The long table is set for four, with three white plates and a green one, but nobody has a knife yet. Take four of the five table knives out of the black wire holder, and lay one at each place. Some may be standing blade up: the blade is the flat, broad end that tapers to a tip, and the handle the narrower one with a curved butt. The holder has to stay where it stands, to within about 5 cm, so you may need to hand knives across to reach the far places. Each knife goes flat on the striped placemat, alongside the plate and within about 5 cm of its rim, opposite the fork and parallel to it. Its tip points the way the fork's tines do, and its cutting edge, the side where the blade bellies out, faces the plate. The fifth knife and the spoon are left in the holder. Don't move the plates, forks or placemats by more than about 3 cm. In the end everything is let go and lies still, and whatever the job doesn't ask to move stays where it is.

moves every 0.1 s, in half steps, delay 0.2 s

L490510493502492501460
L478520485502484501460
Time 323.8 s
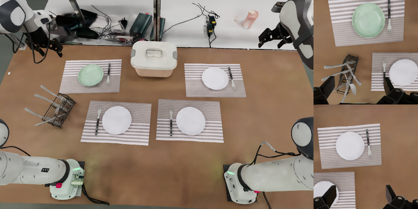C568 R641664394502600506600498495089e630617273 L368677390501600493600499494088e365615275

L461534470503470504460
L446544456504460504468
L453534455504466504478
L450534444506468505488
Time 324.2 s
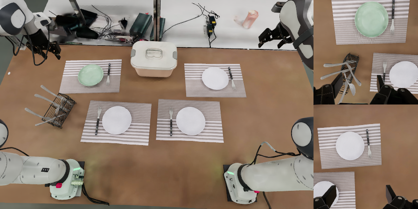C568 R641664394502600506600498495089e630617273 L364682388501600492600499504055e364615273

L448534439506466505500
L447538436507466508500
L442540431505464507500
L442542427506464505500
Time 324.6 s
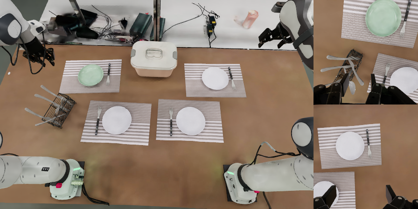C568 R641664394502600506600498495089e630617273 L357687383500600493598501518043e363614268

L442544427506464505500
L442544424508464506500
L442544424508464506500
L442542422507464508500
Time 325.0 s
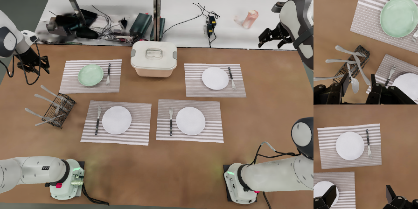C568 R641664394502600506600498495089e630617273 L347695373499600494593503537043e362613258

L442542422507464508500
L442542422508464506500
L446540424508464506500
L446540424508462506500
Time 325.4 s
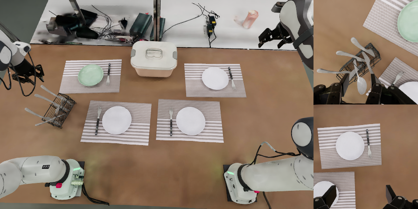C568 R641664394502600506600498495088e630617273 L339701364498600495586505551043e362613251

L446540424507460508500
L454534435508464506500
L454536435508462506500
L455534438508460506500
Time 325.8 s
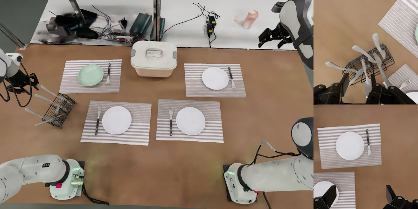C568 R641664394502600506600498495088e630617273 L330709352497600495573506568043e363613243

L464528446505466507500
L468524453505466507500
L473520460507468508500
L477518466507470508500
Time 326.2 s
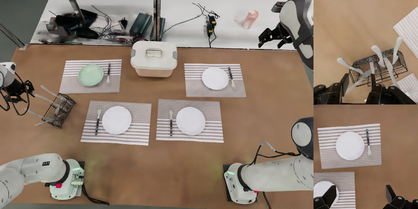C568 R641664394502600506600498495088e630617273 L324713345496600496562506578043e365614239

L480514472506474505500
L485512477506480505500
L487512482506482505500
L487510485506484505500
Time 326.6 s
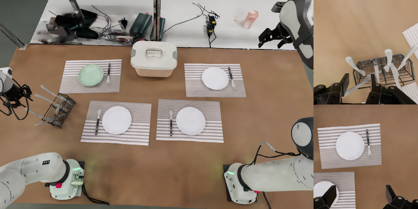C568 R641664394502600506600498495088e630617273 L321717341495600496550506586043e366615236

L487510487504486504500
L487510487504486506500
L487510487504486506500
L489506490504490504500
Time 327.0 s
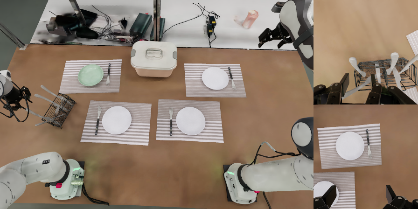C568 R641664394502600506600498495088e630617273 L320719339494600497544505590043e367615235

L493502492504494504500
L494498495504496504500
L496496496504496504500
L495494497504496504500
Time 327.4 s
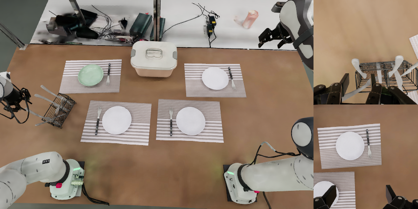C568 R641664394502600506600498495088e630617273 L319721338494600497541505591043e367615235

L495494497503498504500
L497496496
L497496496
L498500499
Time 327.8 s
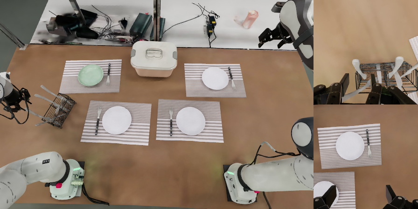C568 R641664394502600506600498495088e630617273 L318720337493600498540505592043e367615234

hold
hold
hold
hold
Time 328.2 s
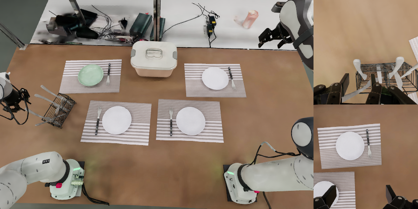C568 R641664394502600506600498495088e630617273 L318720337492600498540505592043e368615234

L497526496499498502500
L494552490497496501500
L494574486496494500500
L493586483496494500500
L492580489496496500500
L492570494
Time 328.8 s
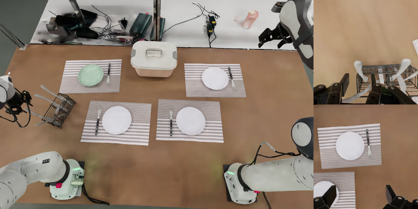C568 R641664394502600506600498495088e630617273 L318726336491600498538505592043e367615235

L494552499
L492538503
L494524504
L494516504
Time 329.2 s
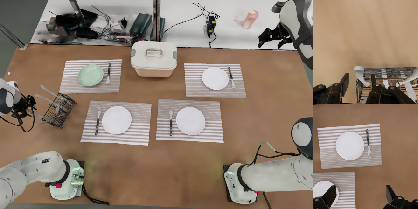C568 R641664394502600506600498495088e630617273 L317737334491600497537506593043e366614240

L494512504
L495508502
L495508502498498499492
L495506502498498499492
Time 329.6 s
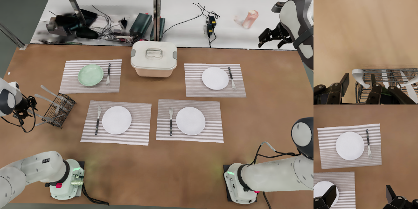C568 R641664394502600506600498495088e630617273 L317738334491600497537506593043e365614241

L496506503498498499460
L496504503498500499466
L498502504500500500469
L498500504500500500479
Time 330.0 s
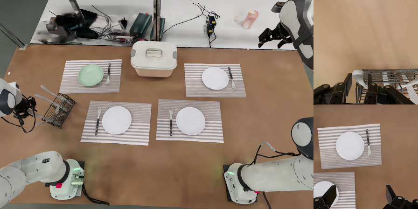C568 R641664394502600506600498495088e630617273 L317739334492600496536506593021e365613242

L498498504500500500485
L498498504500500500485
L498498504500500500485
L498498504
L498498504
L498498504
hold
L494476504
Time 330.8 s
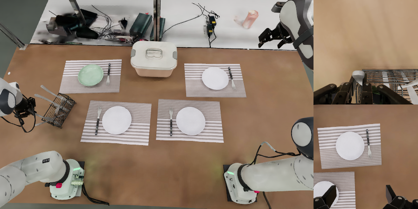C568 R641664394502600506600498495088e630617273 L316739334492600496536507593015e365613242

L490454506
L480432508
L474418507
L470404507
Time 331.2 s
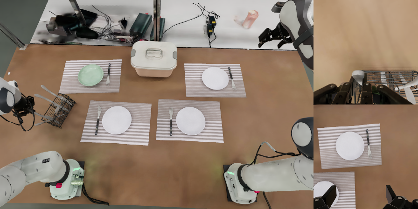C568 R641664394502600506600498495088e630617273 L315737336491600497536506593015e365613243

L467396508
L465392507497504496490
L465392507498504495490
L466392510498504495490
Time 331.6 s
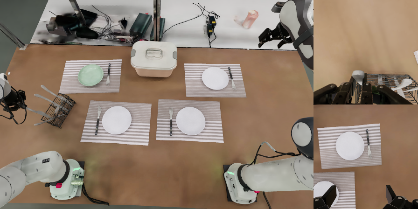C568 R641664394502600506600498495088e630617273 L309724340490599497534506594015e365613242

L468394511496506494490
L484424505496506494490
L497456501497506492490
L509484495497504492490
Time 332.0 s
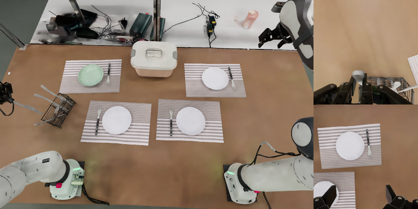C568 R641664394502600506600498495088e630617273 L302709342488599497534506594015e365614241

L515498492495504491490
L516500490495504491490
L515498492497504492490
L512494495498504495490
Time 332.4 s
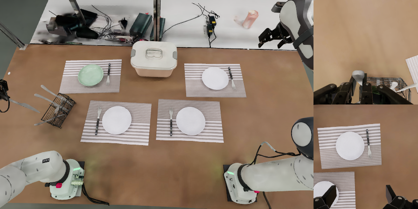C568 R641664394502600506600498495088e630617273 L301706343489599497534507594015e364613242

L506494496
L504496497
L502498496
hold
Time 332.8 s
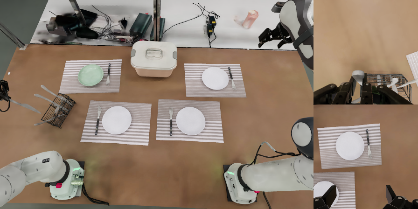C568 R641664394502600506600498495088e630617273 L302705342492600496536507593015e364613242

hold
hold
hold
R475506497500500500460 L504474502501500498490
R450512493499502502460 L504448504502498496490
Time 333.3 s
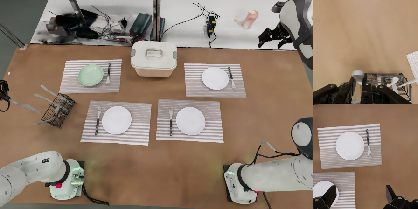C568 R641664394502600506600498495088e630617273 L302705342492600496536507593015e364613242

R423518489496508507460 L525428508504494488490
R405522484496516513469 L546420511506492483490
R399526479494520517479 L564422511506490479490
R427520482495518515489 L553446510504492482490
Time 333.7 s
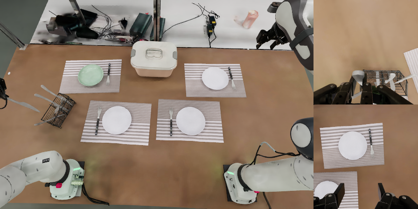C568 R632665394501600505600500492053e629617273 L304698343497600497534504594015e365614241

R430520479492520516500 L562460510504492484490
R427520477491522518500 L575470510504490484490
R417522474489526522500 L590472511502486483490
R429520476491520518500 L575478510502488487490
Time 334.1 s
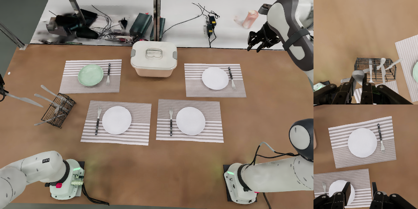C568 R621668393494600503598507483042e628617273 L313690344508600500532497595015e366614239

R425520476489520517500 L577480507501486489490
R418520475489522517500 L581482507501486489490
R406522474488526519500 L593484506502484487490
R422520477490520515500 L578490505501488489490
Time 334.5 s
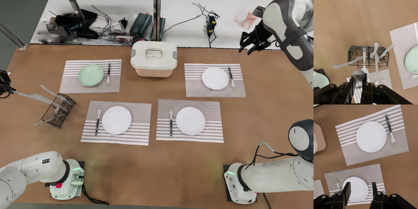C568 R610670391485599500595514473042e627617273 L325686345516599502528494596015e367614237

R421520479490520515500 L580496501500488491490
R416520481490522515500 L585502500500486491490
R407522481489524517500 L596504500501484489490
R422520486493520514500 L579504499501486494490
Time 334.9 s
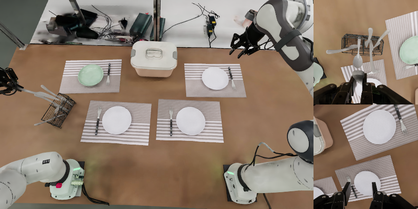C568 R600672388479598496592518464042e626617273 L335684346521598503525492597015e368615235

R422522486494520513500 L581506498501486494490
R418522486493520514500 L585506500502486492490
R408522483492522516500 L595508502500486491490
R423520484494518513500 L575510501501486494490
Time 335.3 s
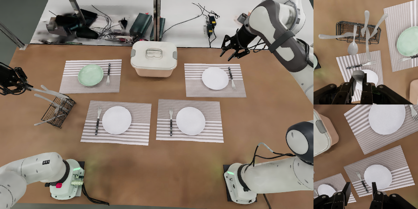C568 R587674386472596493586522454042e625617273 L349683347527596504520490597015e369616231

R422520486492520512500 L576512504501486494490
R417520483491522513500 L580512506503484495490
R408522483490524515500 L590514511504484493490
R425520485492518512500 L573514510504486497490
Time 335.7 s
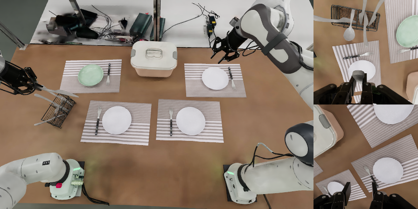C568 R575676384466594492581525447042e623617273 L361683347532595504517490598015e370617229

R423520484492518512500 L575516510502486496490
R419520484489520513500 L577516511503484495490
R408520483488522514500 L588516512504482493490
R425518485492518512500 L571516510504484496490
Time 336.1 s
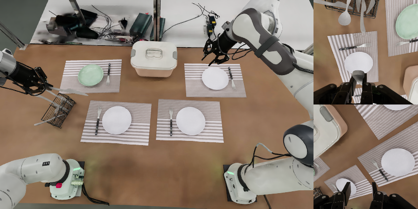C568 R563679382460591490575526439042e622618273 L374683348536593505514489598015e371617227

R423518484490518511500 L573516510502484496490
R419518484489520513500 L577518511502484496490
R409520482488522514500 L588518512503482495490
R425518485490520511500 L570518512502484496490
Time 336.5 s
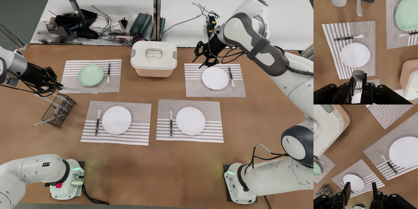C568 R553681380456589489570526433042e620618274 L384684349539592506511489599015e371618226

R423520484490520511500 L571520510502484496490
R419518482488520512500 L574518512503484495490
R410518483487522513500 L585520513503482495490
R427516484488518510500 L568520511502484496490
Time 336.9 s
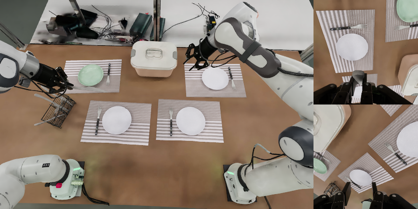C568 R539683378450586488562526426042e618619275 L398685350542590508507488599015e372618225

R425518485488520512500 L571522510502484496490
R421518483487522513500 L573522514501482494490
R410518483484524514500 L586522516501482494490
R427516484488520510500 L566522515500484496490
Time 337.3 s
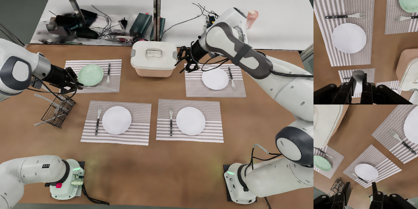C568 R529685376445583487556525421042e616619276 L409686350545589509503488599015e372618225

R426518483486520511500 L570524517500484496490
R421518483485522513500 L575526519499482493490
R411518481482526513500 L585528522499480493490
R430518483486522511500 L569528518498482495490
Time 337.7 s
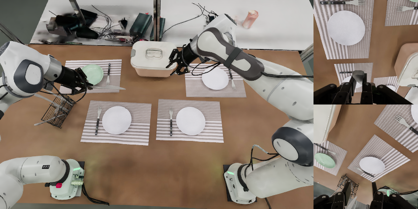C568 R516687374439578487547522414042e613621277 L422687351548587512499488599015e373618226

R427518482484522510500 L571528519498482495490
R428518482483522512500 L570528521497480492490
R427516484482522513500 L573528520497480492490
R434518485483522512500 L568528520497482492490
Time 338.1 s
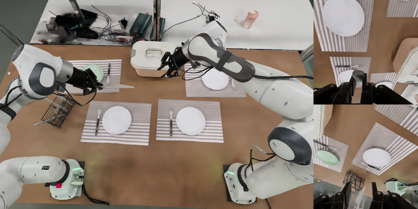C568 R504689372434574487538518409042e611622279 L433689353551585513493488599015e373617229

R455514491488516507500 L545522518498484495490
R464514491491512505500 L536520518499486497490
R468510493494510504500 L530518517499486497490
R468508493496510504500 L530518517499486497490
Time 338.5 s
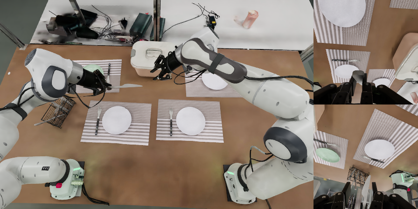C568 R496691370430570487531513406042e608623280 L442692353553583514489490599015e373616231

R468508493496508503500 L530518517499486497490
R471508495496508503500 L525518517499486497490
R475508497496506503500 L523516516499488497490
R474506498496506503500 L522516515499488497490
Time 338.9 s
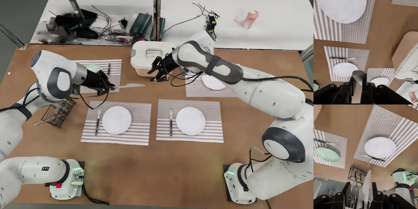C568 R493693369429570487530513405042e607624280 L445693354554583515487491599015e374616233

R474506498496506503500 L522514515500488500490
R475504501496506503500 L519514516500488500490
R479500501498506504500 L513510513500490500490
R485498504498506504500 L509508513500490500490
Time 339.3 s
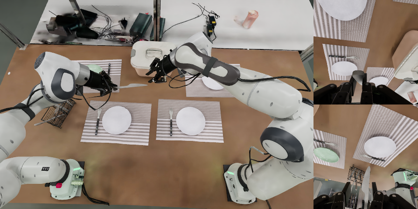C568 R490694368429570487529512405042e606624281 L448695354555582516485491598015e374615234

R487496505498506504500 L506506514500490500490
R489496504498506504500 L505504516500490500490
R489496504498506504500 L506504514500490500490
R492498503 L504504511500494500490
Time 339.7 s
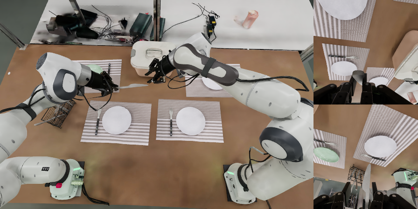C568 R489694368429569488528512405042e606624281 L449695355554582516484491598015e374615235

R496500500 L503504508
L500502504
hold
hold
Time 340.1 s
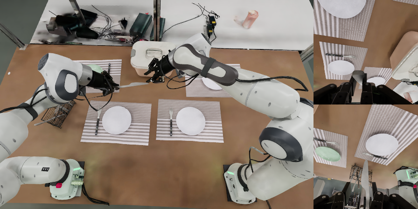C568 R488694368428568489526512404042e605624281 L450696356554582518481491598015e374615236

hold
L496500500
L496500498
hold
hold
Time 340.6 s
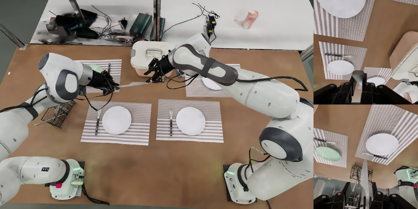C568 R488694368428568489526512404042e605625281 L450696356554582518481491598015e374615236

hold
R485516495499500497500
R469532491
R469530491
R463536493500502496500
R464532496
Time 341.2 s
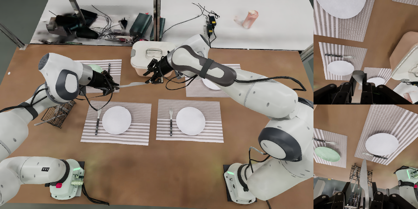C568 R486696367428568488526511404042e605625282 L450696356554582518481491598015e374615236

R467528499500502496500
R475520501
R478516505
R480514508
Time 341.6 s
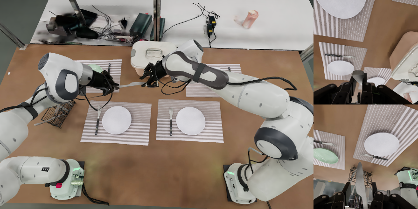C568 R481701365429569489525510404042e602626283 L450696356554582518481491598015e374615236

R482514509
R482514509
R485510508
R485510508
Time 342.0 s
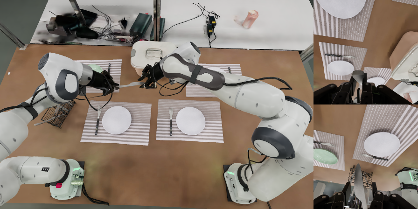C568 R479703365429569489525510404042e600628284 L450696356554582518481491598015e374615236

R485510508
R488508507
R488506507
R491504509
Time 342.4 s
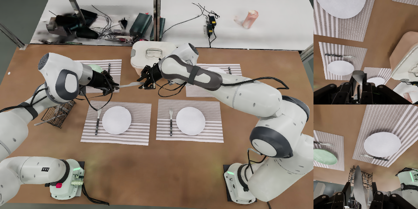C568 R477705365429569489525510404042e599628284 L450696356554582518481491598015e374615236

R494502508
R494500508
R496500509
R496500507
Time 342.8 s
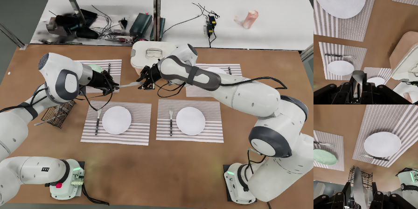C568 R476705365429569489525510404042e599629285 L450696356554582518481491598015e374615236

R497502505
hold
hold
hold
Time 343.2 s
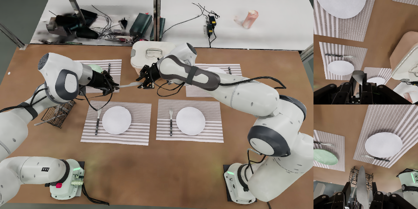C568 R476705366429570489525511404042e599629285 L450696356554582518481491598015e374615236

R502498496501500498492
R502498496500500500492
R502498496500500500495
R504498497
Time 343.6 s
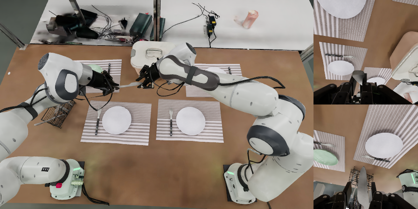C568 R475706366430570489525511404034e598630286 L450696356554582518481491598015e374615236

R504498497
R504498497
R504498497
R504498497
R504498497
R504498497
R504498497500500500466
R504498497500500500466
R504498497500500500470
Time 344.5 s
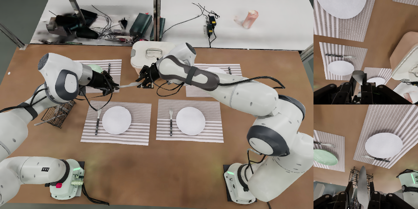C568 R475706366430570489525511404031e598630286 L450696356554582518481491598015e374615236

R504498497500500500480
R504498497500500500481
R504498497500500500481
R504500497
R504500497
R504500497
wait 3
L498502504
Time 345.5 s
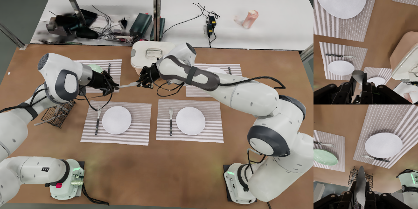C568 R476705366430570489525511404020e598630285 L450696356554582518481491598015e374615236

L498502504
L498502504
L498502504
L498502504
L498502504
L498502504
L498502504
L498502504
L498502504
L498502504
L498502504500498500527
L498502504500498500527
L498502504500498500527
L502500501500500500517
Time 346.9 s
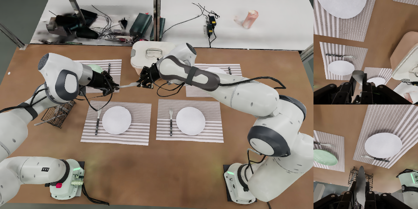C568 R476706365430570489525511404020e599629285 L449696356554582518481492598025e374615236

R496498503 L508498497502502501508
R494498504 L508498497
R495500502 L508498497
R495500502 L508498497
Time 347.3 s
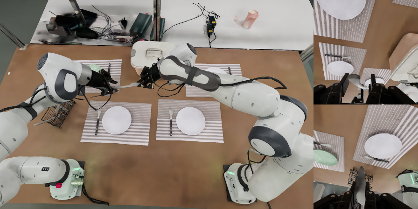C568 R476706365430571490525511404020e599629285 L449696356554582518480492598043e374615236

R495500502 L505496498
R495500502 L505496498
R495500502 L503496499
R495500502 L503496499
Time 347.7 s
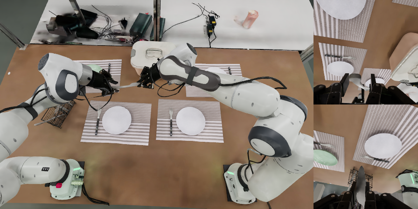C568 R476706365430570489525511404020e599629285 L449696356553583518481491598043e374615236

R517514506501496498490 L490486497
R538528510500492496490 L480474495
R561546512502482492490 L462468492499504502500
R580560510502474487490 L449466486498508504500
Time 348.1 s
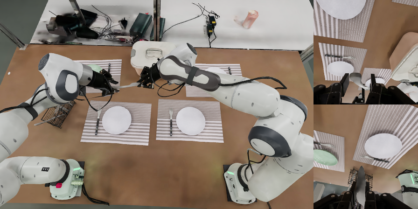C568 R477706366430571490526512404020e599629285 L449695356553583519481490598043e374615235

R587566509504470484490 L440468481496512507500
R589570504504468482490 L435476483496516507500
R589570501504468482490 L432486484496518509500
R589568497502468483490 L430496488496518509500
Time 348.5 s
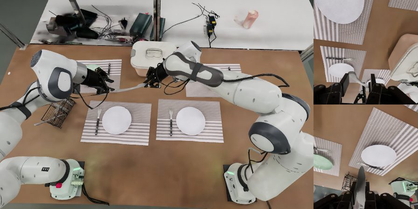C568 R487712368434573484536512407020e601630287 L443692356552584518484489598043e373616233

R568552498502476487490 L447498490495514506500
R571552497502476487490 L449502490495514506500
R576554495502474487490 L447506490494514508500
R587560492500470487490 L440508490494516508500
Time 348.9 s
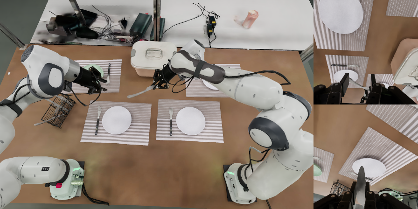C568 R498720368440577477548511413020e603631290 L435692355549586514491489599043e372616232

R572548495499478488490 L453506492495512506500
R574550494499478488490 L452508494496512504500
R580552491499476488490 L450512493495514506500
R590556489499472488490 L441516493493516505500
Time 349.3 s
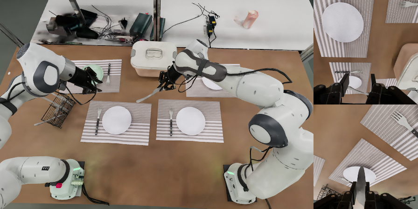C568 R509727368446579471558510419020e604631292 L427693355545589511497489599043e372616233

R574546490501478489490 L453514492494512504500
R578546492498476490490 L452516494492512503500
R582548487498474490490 L450518493491512505500
R592552485498472490490 L443522494492514507500
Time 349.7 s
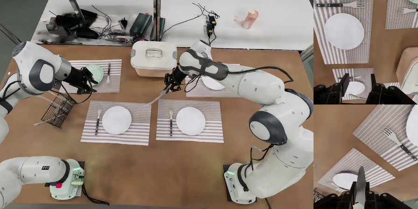C568 R518733367452580466567508426020e606632294 L420696355542590508502490599043e371615234

R577544489498478490490 L453516495494510504500
R580546488498478490490 L453514495492510503500
R586546484498474490490 L450516493492512503500
R594552482496472489490 L444520492491514505500
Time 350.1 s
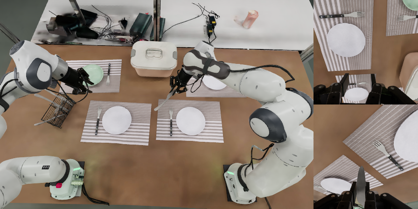C568 R528738366456581461573507432020e607633296 L414698355539592506506491599043e371615235

R577542484495478491490 L454514493492510503500
R580542486495476493490 L453514495492510503500
R586544484495474493490 L452516494491510505500
R597548481495470491490 L443518494491512505500
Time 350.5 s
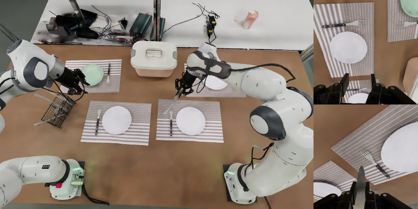C568 R538743365462581456580505440020e609634297 L408701356537593503510492599043e371615237

R579540485495476491490 L456512494492510503500
R582542483495476493490 L453512495492510503500
R586542480495472493490 L452512494492510503500
R597548479492470494490 L443514494489512504500
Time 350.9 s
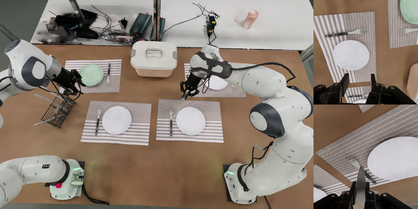C568 R548748363468581451586503450020e610635299 L401704356533594501514494599043e371614239

R580538484494476495490 L455508496490510502500
R582540483492474494490 L453510497490510502500
R588542481492472494490 L451510496490510502500
R596546476490466493490 L445512495489512504500
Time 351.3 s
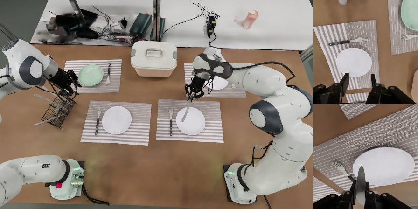C568 R559754361475580445592502461020e612637302 L393707356530596498518496598043e370614241

R578536483492474494490 L456508494490510502500
R580538484489472495490 L453508495490510502500
R585540482488468496490 L447510494489510504500
R594544482487466496490 L440510495489510504500
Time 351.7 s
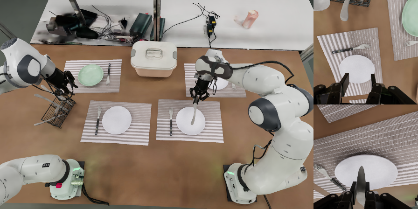C568 R569759358481578440596501471020e613639304 L387709356526596496522498598043e370613244

R597550483486464497490 L436512495488510505500
R598554486485464499490 L433512496488512505500
R595554489485466499490 L436510495488512505500
R590560489486472497490 L427512495487512509500
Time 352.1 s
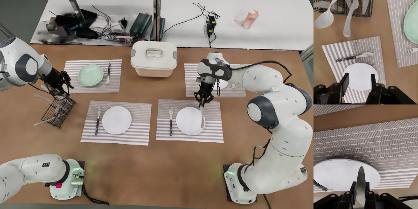C568 R581766353491574433599501488020e614642308 L378712357521597493526502597043e369613247

R582562492488480496490 L422512495487512509500
R564548496494486495490 L438508494486510506500
R548538502496490496490 L444508492487508503500
R535530506498492495490 L448508492489506499500
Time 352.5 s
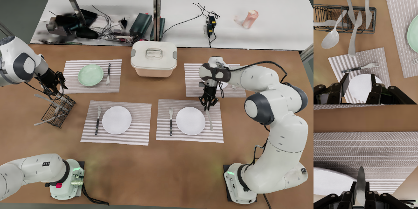C568 R591774350496570429600502497020e615647312 L367714357514598489530506595043e368613251

R529526510501492494490 L451508491490504497500
R526524511501492494490 L454506489492504498500
R525522512504494493490 L467502490492504498500
R522520513504494493490 L476504490493502496500
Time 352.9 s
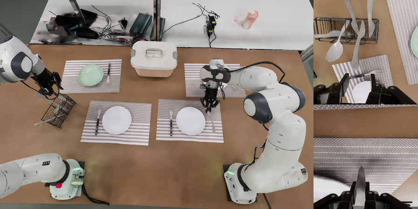C568 R593776349497569427600503498020e616649313 L361716358512598487532509594043e367613253

R522518513504494493490 L481506488493502496500
R522518513504494493490 L481510488493502496500
R522518513504494493490 L481512488495502497500
R522518513503494495490 L481514488496502496500
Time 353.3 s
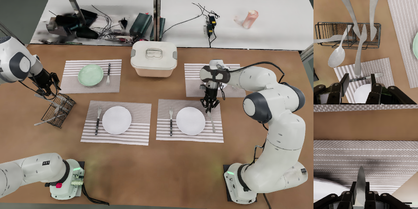C568 R594777349497569427600503498020e616649313 L358717357512598486532510594043e367613254

R521518512503494495490 L480514490496502496500
R521518512503494495517 L483512489
R521516512504494493517 L487510491
R521514512504494493517 L490506493
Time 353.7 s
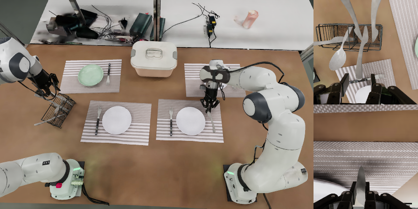C568 R594778349497569427600503498020e616650314 L356719357512598485533511594043e366613255

R516514512503496495508 L492504494
R511510510 L492504494
R506508505 L492504494
R503504504 L493502492
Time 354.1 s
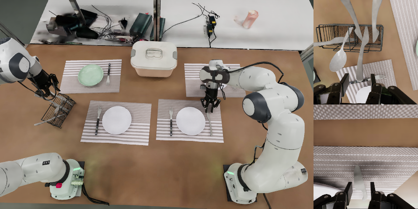C568 R596779350500570428600501501037e616650314 L356719357512598484533511594043e366613256

L496502494
L501500494
L503500495
L504500496
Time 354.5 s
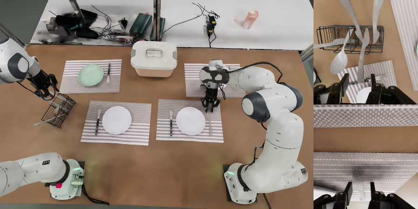C568 R596780351500570428600500501037e616651315 L355719357512598484533511594043e366613256

R499498497 L504498496
R499498497 L504498496
R499498497 L504498496
R499498497 L504498497
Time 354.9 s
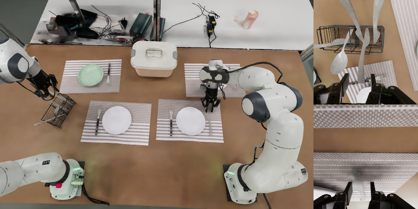C568 R596780351500570428600500501037e616651315 L355720356513598484534511594043e366613256

R499498497 L503498499
R499498497
R499498497
R499498497
R499498497
R499498497
R499474502 L503524495
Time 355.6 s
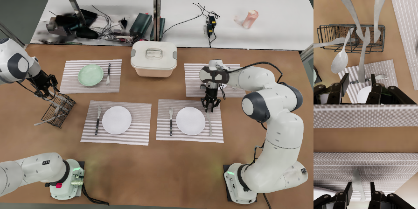C568 R596780351500570428600500501037e616650314 L355720356513598483533512594043e366613256

R499452506 L506548492
R499422511 L508564488
R499398515 L508572493
R501388516 L508568497
R502386514498500499506 L508560502
R505388513498500499506 L509550504
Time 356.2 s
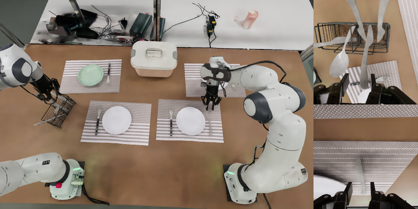C568 R596770354500570429600500501037e616647312 L356728353514597482533513593043e365613257

R505394512 L510544507
R505396512 L510538507
R506396510 L510534507
R505424507 L509526509
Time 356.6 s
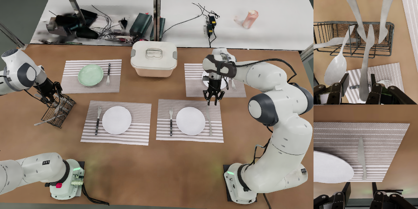C568 R596757356500570429600500500043e617643309 L356733352514597482533513593043e365613259

R505452503 L509522509
R505476498 L508518511
R506488496 L508516511
R506492496 L508514511
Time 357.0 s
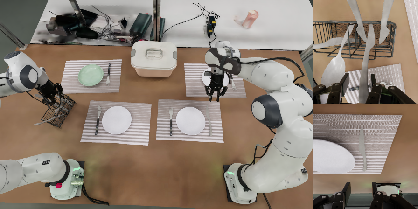C568 R596747358500571429600500500043e618640306 L356735351514597482533513594043e365613260

R506492496 L508512511505500503492
R505492498 L507512512505500503492
R503494499 L508510511505500503460
R501496503 L507510508504500502466
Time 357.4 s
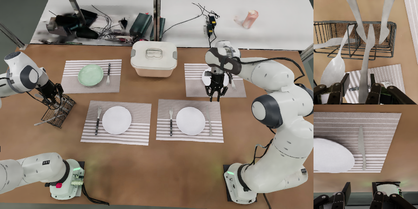C568 R596746357500570429600500500043e618639306 L356736351514597482533512594037e365613260

L506506505502498501469
L503504504500498500479
L501502503500498500484
L501502503500498500484
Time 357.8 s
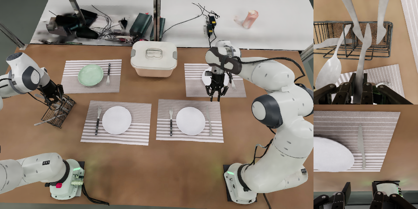C568 R596745357501570428600500500043e618639306 L357737352513598484534511593016e365613260

L501502503500498500484
hold
hold
hold
hold
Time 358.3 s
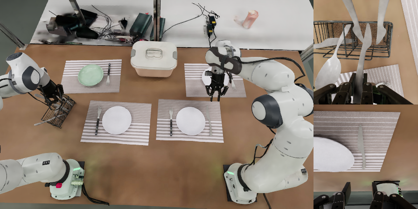C568 R596745357501570428600500500043e618639306 L357737353513598484533511594016e365613260

L506480501
L513456502
L523432503
L533410501
L538392494
L540384491
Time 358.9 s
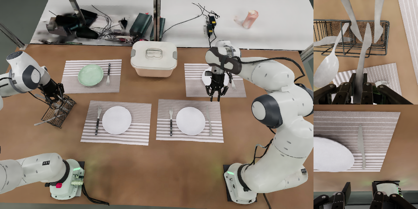C568 R596745357501570428600500500043e618640306 L360734354514598485533510594016e365613259

L530400488
L529404487
L525412486
L525416486
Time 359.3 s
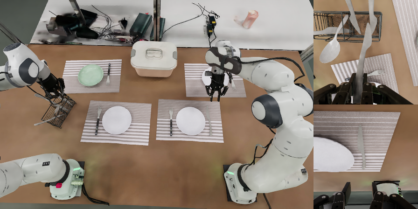C568 R596745357501570428600500500043e618640306 L365723355513598486533509594016e367613254

L516432486
L514436485
L511442483
L511444483
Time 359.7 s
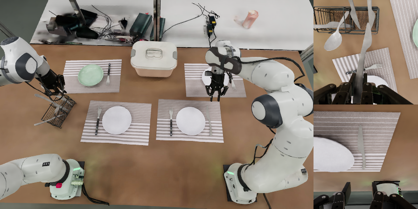C568 R596745357501570428600500501043e618640306 L370714356514598486533509594016e368613251

L508446484
L508448484
L505450485
L505452485
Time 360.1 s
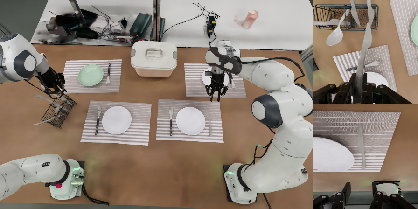C568 R596745357501570428600500501043e618640306 L372710356514598486533509594016e368613250

L504454484
L504456484
L500460482
L498466481
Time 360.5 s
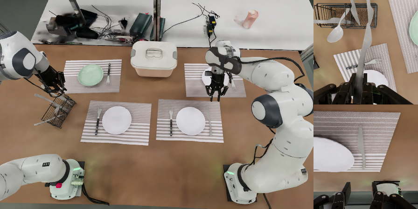C568 R596745357501570428600500501043e618640306 L373708356514598486533509594016e368613250

L497468483
L495470482
L495470482
L495470482
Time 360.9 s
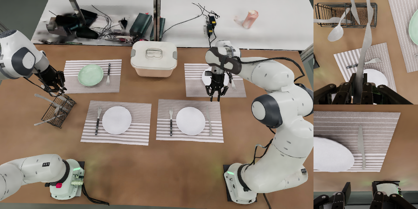C568 R596745357501570428600500501043e618640306 L373707356514598486533509594016e368613249

L496474485
L494482490
L494492495
L493500496
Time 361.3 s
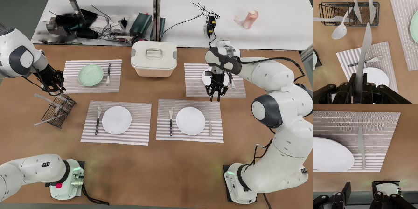C568 R596745357501570428600500501043e618640306 L374703354514598484533510594016e369613248

L494506499
L493506501
L495506502
L497506501
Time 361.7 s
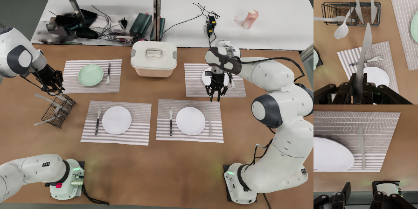C568 R596745357501570428600500501043e618640306 L373703353514598484533511594016e369613247

L497506501
L497506501
L499506502
L499504502
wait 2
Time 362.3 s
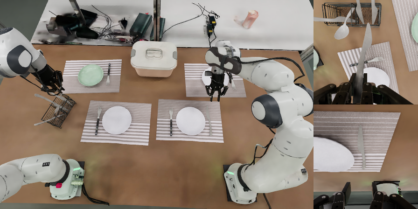C568 R596745357501570428600500501043e618640306 L373703353514598484533511594016e369613248

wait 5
R488486505504496504500 L509474504
R476472513510492507500 L520450505
R454472517518486513500 L543436512495500491490
R437476518525482517500 L566428515487498480490
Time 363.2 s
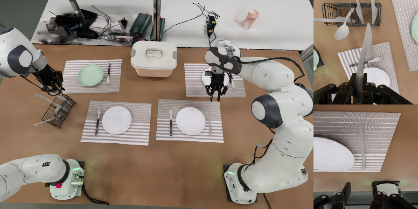C568 R596745358501570429600501502043e617639306 L374702354513598484533511594016e369613248

R433482514527484518500 L574438517484496474490
R422490508528482520500 L585462526479496470490
R415498505530482521500 L593484533475496465490
R418502499528482520500 L592498534475496465490
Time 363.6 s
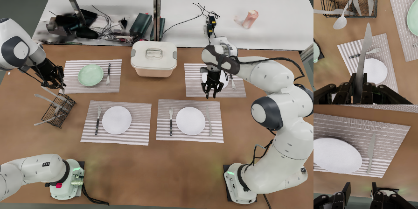C568 R586742362502578437599508512043e615637303 L381693356521596481535511593016e368613252

R411500496525484521500 L598506537475496465490
R409496495525484521500 L600510536475498465490
R404494495524484523500 L605510536475498465490
R426494492520488519500 L582504527479498474490
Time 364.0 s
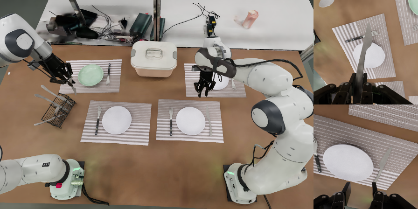C568 R575743365502584446596513523043e613635301 L392695360535590473536514592016e367613261

R425490490520490519500 L582504529481498475490
R421486492519488520500 L586504529479498474490
R410484493522488522500 L599504531479498470490
R424484491517490520500 L583504526481498475490
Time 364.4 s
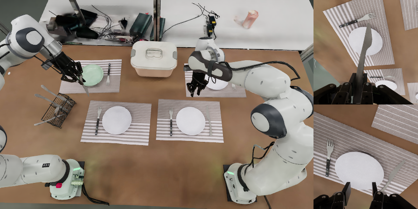C568 R563742366500589455593517533043e610634298 L404698364546582466538516591016e365615272

R420480490517490520500 L585506526481498475490
R418476491519488520500 L589504528481498475490
R410472493521486521500 L599502531480498472490
R427474490517490520500 L583500526482498478490
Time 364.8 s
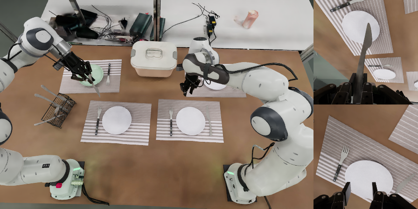C568 R550740368495593463587522544043e608633296 L416701368557572461540518590016e365618282

R425468490517488520500 L587500527480498477490
R423464493519488520500 L590500529479498474490
R416460494521486521500 L599500531478498471490
R428464491517490520500 L583498526481500475490
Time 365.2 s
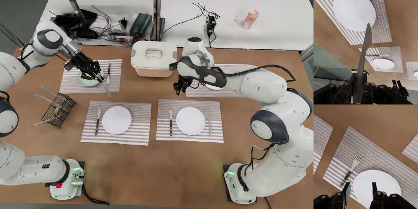C568 R539737368492595470582523552043e606632294 L427703370564564457541519589016e365621289

R428460491517488520500 L585498526479500474490
R425456494519486520500 L590494526480500472490
R419450496520484523500 L599492529478500469490
R434456494517488520500 L582492525481500475490
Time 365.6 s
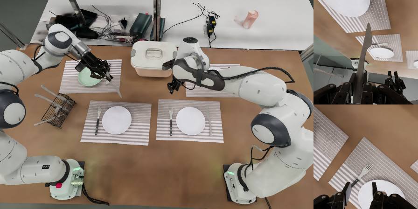C568 R528733369487597478576524561043e605631292 L439705373571553453543520588016e366626298

R431452495519488520500 L584492524480500472490
R428448496520486523500 L588490526478500469490
R428446498522484524500 L591486527478500467490
R429444494522482524500 L590488526477502464490
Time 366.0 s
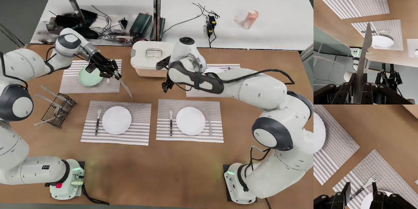C568 R518727369481597486568523569043e604630289 L451705376577540450545521587016e367632306

R438446494522482522500 L582488523477502466490
R447452494521484521500 L572488522478502467490
R460460491517488520500 L557490519483502471490
R469468491513492515500 L545490518486502478490
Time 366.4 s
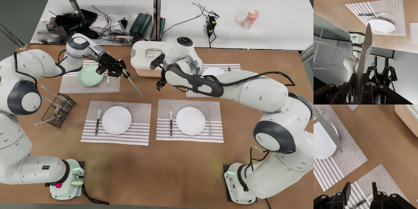C568 R507720370473596494558521579043e604628287 L463705379582523448548522585016e368639314

R477476488509494513500 L538490514489502481490
R479480488508496511500 L532490511491502482490
R482482487508496511500 L531490509492502485490
R482482487508498511500 L530492508494502486490
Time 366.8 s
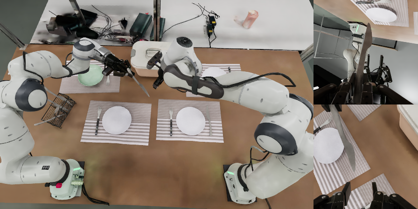C568 R502716371468595499552519584043e603628286 L469705381584511447550523584016e369646319

R484482488506498510500 L528492507494502486490
R487484487506498510500 L529494505494502486490
R491486487505500509500 L522494504495502487490
R495488487503500508500 L518494504496502489490
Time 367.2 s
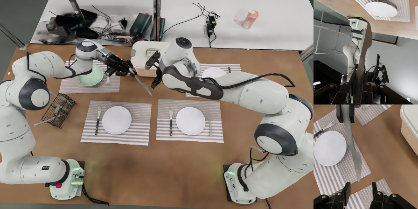C568 R499715371466594501549517585043e603628286 L471705381585507447550523583016e369648321

R500490487503502508500 L514492503497502492490
R500490487501502507500 L512490504499502493490
R503492486501502507500 L511490501499502493490
R503492486501502507500 L511490501498502495490
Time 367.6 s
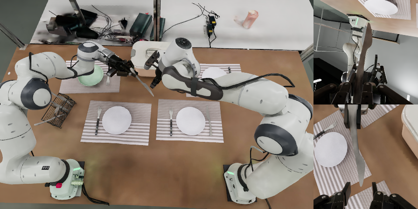C568 R498714371465594501548516586043e603628286 L472706382585504447551523583016e370650322

R505494485 L509494500
R508498488 L506498501
R508500493
R505502498
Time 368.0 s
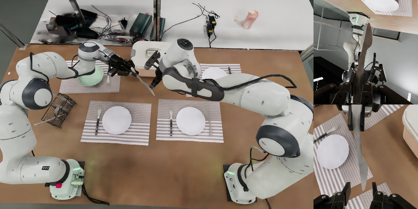C568 R497713369462593502548517586043e604627284 L474704382584502446552522583016e370651323

L497502501
hold
R496500503
R495500502
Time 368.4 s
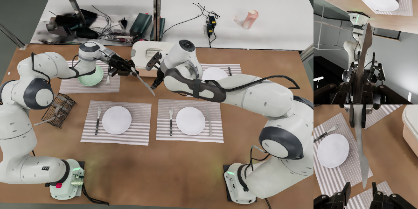C568 R499713369462593502548517586043e605626283 L474705382584502446552522582016e371652323

R495500502
R496500503
R496500504
R496500504
R496500504
R496500504
R496500504
R496500504
R496500504
R496500503
R496502503
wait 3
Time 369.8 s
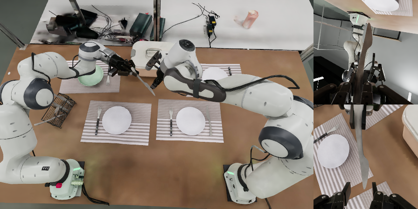C568 R498713369462592503548517586043e605626283 L474705382584502446552522582016e371652323

hold
hold
hold
R491522500
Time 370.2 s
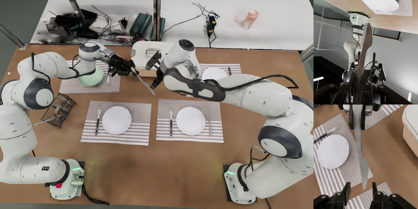C568 R498713369462592502548518586043e604627284 L474705382584502446552522582016e371651323

R483546503503500499500
R482544505
R480552508
R484552510
R487546513507500499500
R491536513507500499500
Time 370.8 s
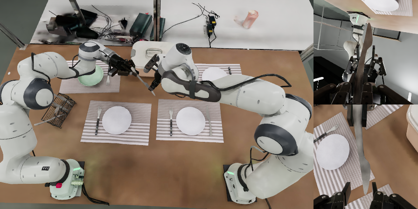C568 R494720369461592501548519586043e602629287 L474705382584502446552522582016e371651323

R492530512505500498500
R496526509505500498500
R496522509506498496500
R495522511506498496500
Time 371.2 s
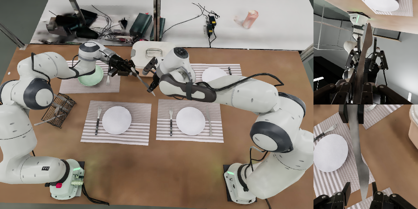C568 R493725369461592502548519586043e601630289 L474705382584502446552522582016e371651323

R497518510506500496500
R496518512
R496518512
R499514511
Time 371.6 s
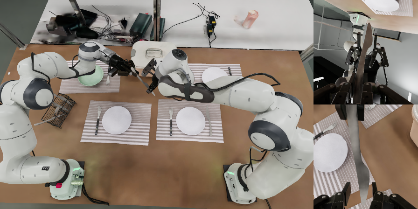C568 R491728369461592502547518586043e600632290 L474705382584502446552522582016e371651323

R499512511
R501508512
R504506511
R504504511505502498492
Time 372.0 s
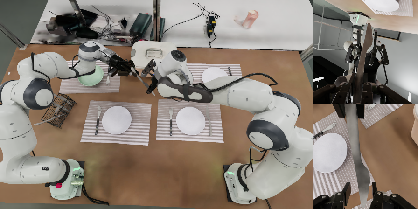C568 R491729369461592502547518586043e599632290 L474705382584502446552522582016e371651323

R504502511505502498492
R505504509504502497460
R504504504502502496466
R504502502501502498469
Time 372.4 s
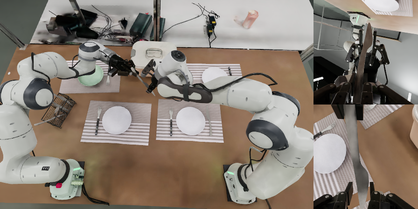C568 R491729370461592504547517587031e599633290 L474705382584502446552522582016e371651323

R500500500500502500480
R500500500500500500480
R500500500500500500480
hold
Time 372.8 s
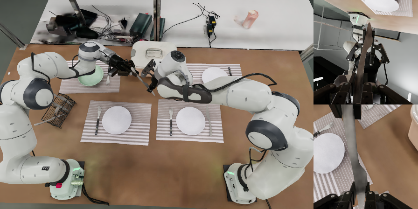C568 R491730371462592504547516587020e599633290 L474705382584502446552522582016e371651323

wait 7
L500500500501500498527
L499500502501500498527
L500500500501500498526
L498500499500500500517
L498500499500500500507
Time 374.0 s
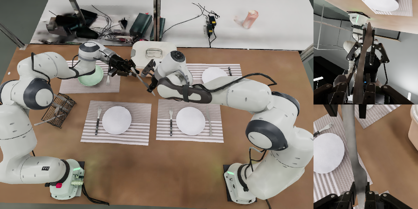C568 R491730371462592504547516587020e599633290 L474704382584502446552522582035e371651323

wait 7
L478504509504502506500
L455504518506502510500
R520506501498504499490 L434510521514504525500
R538512503495508497490 L421516519521506539500
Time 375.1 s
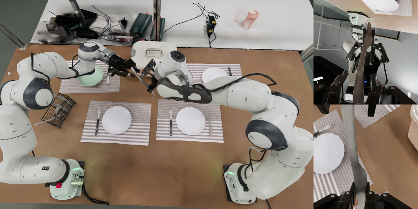C568 R491730371462592504547516587020e599633291 L473704382585502447552522583043e370651323

R568514511489518495490 L423516511523508547500
R592514517484526492490 L432512507523508552500
R583510508484524492490 L456510503518506540500
R589502504482524491490 L464516500518506540500
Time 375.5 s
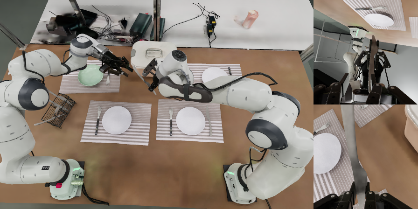C568 R495731373463593505551516584020e599633291 L462706385582520446550522584043e369646320

R592496499479524492490 L463526497518506540500
R586494493479522492490 L466530497516506539500
R591494496479522492490 L458528495518504540500
R597496499479524492490 L450526493519504543500
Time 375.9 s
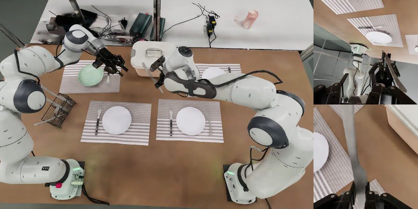C568 R507733379468595503563519576020e602632292 L455707384574541447548523585043e370640315

R585498495480520495490 L453524492516502539500
R589500497480522495490 L447522490518502540500
R592500499479522494490 L444526488520504541500
R582500496481520493490 L448526488517504537500
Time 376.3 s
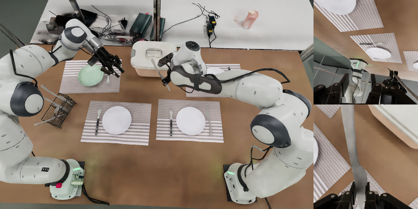C568 R518733383471596501570521568020e605631292 L449710384566556449546524585043e371636311

R585500500481520493490 L443524485518504540500
R586500502479520494490 L436526484519502543500
R576500500480518495490 L443524485517502537500
R578502505480518495490 L437522482519502538500
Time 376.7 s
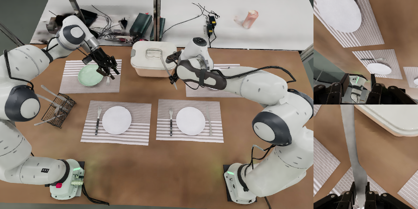C568 R532735387476597497578521559020e608631293 L440713382552572454544524587043e372631304

R578504509480520495490 L431522482520502541500
R565506508480518495490 L435522483517502537500
R568512511480518495490 L431520482519502538500
R570520517479520492490 L425520481520504541500
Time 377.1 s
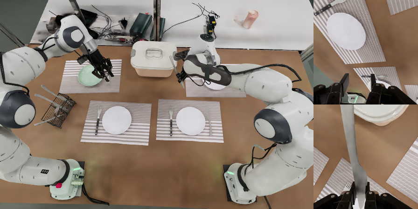C568 R545736390480598493584521550020e610631295 L431716379537584460541524588043e373626298

R561522517481518493490 L430520483517502537500
R564532520479518492490 L427518482519502538500
R567538522478520489490 L419518482521502539500
R559536520480518490490 L426516483520502537500
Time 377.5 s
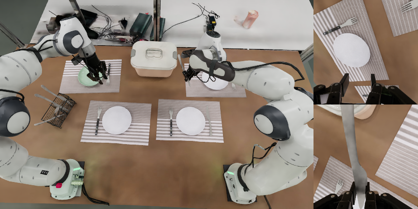C568 R554738393482598488588521542020e612632297 L422718377523591465540524589043e373622291

R563542522478518489490 L420514481520504537500
R563548522478518487490 L413514482521504539500
R557544519479518488490 L421512483520504537500
R553552519478518487490 L419512484521502535500
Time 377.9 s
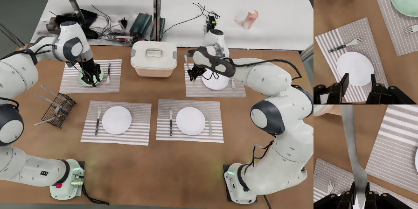C568 R566744396486597482594519530020e612637303 L408721374503597474538523590043e372619283

R551558519478518487490 L414510484521502535500
R546556516478518487490 L415510487521502535500
R541562516478518487490 L412508488521504535500
R538566514477518484490 L410506489523504536500
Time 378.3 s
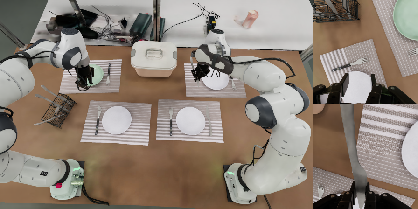C568 R573751399490596476597515521020e612643308 L397723372488598482536522591043e371616277

R534566512477516484490 L413504491521504535500
R528570512477516484490 L411504491521504535500
R524574510477516484490 L408502492522504533500
R521574508478516485490 L409502495522504533500
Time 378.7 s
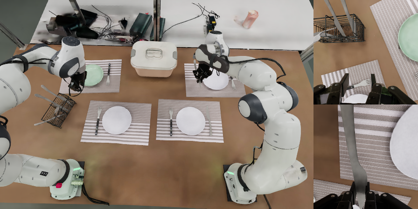C568 R580761401495594467599508510020e611654316 L382725369469595491535520592043e369614270

R516570508482512487490 L405500498523504534500
R511566505485508490490 L403498499523504534500
R507558504487506491490 L403498501524504532500
R504544500489504495490 L404496504524504532500
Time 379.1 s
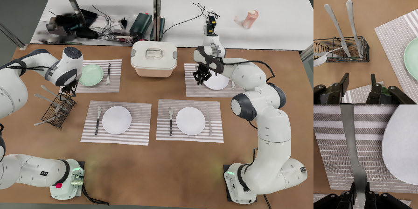C568 R583771402499592460600503504020e611665321 L369726368455589499534518592043e368614266

R504532497491504496490 L411496508523504529500
R502522496493502496490 L423494511521504526500
R503514495493502496490 L438494512518504522500
R502508492494502499490 L450494515516504517500
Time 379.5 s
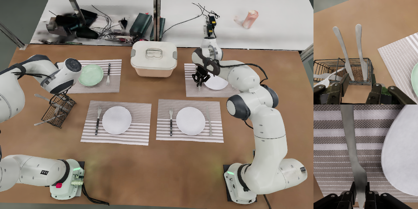C568 R583778403500591458600501502020e610674323 L355727367441580509534515593043e367613262

R503506490494500499490 L461494516515502514500
R504504488494500499490 L467494517513502511500
R504502488494500499490 L471494517511502510500
R504502488494500499490 L475494519512502508500
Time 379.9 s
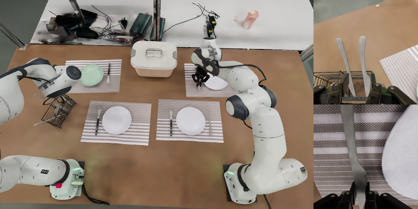C568 R583779404500591458600500501020e610676324 L347728366434573514534513593043e367613261

R504504488494500499490 L477494520510502507500
R503504490 L477494520510502507500
R502504492 L477494520510502507500
R500502496 L484494519509500504500
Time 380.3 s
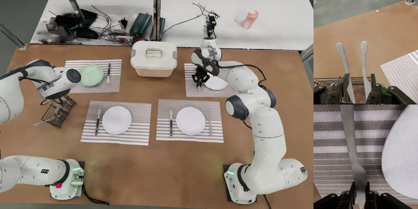C568 R583780403501590456600500501020e610676324 L343728367431571516535512593043e367613261

R499500497498500499517 L491494518508500502500
R498498499500500500517 L495494520506500501500
R499498502500502500517 L497492521506500501500
R500500500500502500508 L495492520506500501500
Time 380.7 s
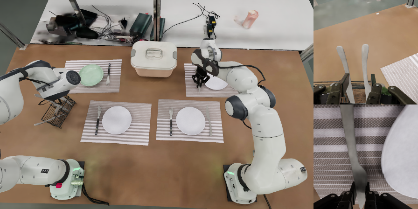C568 R584780402501589455600500501024e610677324 L342729367430569517535512593043e366613261

L497492519506500501500
L498492517
R499502497 L500494513
L499494511
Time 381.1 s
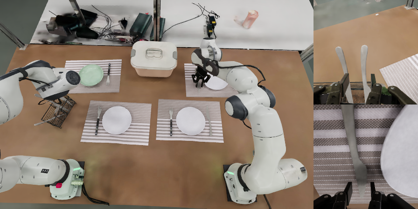C568 R584780402501590455600500501037e610677324 L341728368430569519535510593043e366613261

L500496509
L501500507
L501502503
L502504501
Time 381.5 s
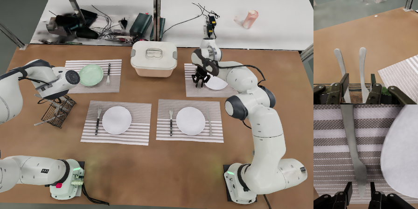C568 R584780402501589455600499501037e610677324 L341727369430569520535509593043e366613261

L502504501
L502504501
hold
hold
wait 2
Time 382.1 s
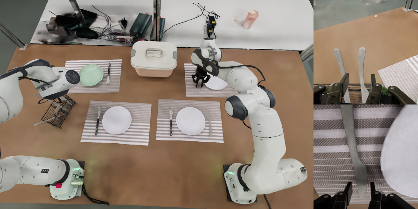C568 R584780402501589455600499501037e610677324 L341728369430569519535509593043e366613261

hold
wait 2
R499478502 L481516502
R500454504 L464534505
R500424509 L452544507
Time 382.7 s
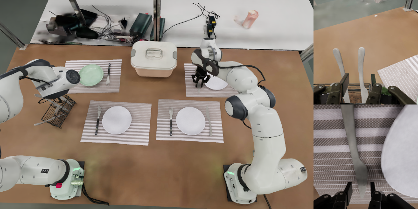C568 R583780402500589455600500501037e610677324 L341728369430569519535509593043e366613263

R499398511 L450552506
R500388513 L454550504
R500386513502500501540 L462542504
R500390513500500500540 L469536505
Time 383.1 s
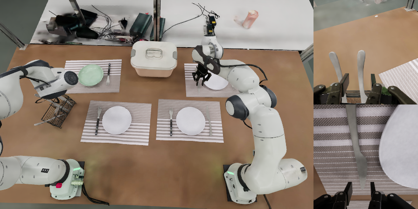C568 R583770403501589455600500501037e610675324 L334733371429568519535510593043e365614267

R501396512500500500540 L474530507
R502398514500500500538 L479524507
R502400514502500501528 L480520508
R503428513502500501518e504516506 L486514506
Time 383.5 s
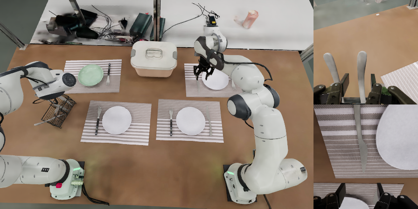C568 R583754404501589455600500501070e610672323 L330738371429568519534510593043e365614270

R503458513502500501508 L488512505
R503482508 L491510505
R504496506 L494508504
R503502508 L494506504
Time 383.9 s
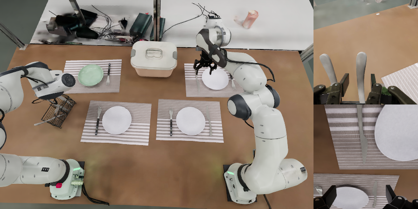C568 R583745405501589455600500502088e611672323 L329739371429568519534510593043e364615272

R503502508 L495504502502500496492
R503502508 L495504502502500496492
R502500505 L496502500501500498460
L498502499501500498466
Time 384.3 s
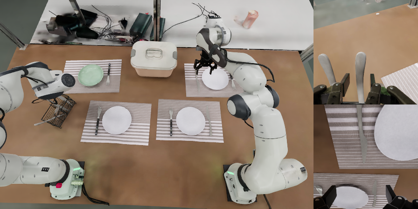C568 R583745405501589455600500502088e611673324 L329740372430569519535510593034e364615272

L500500500500500500469
L503500499500500500479
L503500499500500500486
L503500499500500500486
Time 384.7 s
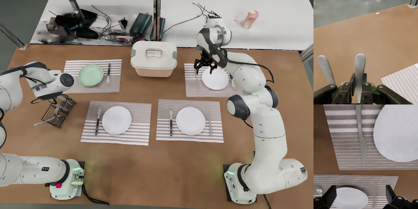C568 R584745406501589455600500501088e611674324 L328740372430569519534509593014e364615272

L503500499500500500486
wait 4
L499478502
L496456503
L485432508
L473414509
L460398509
L452392507
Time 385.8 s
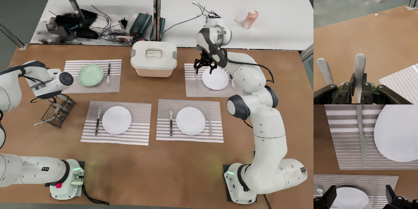C568 R583745406500589455600500501088e611674324 L328735374431569520535507593014e364614270

L459408502
L461412503
L464420500
L465426498495498502490
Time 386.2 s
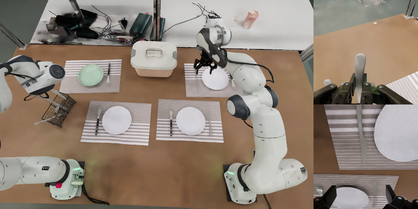C568 R583745406500589455600500501088e611674324 L323724377430569521535506594014e364613264

L471444495495498502490
L475452492493498501490
L478458491494500499490
L479458492494500499490
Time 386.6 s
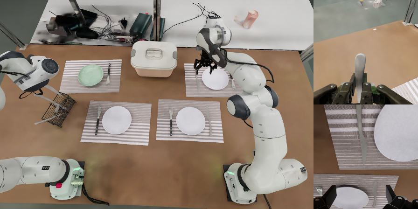C568 R583745406501589455600500501088e611674324 L319716379430568522535506594014e363613261

L479458492494498499490
L480462490494498499490
R501502503 L482464491494498499490
R500502504 L483466489493498501490
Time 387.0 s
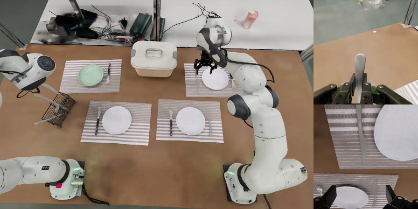C568 R583745405501589455600500501088e611674324 L317712379430568522535506594014e363613259

R500502504 L483468489493498501490
R500502504 L485470490494500499490
R500502504 L487476489494500499490
R498502504 L488480488494500499490
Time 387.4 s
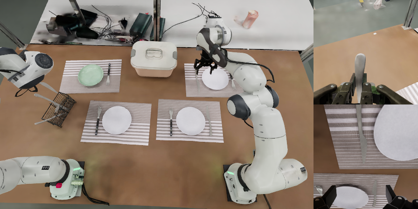C568 R583745405500589455600500501088e611674324 L316709380430568521535506594014e363613259

R498502504 L489484486494498499490
R498502504 L491486487494498499490
R500502504 L491486487494498499490
R500502504 L493486488
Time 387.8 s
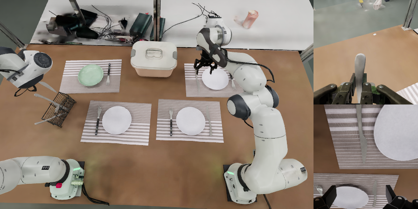C568 R583745405500589455600500501088e611674324 L315708380430568521535507594014e363613258

R500502504 L497488492
R501502503 L500494496
R501504503 L504498497
R501504503 L504502500
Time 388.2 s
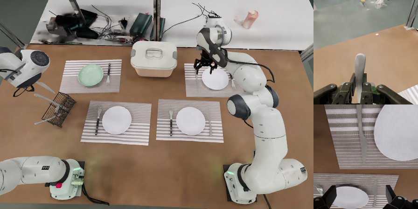C568 R583745406500589455600500501088e611674324 L314706379430569519534509594014e363613257

R501504503 L504504500
R501504503 L504504502
hold
hold
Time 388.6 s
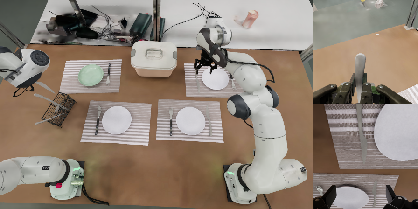C568 R583745406500589455600500501088e611674324 L314706378430569519534509593014e363613257

hold
hold
hold
hold
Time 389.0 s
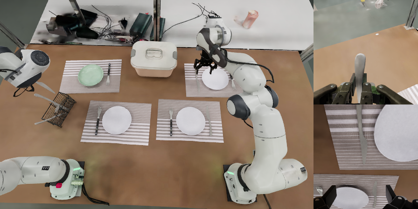C568 R583745406500589455600500501088e611674324 L314706378430569519534509593014e363613257

hold
hold
hold
hold
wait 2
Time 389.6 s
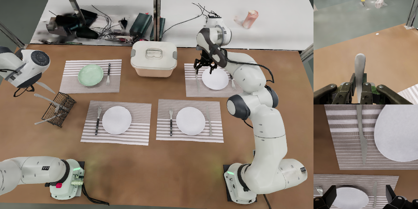C568 R583745406500589455600500501088e611675324 L314706378430569519534509593014e363613257

hold
L502484514496504496490
L505470529490510493490
L515468556481520488490
L522472578474530485490
L518484571475526488490
L521502580474526489490
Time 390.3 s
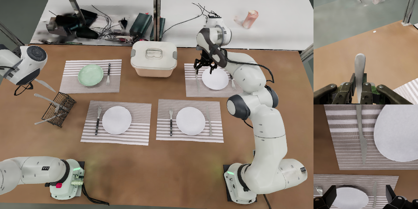C568 R583745406500589455600500501088e611675324 L317703383435574519541512590014e363613259

L525518586472528488490
L526524587472528488490
L526534591474528489490
L525540590474528489490
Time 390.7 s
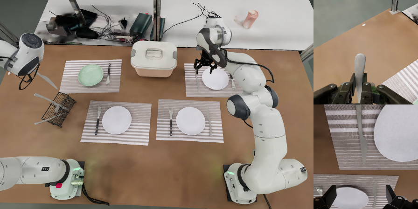C568 R583745406500589455600500501088e611675324 L322704393443580518553519583014e362614268

L525544593475528488490
L516534572480522490490
L514538571482522491490
L516544571482524491490
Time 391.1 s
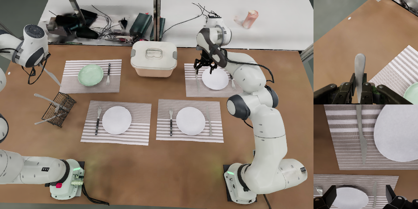C568 R583745406500589455600500501088e611675324 L326710403450585516563523574014e363617278

L521552575478526489490
L516544566482524491490
L516550566482524491490
L516556566482524491490
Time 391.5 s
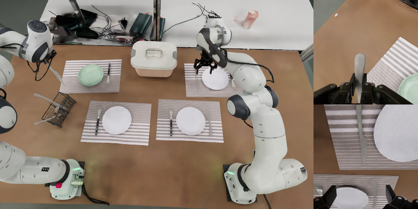C568 R583745406500589455600500501088e611675324 L330717411456589513571526566014e363621289

L516564568481526488490
L509554558483522489490
L507560557483524489490
L506564556484526488490
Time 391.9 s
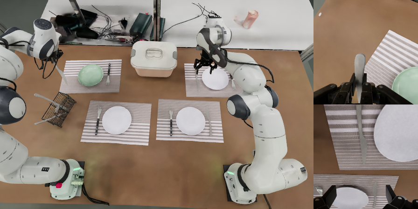C568 R583745406500589455600500501088e611675324 L335727420462592510580527554014e363627300

L508570560482528487490
L504558551484522488490
L504564551485524486490
L504568551483526485490
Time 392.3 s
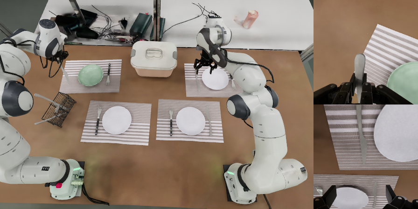C568 R583745406500589455600500501088e611675324 L337738426468594506586527543014e362634309

L505576554484528483490
L500562545487522487490
L500566545486524484490
L500570545485528481490
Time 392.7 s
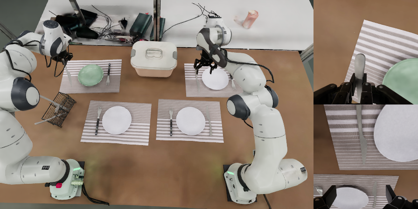C568 R583745406500589455600500501088e611675324 L340749431474597502592524531014e361642316

L502574546483530480490
L499584547484534479490
L498588544485534477490
L497578541485532477490
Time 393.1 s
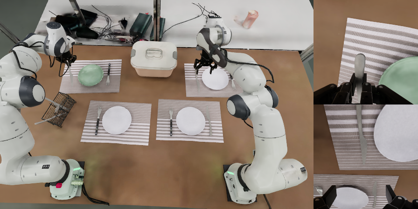C568 R583745406500589455600500501088e611675324 L342760435481598497597520516014e359653324

L493568537488528479490
L492554534492522480490
L491542531493518483490
L491532527495516484490
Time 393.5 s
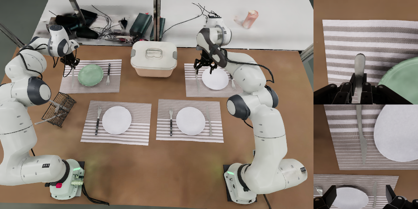C568 R583745406500589455600500501088e611675324 L343771437487599492599513503014e357664329

L490520524497512487490
L488516521499510488490
L488514516500508491490
L487512513500506491490
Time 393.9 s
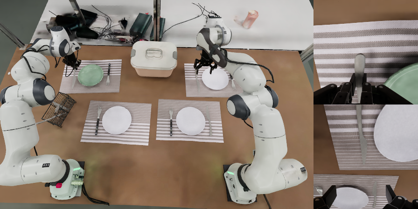C568 R583745406500589455600500501088e611675324 L344777440491599489600508496014e356673332

L488514512500506491490
L488510510500506491490
L487508509500504491490
L487506509502504492490
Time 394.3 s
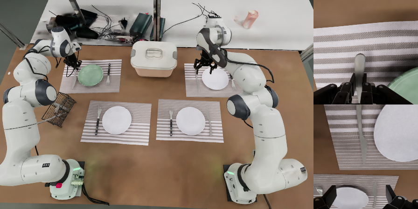C568 R583745406500589455600500501088e611675324 L344780440492599489600507494014e355676333

L487502509501502494522
L488498507501502494522
L487496509501502494522
L488496507501502494513
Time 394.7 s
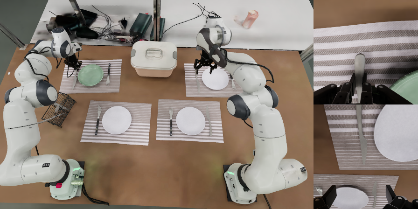C568 R583745406500589455600500501088e611675324 L344781441493599488600506493023e355678333

L488498505501502494500
L488498505501502494500
L489500504501502494500
L492500503
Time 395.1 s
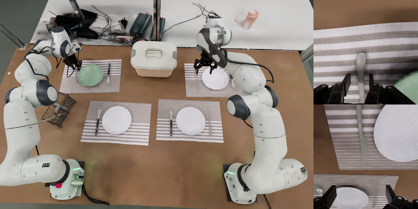C568 R583745406500589455600500501088e611675324 L343781441494599489600506493036e355678333

L496500503
hold
L504500500
L504500500
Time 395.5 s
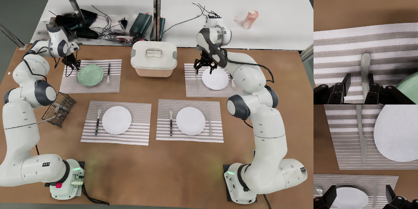C568 R583745406500589455600500501088e611675324 L342781441496599489600503493036e353679333

hold
hold
hold
hold
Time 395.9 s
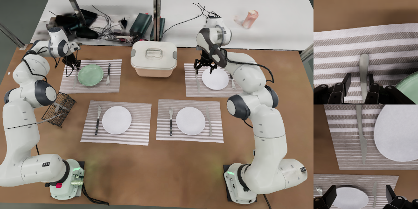C568 R583745406500589455600500501088e611675324 L342781442496599489600503492036e353679333

L497474492499500502506
L496450485499500502506
L493412456494504508505
L487382427487506513500
L483370391477510520500
L476368368471514526500
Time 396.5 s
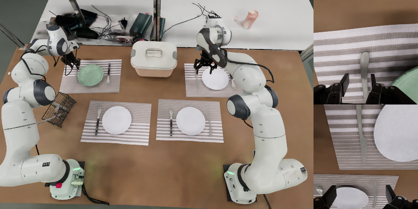C568 R583745406500589455600500501088e611675324 L343774440496599488600503492043e354674332

L478408391478512522500
L476418381479512521500
L473424369476512522500
L470418349472514520500
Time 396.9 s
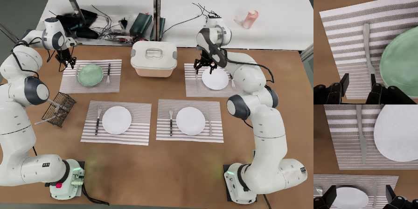C568 R583745406500589455600500501088e611675324 L342757428487597478598510486043e356659327

L470408340472514520500
L475426374481510515500
L476436386484510514500
L479446389485510513500
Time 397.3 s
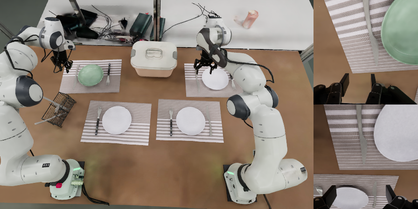C568 R583745406500589455600500501088e611675324 L340746412479592466597514479043e357648320

L479450385483510512500
L480460405488508512500
L481458403488508510500
L481454399487510509500
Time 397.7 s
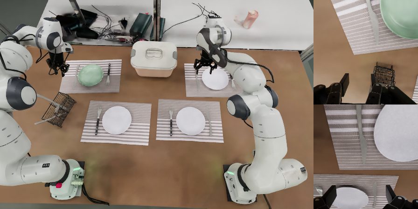C568 R583745406500589455600500501088e611675324 L339740400475589460596515475043e358640314

L482450388484510510500
L482458406488510507500
L483458404488510507500
L483460398486510506500
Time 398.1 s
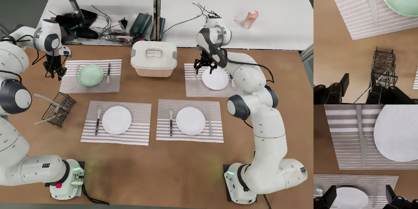C568 R583745406500589455600500501088e611675324 L339734389473585455595515471043e359634308

L484458387484510505500
L484466405488510505500
L486466402487510505500
L487466395485510504500
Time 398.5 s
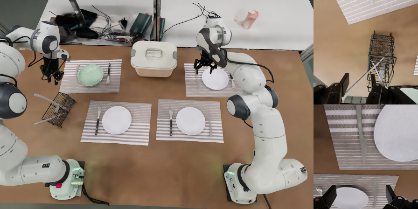C568 R583745406500589455600500501088e611675324 L339729378472582450594513467043e360629302

L488466385483510503500
L487474404487510503500
L489476401487510500500
L492478394483510498500
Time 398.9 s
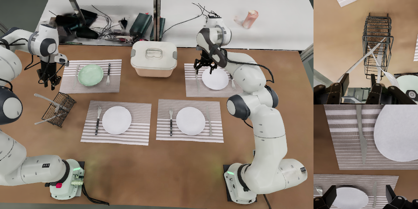C568 R583745406500589455600500501088e611675324 L339726369471578445593510464043e361625297

L494480381481510497500
L495484402486508497500
L495494397485508495500
L496500395484506492500
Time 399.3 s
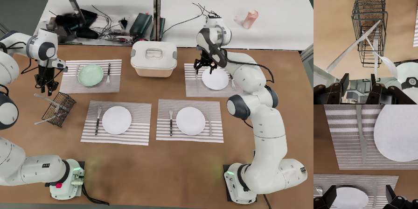C568 R583745406500589455600500501088e611675324 L339722356470573438591504460043e362622291

L497506394483506489500
L496508400486504488500
L493506423491502491500
L491508433496502496500
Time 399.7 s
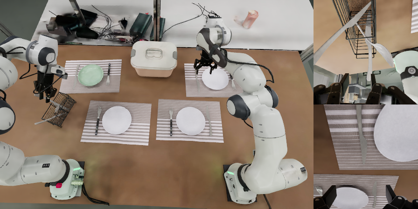C568 R583745406500589455600500501088e611675324 L339723345470568433590497457043e362620287

L489512441
L489514445
L489516450
L488518456
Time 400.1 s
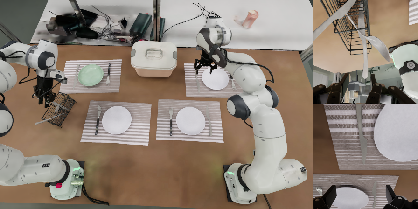C568 R583745406500589455600500501088e611674324 L339724339471566431590494457043e362619284

L486518460
L486520462505500498500
L487518462505500498500
L488518465505500498500
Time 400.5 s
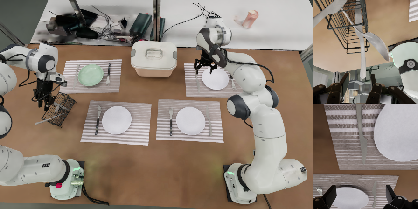C568 R583745406500589455600500501088e611674324 L339725335471565430590493457043e362618283

L490514471505500498500
L490512475506502496500
L490510479506502496500
L490508479507500499500
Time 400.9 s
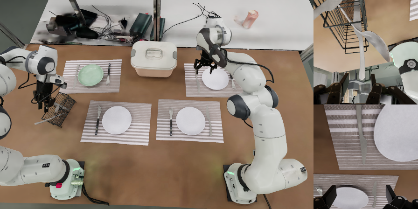C568 R583745406501589455600500501088e611674324 L338726334472565430590493457043e362618282

L492508480507500499500
L492508480507500499500
L492506480
L495504482
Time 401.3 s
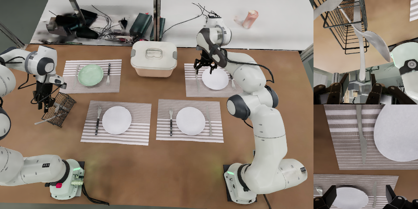C568 R583745406501589455600500501088e611674324 L338727333472567431590493457043e362617280

L497504487
L500502496
hold
L500502504
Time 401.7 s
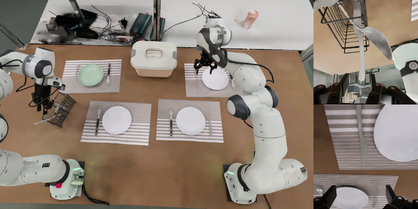C568 R583745406501589455600500501088e611674324 L337727331472568432590494457043e363616277

L500502504
L500502504
L500502504
L500500504
L500500504
L500500504
L500500504
L500500504
L500500504
L500500504
L500498504
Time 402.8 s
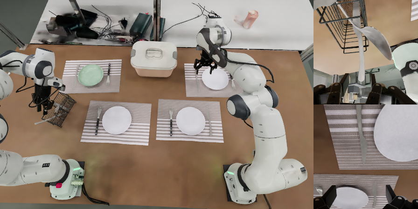C568 R583745406501589455600500501088e611674324 L337728331472568432590493456043e363616277

hold
hold
hold
hold
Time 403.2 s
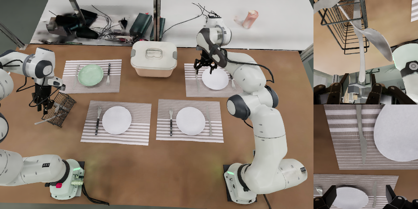C568 R583745406501589455600500501088e611674324 L337728331472568432590493456043e363616278

L500498496
L495514479
L487532462
L482548446498498499500
L476560439
L476558441
L477550446
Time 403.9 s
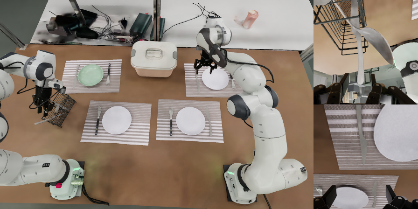C568 R583745406501589455600500501088e611674324 L336732327473566430590492457043e362616278

L481538457
L485528468506500501500
L487518476506500501500
L489512481508498502500
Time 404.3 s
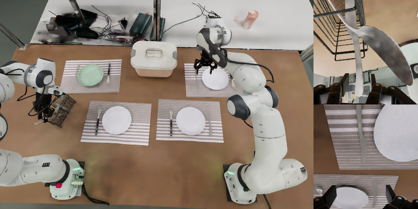C568 R583745406501589455600500501088e611674324 L334738321473566429590491457043e362616278

L492508485508498502500
L494506486508498502500
L493504488507500504492
L493504488507500504492
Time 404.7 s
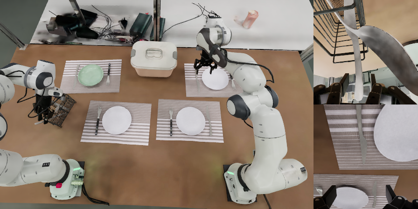C568 R583745406501589455600500501088e611674324 L333739320474566429590490457043e361616278

L495502488507500504460
L495504488508498502465
L496502489505498503469
L495500491504498502479
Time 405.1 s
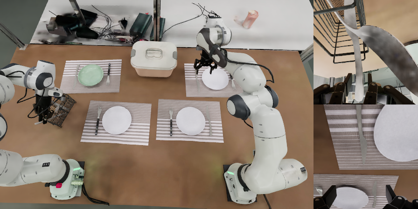C568 R583745406501589455600500501088e611674324 L333740320473566430590491457022e361616277

L496500494502498501485
L497500496502500501486
L499500497500500500486
hold
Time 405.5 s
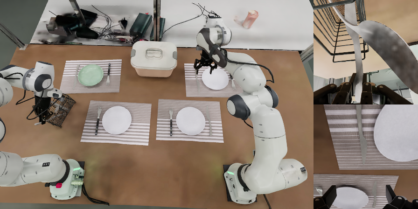C568 R583745406501589455600500501088e611674324 L333739319473568431590493457015e362615275

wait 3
L496480498
L493458496
L484434488
L479414479
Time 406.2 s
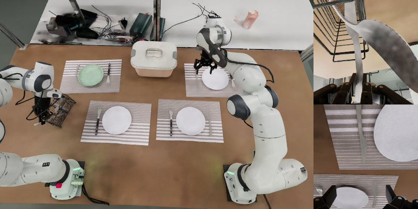C568 R583745406501589455600500501088e611674324 L332739319473568432590493458015e362615273

L474398471
L470390465
L468386462
L467384459
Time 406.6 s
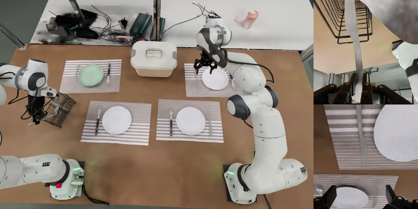C568 R583745406501589455600500501088e611674324 L328728316473568431591495459015e363614265

L469386458
L469386458
L481416471497504496490
L490444484497504496490
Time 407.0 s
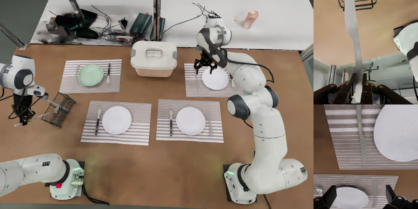C568 R583745406501589455600500501088e611674324 L323713309473568432591495459015e365613254

L500468496496504496490
L502482501494504495490
L502486501494502495490
L502486501494502495490
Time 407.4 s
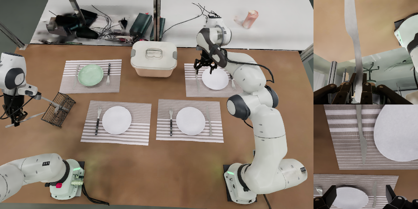C568 R583745406501589455600500501088e611674324 L321708307473569433591496458015e366613248

L501488503495502497490
L502490505
L501492507
L501496507
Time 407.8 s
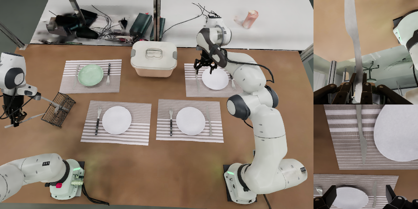C568 R583745406501589455600500501088e611674324 L322707307473568432590493458015e366613248

L502498505
L503500504
hold
hold
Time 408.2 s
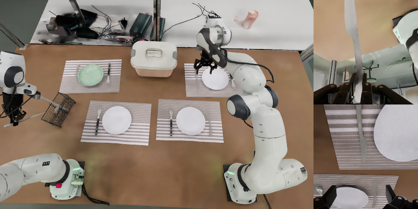C568 R583745406501589455600500501088e611674324 L321706307473568431590493458015e366613249

hold
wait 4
L506480487
L512460475
L536458460501500503490
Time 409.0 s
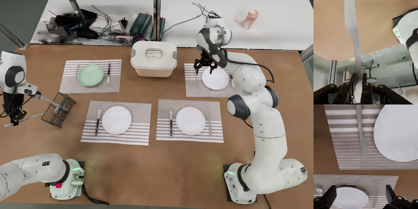C568 R583745406501589455600500501088e611674324 L322706308473567431590493457015e366613249

L558466451504500506490
L577478444505502509490
L564494451505500509490
L568512453506500514490
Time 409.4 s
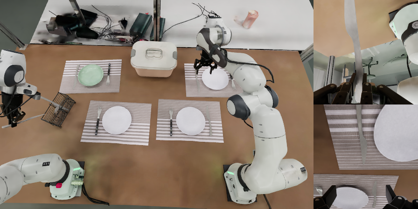C568 R583745406501589455600500501088e611674324 L328699303471565430590494457015e367613244

L571524455506498519490
L583530454506496523490
L566526461506498519490
L568530467507496517490
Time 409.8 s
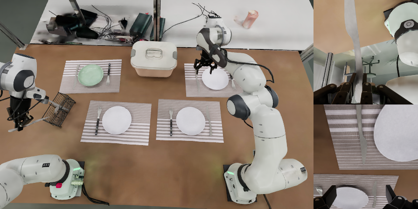C568 R583745406501589455600500501088e611674324 L338699298466563431590501457015e369614237

L571532470510496516490
L582536469511494514490
L564532474510496512490
L565534476511496510490
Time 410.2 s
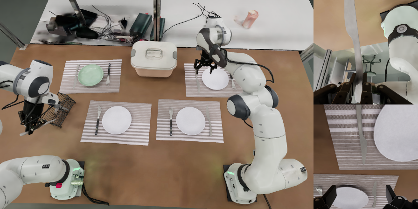C568 R583745406501589455600500501088e611674324 L349702295461562432590509457015e371615235

L570538481513494509490
L580544484513494509490
L562540488513496506490
L565546494515496505490
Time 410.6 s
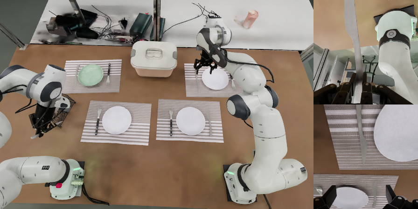C568 R583745406501589455600500501088e611674324 L359705293459562433590514458015e371615234

L570552499516494504490
L581556502516494504490
L564548502513494504490
L567550504514494503490
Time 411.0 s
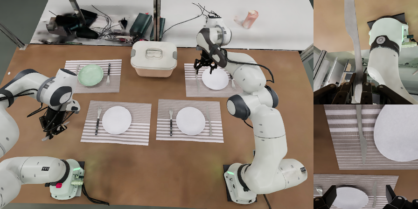C568 R583745406501589455600500501088e611674324 L371709292458564436589518459015e372615234

L572552509515492501490
L584556510516492499490
L566546510513492500490
L572546513513492500490
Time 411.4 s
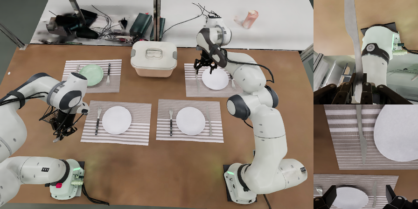C568 R583745406501589455600500501088e611674324 L381715292457567439589521461015e373615236

L576548518516492499490
L588554521517492497490
L572544518514492498490
L573546518515492496490
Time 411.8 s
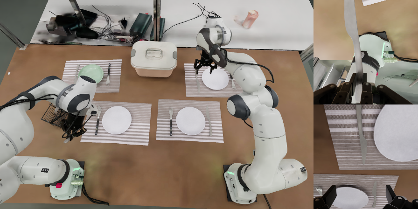C568 R583745406501589455600500501088e611674324 L391720292458571443590523463015e374614239

L579548521516490495490
L589554524519490494490
L572544518513490495490
L573546518513490495490
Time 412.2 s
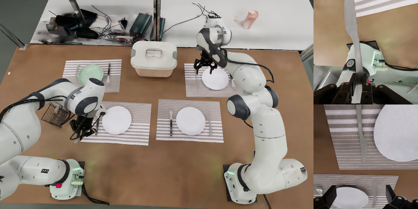C568 R583745406501589455600500501088e611674324 L401726294460575447591524465015e375614244

L578548523516490495490
L590554526518488491490
L573546520514490494490
L574548521515490492490
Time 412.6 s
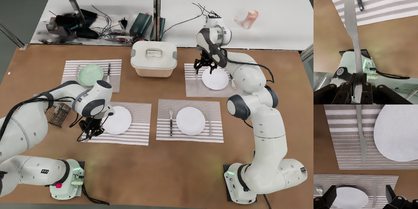C568 R583745406501589455600500501088e611674324 L411731297463579452592523467015e376614249

L577550525518488491490
L587556527520488487490
L570546521516488490490
L572548522516488490490
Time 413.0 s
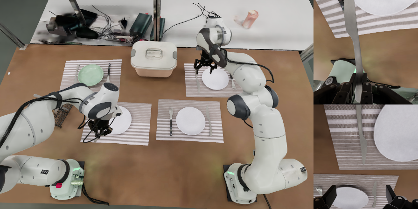C568 R583745406501589455600500501088e611674324 L422737299467584458593522470015e377614254

L576552526519486489490
L585558531521486486490
L567546527517488488490
L565550527519490489490
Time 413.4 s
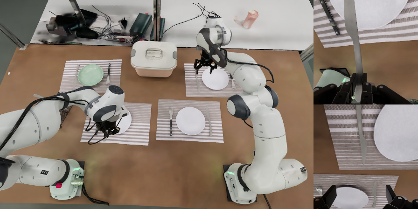C568 R583745406501589455600500501088e611674324 L432744302473589463595519474015e379614259

L568554534522490486490
L577560538526488484490
L559550529520490487490
L559554529523488485490
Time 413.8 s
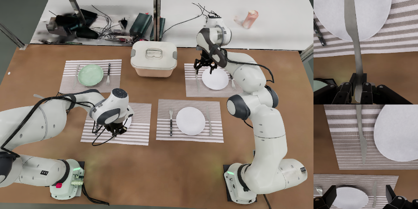C568 R583745406501589455600500501088e611674324 L442750305480593471597514478015e380615265

L562560533525488481490
L567564535529488478490
L565572532529488478490
L563578531527488478490
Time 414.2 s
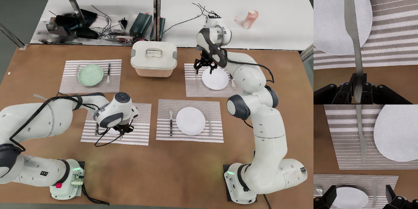C568 R583745406501589455600500501088e611674324 L451756308487597479598509481015e382616270

L560576527525488477490
L543562521518488482490
L533556519511490487490
L527550518507490490490
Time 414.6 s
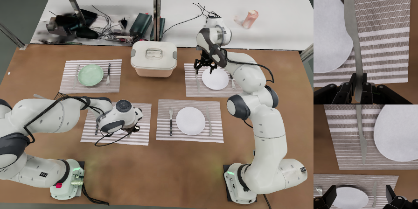C568 R583745406501589455600500501088e611674324 L460765312497600492599501484015e384619278

L526546520506492492490
L529540519506492492490
L527532518505492494490
L522528513504492493490
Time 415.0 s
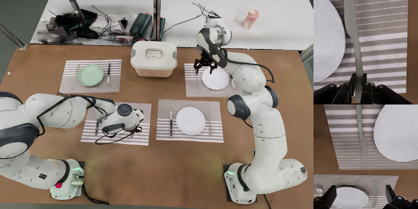C568 R583745406501589455600500501088e611674324 L464773314500600495599499485015e388623286

L519524512503492495490
L514524512503492495490
L513524513503494495490
L513520511503494495490
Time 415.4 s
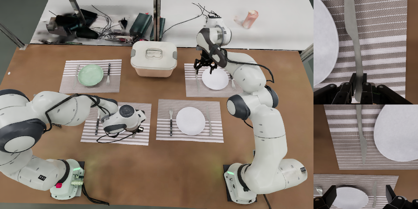C568 R583745406501589455600500501088e611674324 L465776314501600495599499485015e390625289

L513516511503494495490
L511514510503494495490
L509510509504492493522
L509508509504492493522
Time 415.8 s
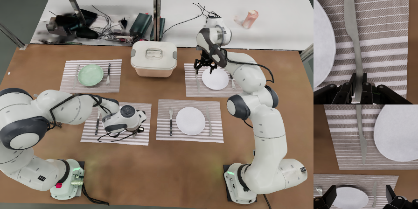C568 R583745406501589455600500501088e611674324 L466778315500600495599499485015e391626291

L507506508503494495521
L505506507504494496512
L505504507504494496500
L505504507503494495500
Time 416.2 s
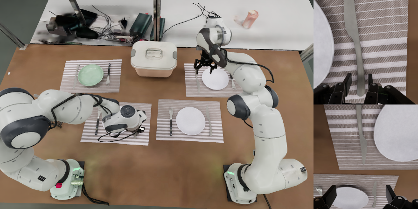C568 R583745406501589455600500501088e611674324 L466779315501600495599498485036e392627292

L503504504502494496500
L499504502
L498504499
hold
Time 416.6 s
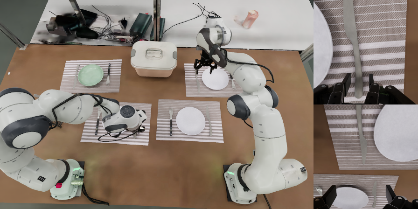C568 R583745406501589455600500501088e611674324 L467779316503600496599497488036e392627292

L497500496
L496498498
L496498500
L496498500
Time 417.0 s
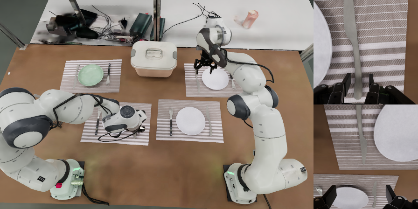C568 R583745406501589455600500501088e611674324 L467780316503600496599496488036e392627292

L497498501
L497496501
L497496501
L497496501
L497496501
L497496501
L497496501
L497496501
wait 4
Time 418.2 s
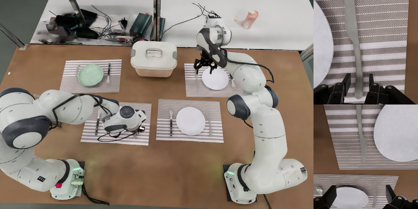C568 R583745406501589455600500501088e611674324 L467779316503600497599497488036e392627292

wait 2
L500478500
L500454500
L500412500
L494380499
L489356499501504503540
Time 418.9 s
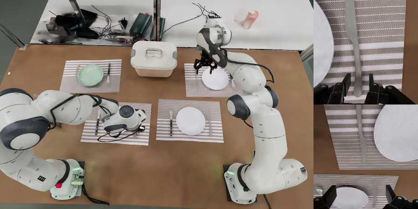C568 R583745406501589455600500501088e611674324 L468775316505600496599495490036e390624288

L483346498503506504540
L481358497502506505540
L480372495502504505539
L485416495500504504530
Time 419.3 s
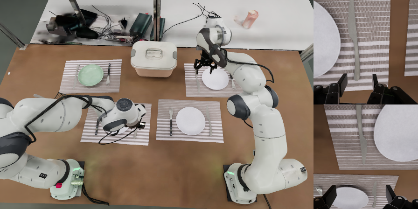C568 R583745406501589455600500501088e611674324 L469757317505600496599494490054e385618276

L492452494498504504520
L496480494496504503511
L500496491493504501500
L501500489493504501500
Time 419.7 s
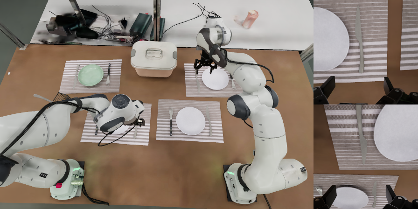C568 R583745406501589455600500501088e611674324 L467744317504600500599496490088e381615262

L503500490493504501500
L504498493496504500500
L506498496
L507496499
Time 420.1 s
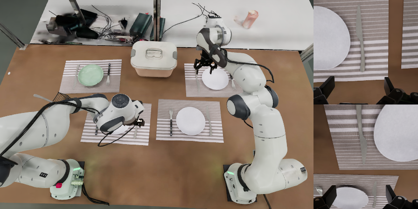C568 R583745406501589455600500501088e611674324 L466745316503600498599497489088e381614261

L506496501
L506496501
L504498502
hold
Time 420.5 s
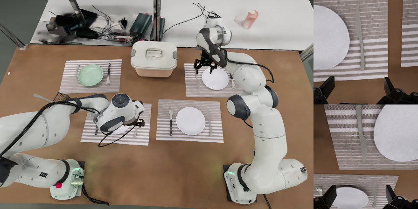C568 R583745406501589455600500501088e611674324 L466744316503600497599496488088e381614261

hold
hold
hold
hold
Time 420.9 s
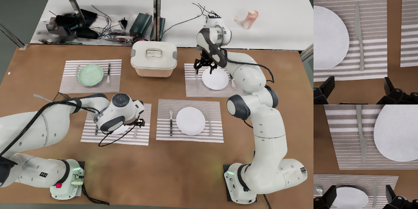C568 R583745406501589455600500501088e611674324 L467744316503600497599496488088e381614261

hold
hold
hold
hold
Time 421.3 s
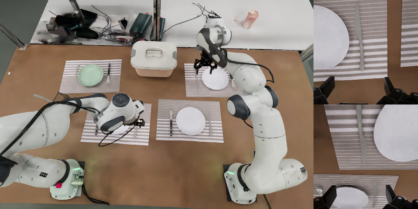C568 R583745406501589455600500501088e611674324 L467744316503600497599496488088e381614261

hold
hold
hold
hold
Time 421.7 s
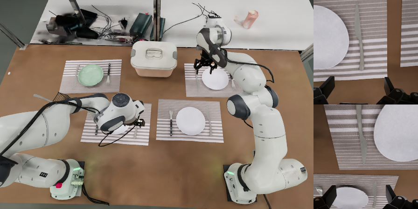C568 R583745406501589455600500501088e611674324 L467744316503600497599496488088e381615262

done
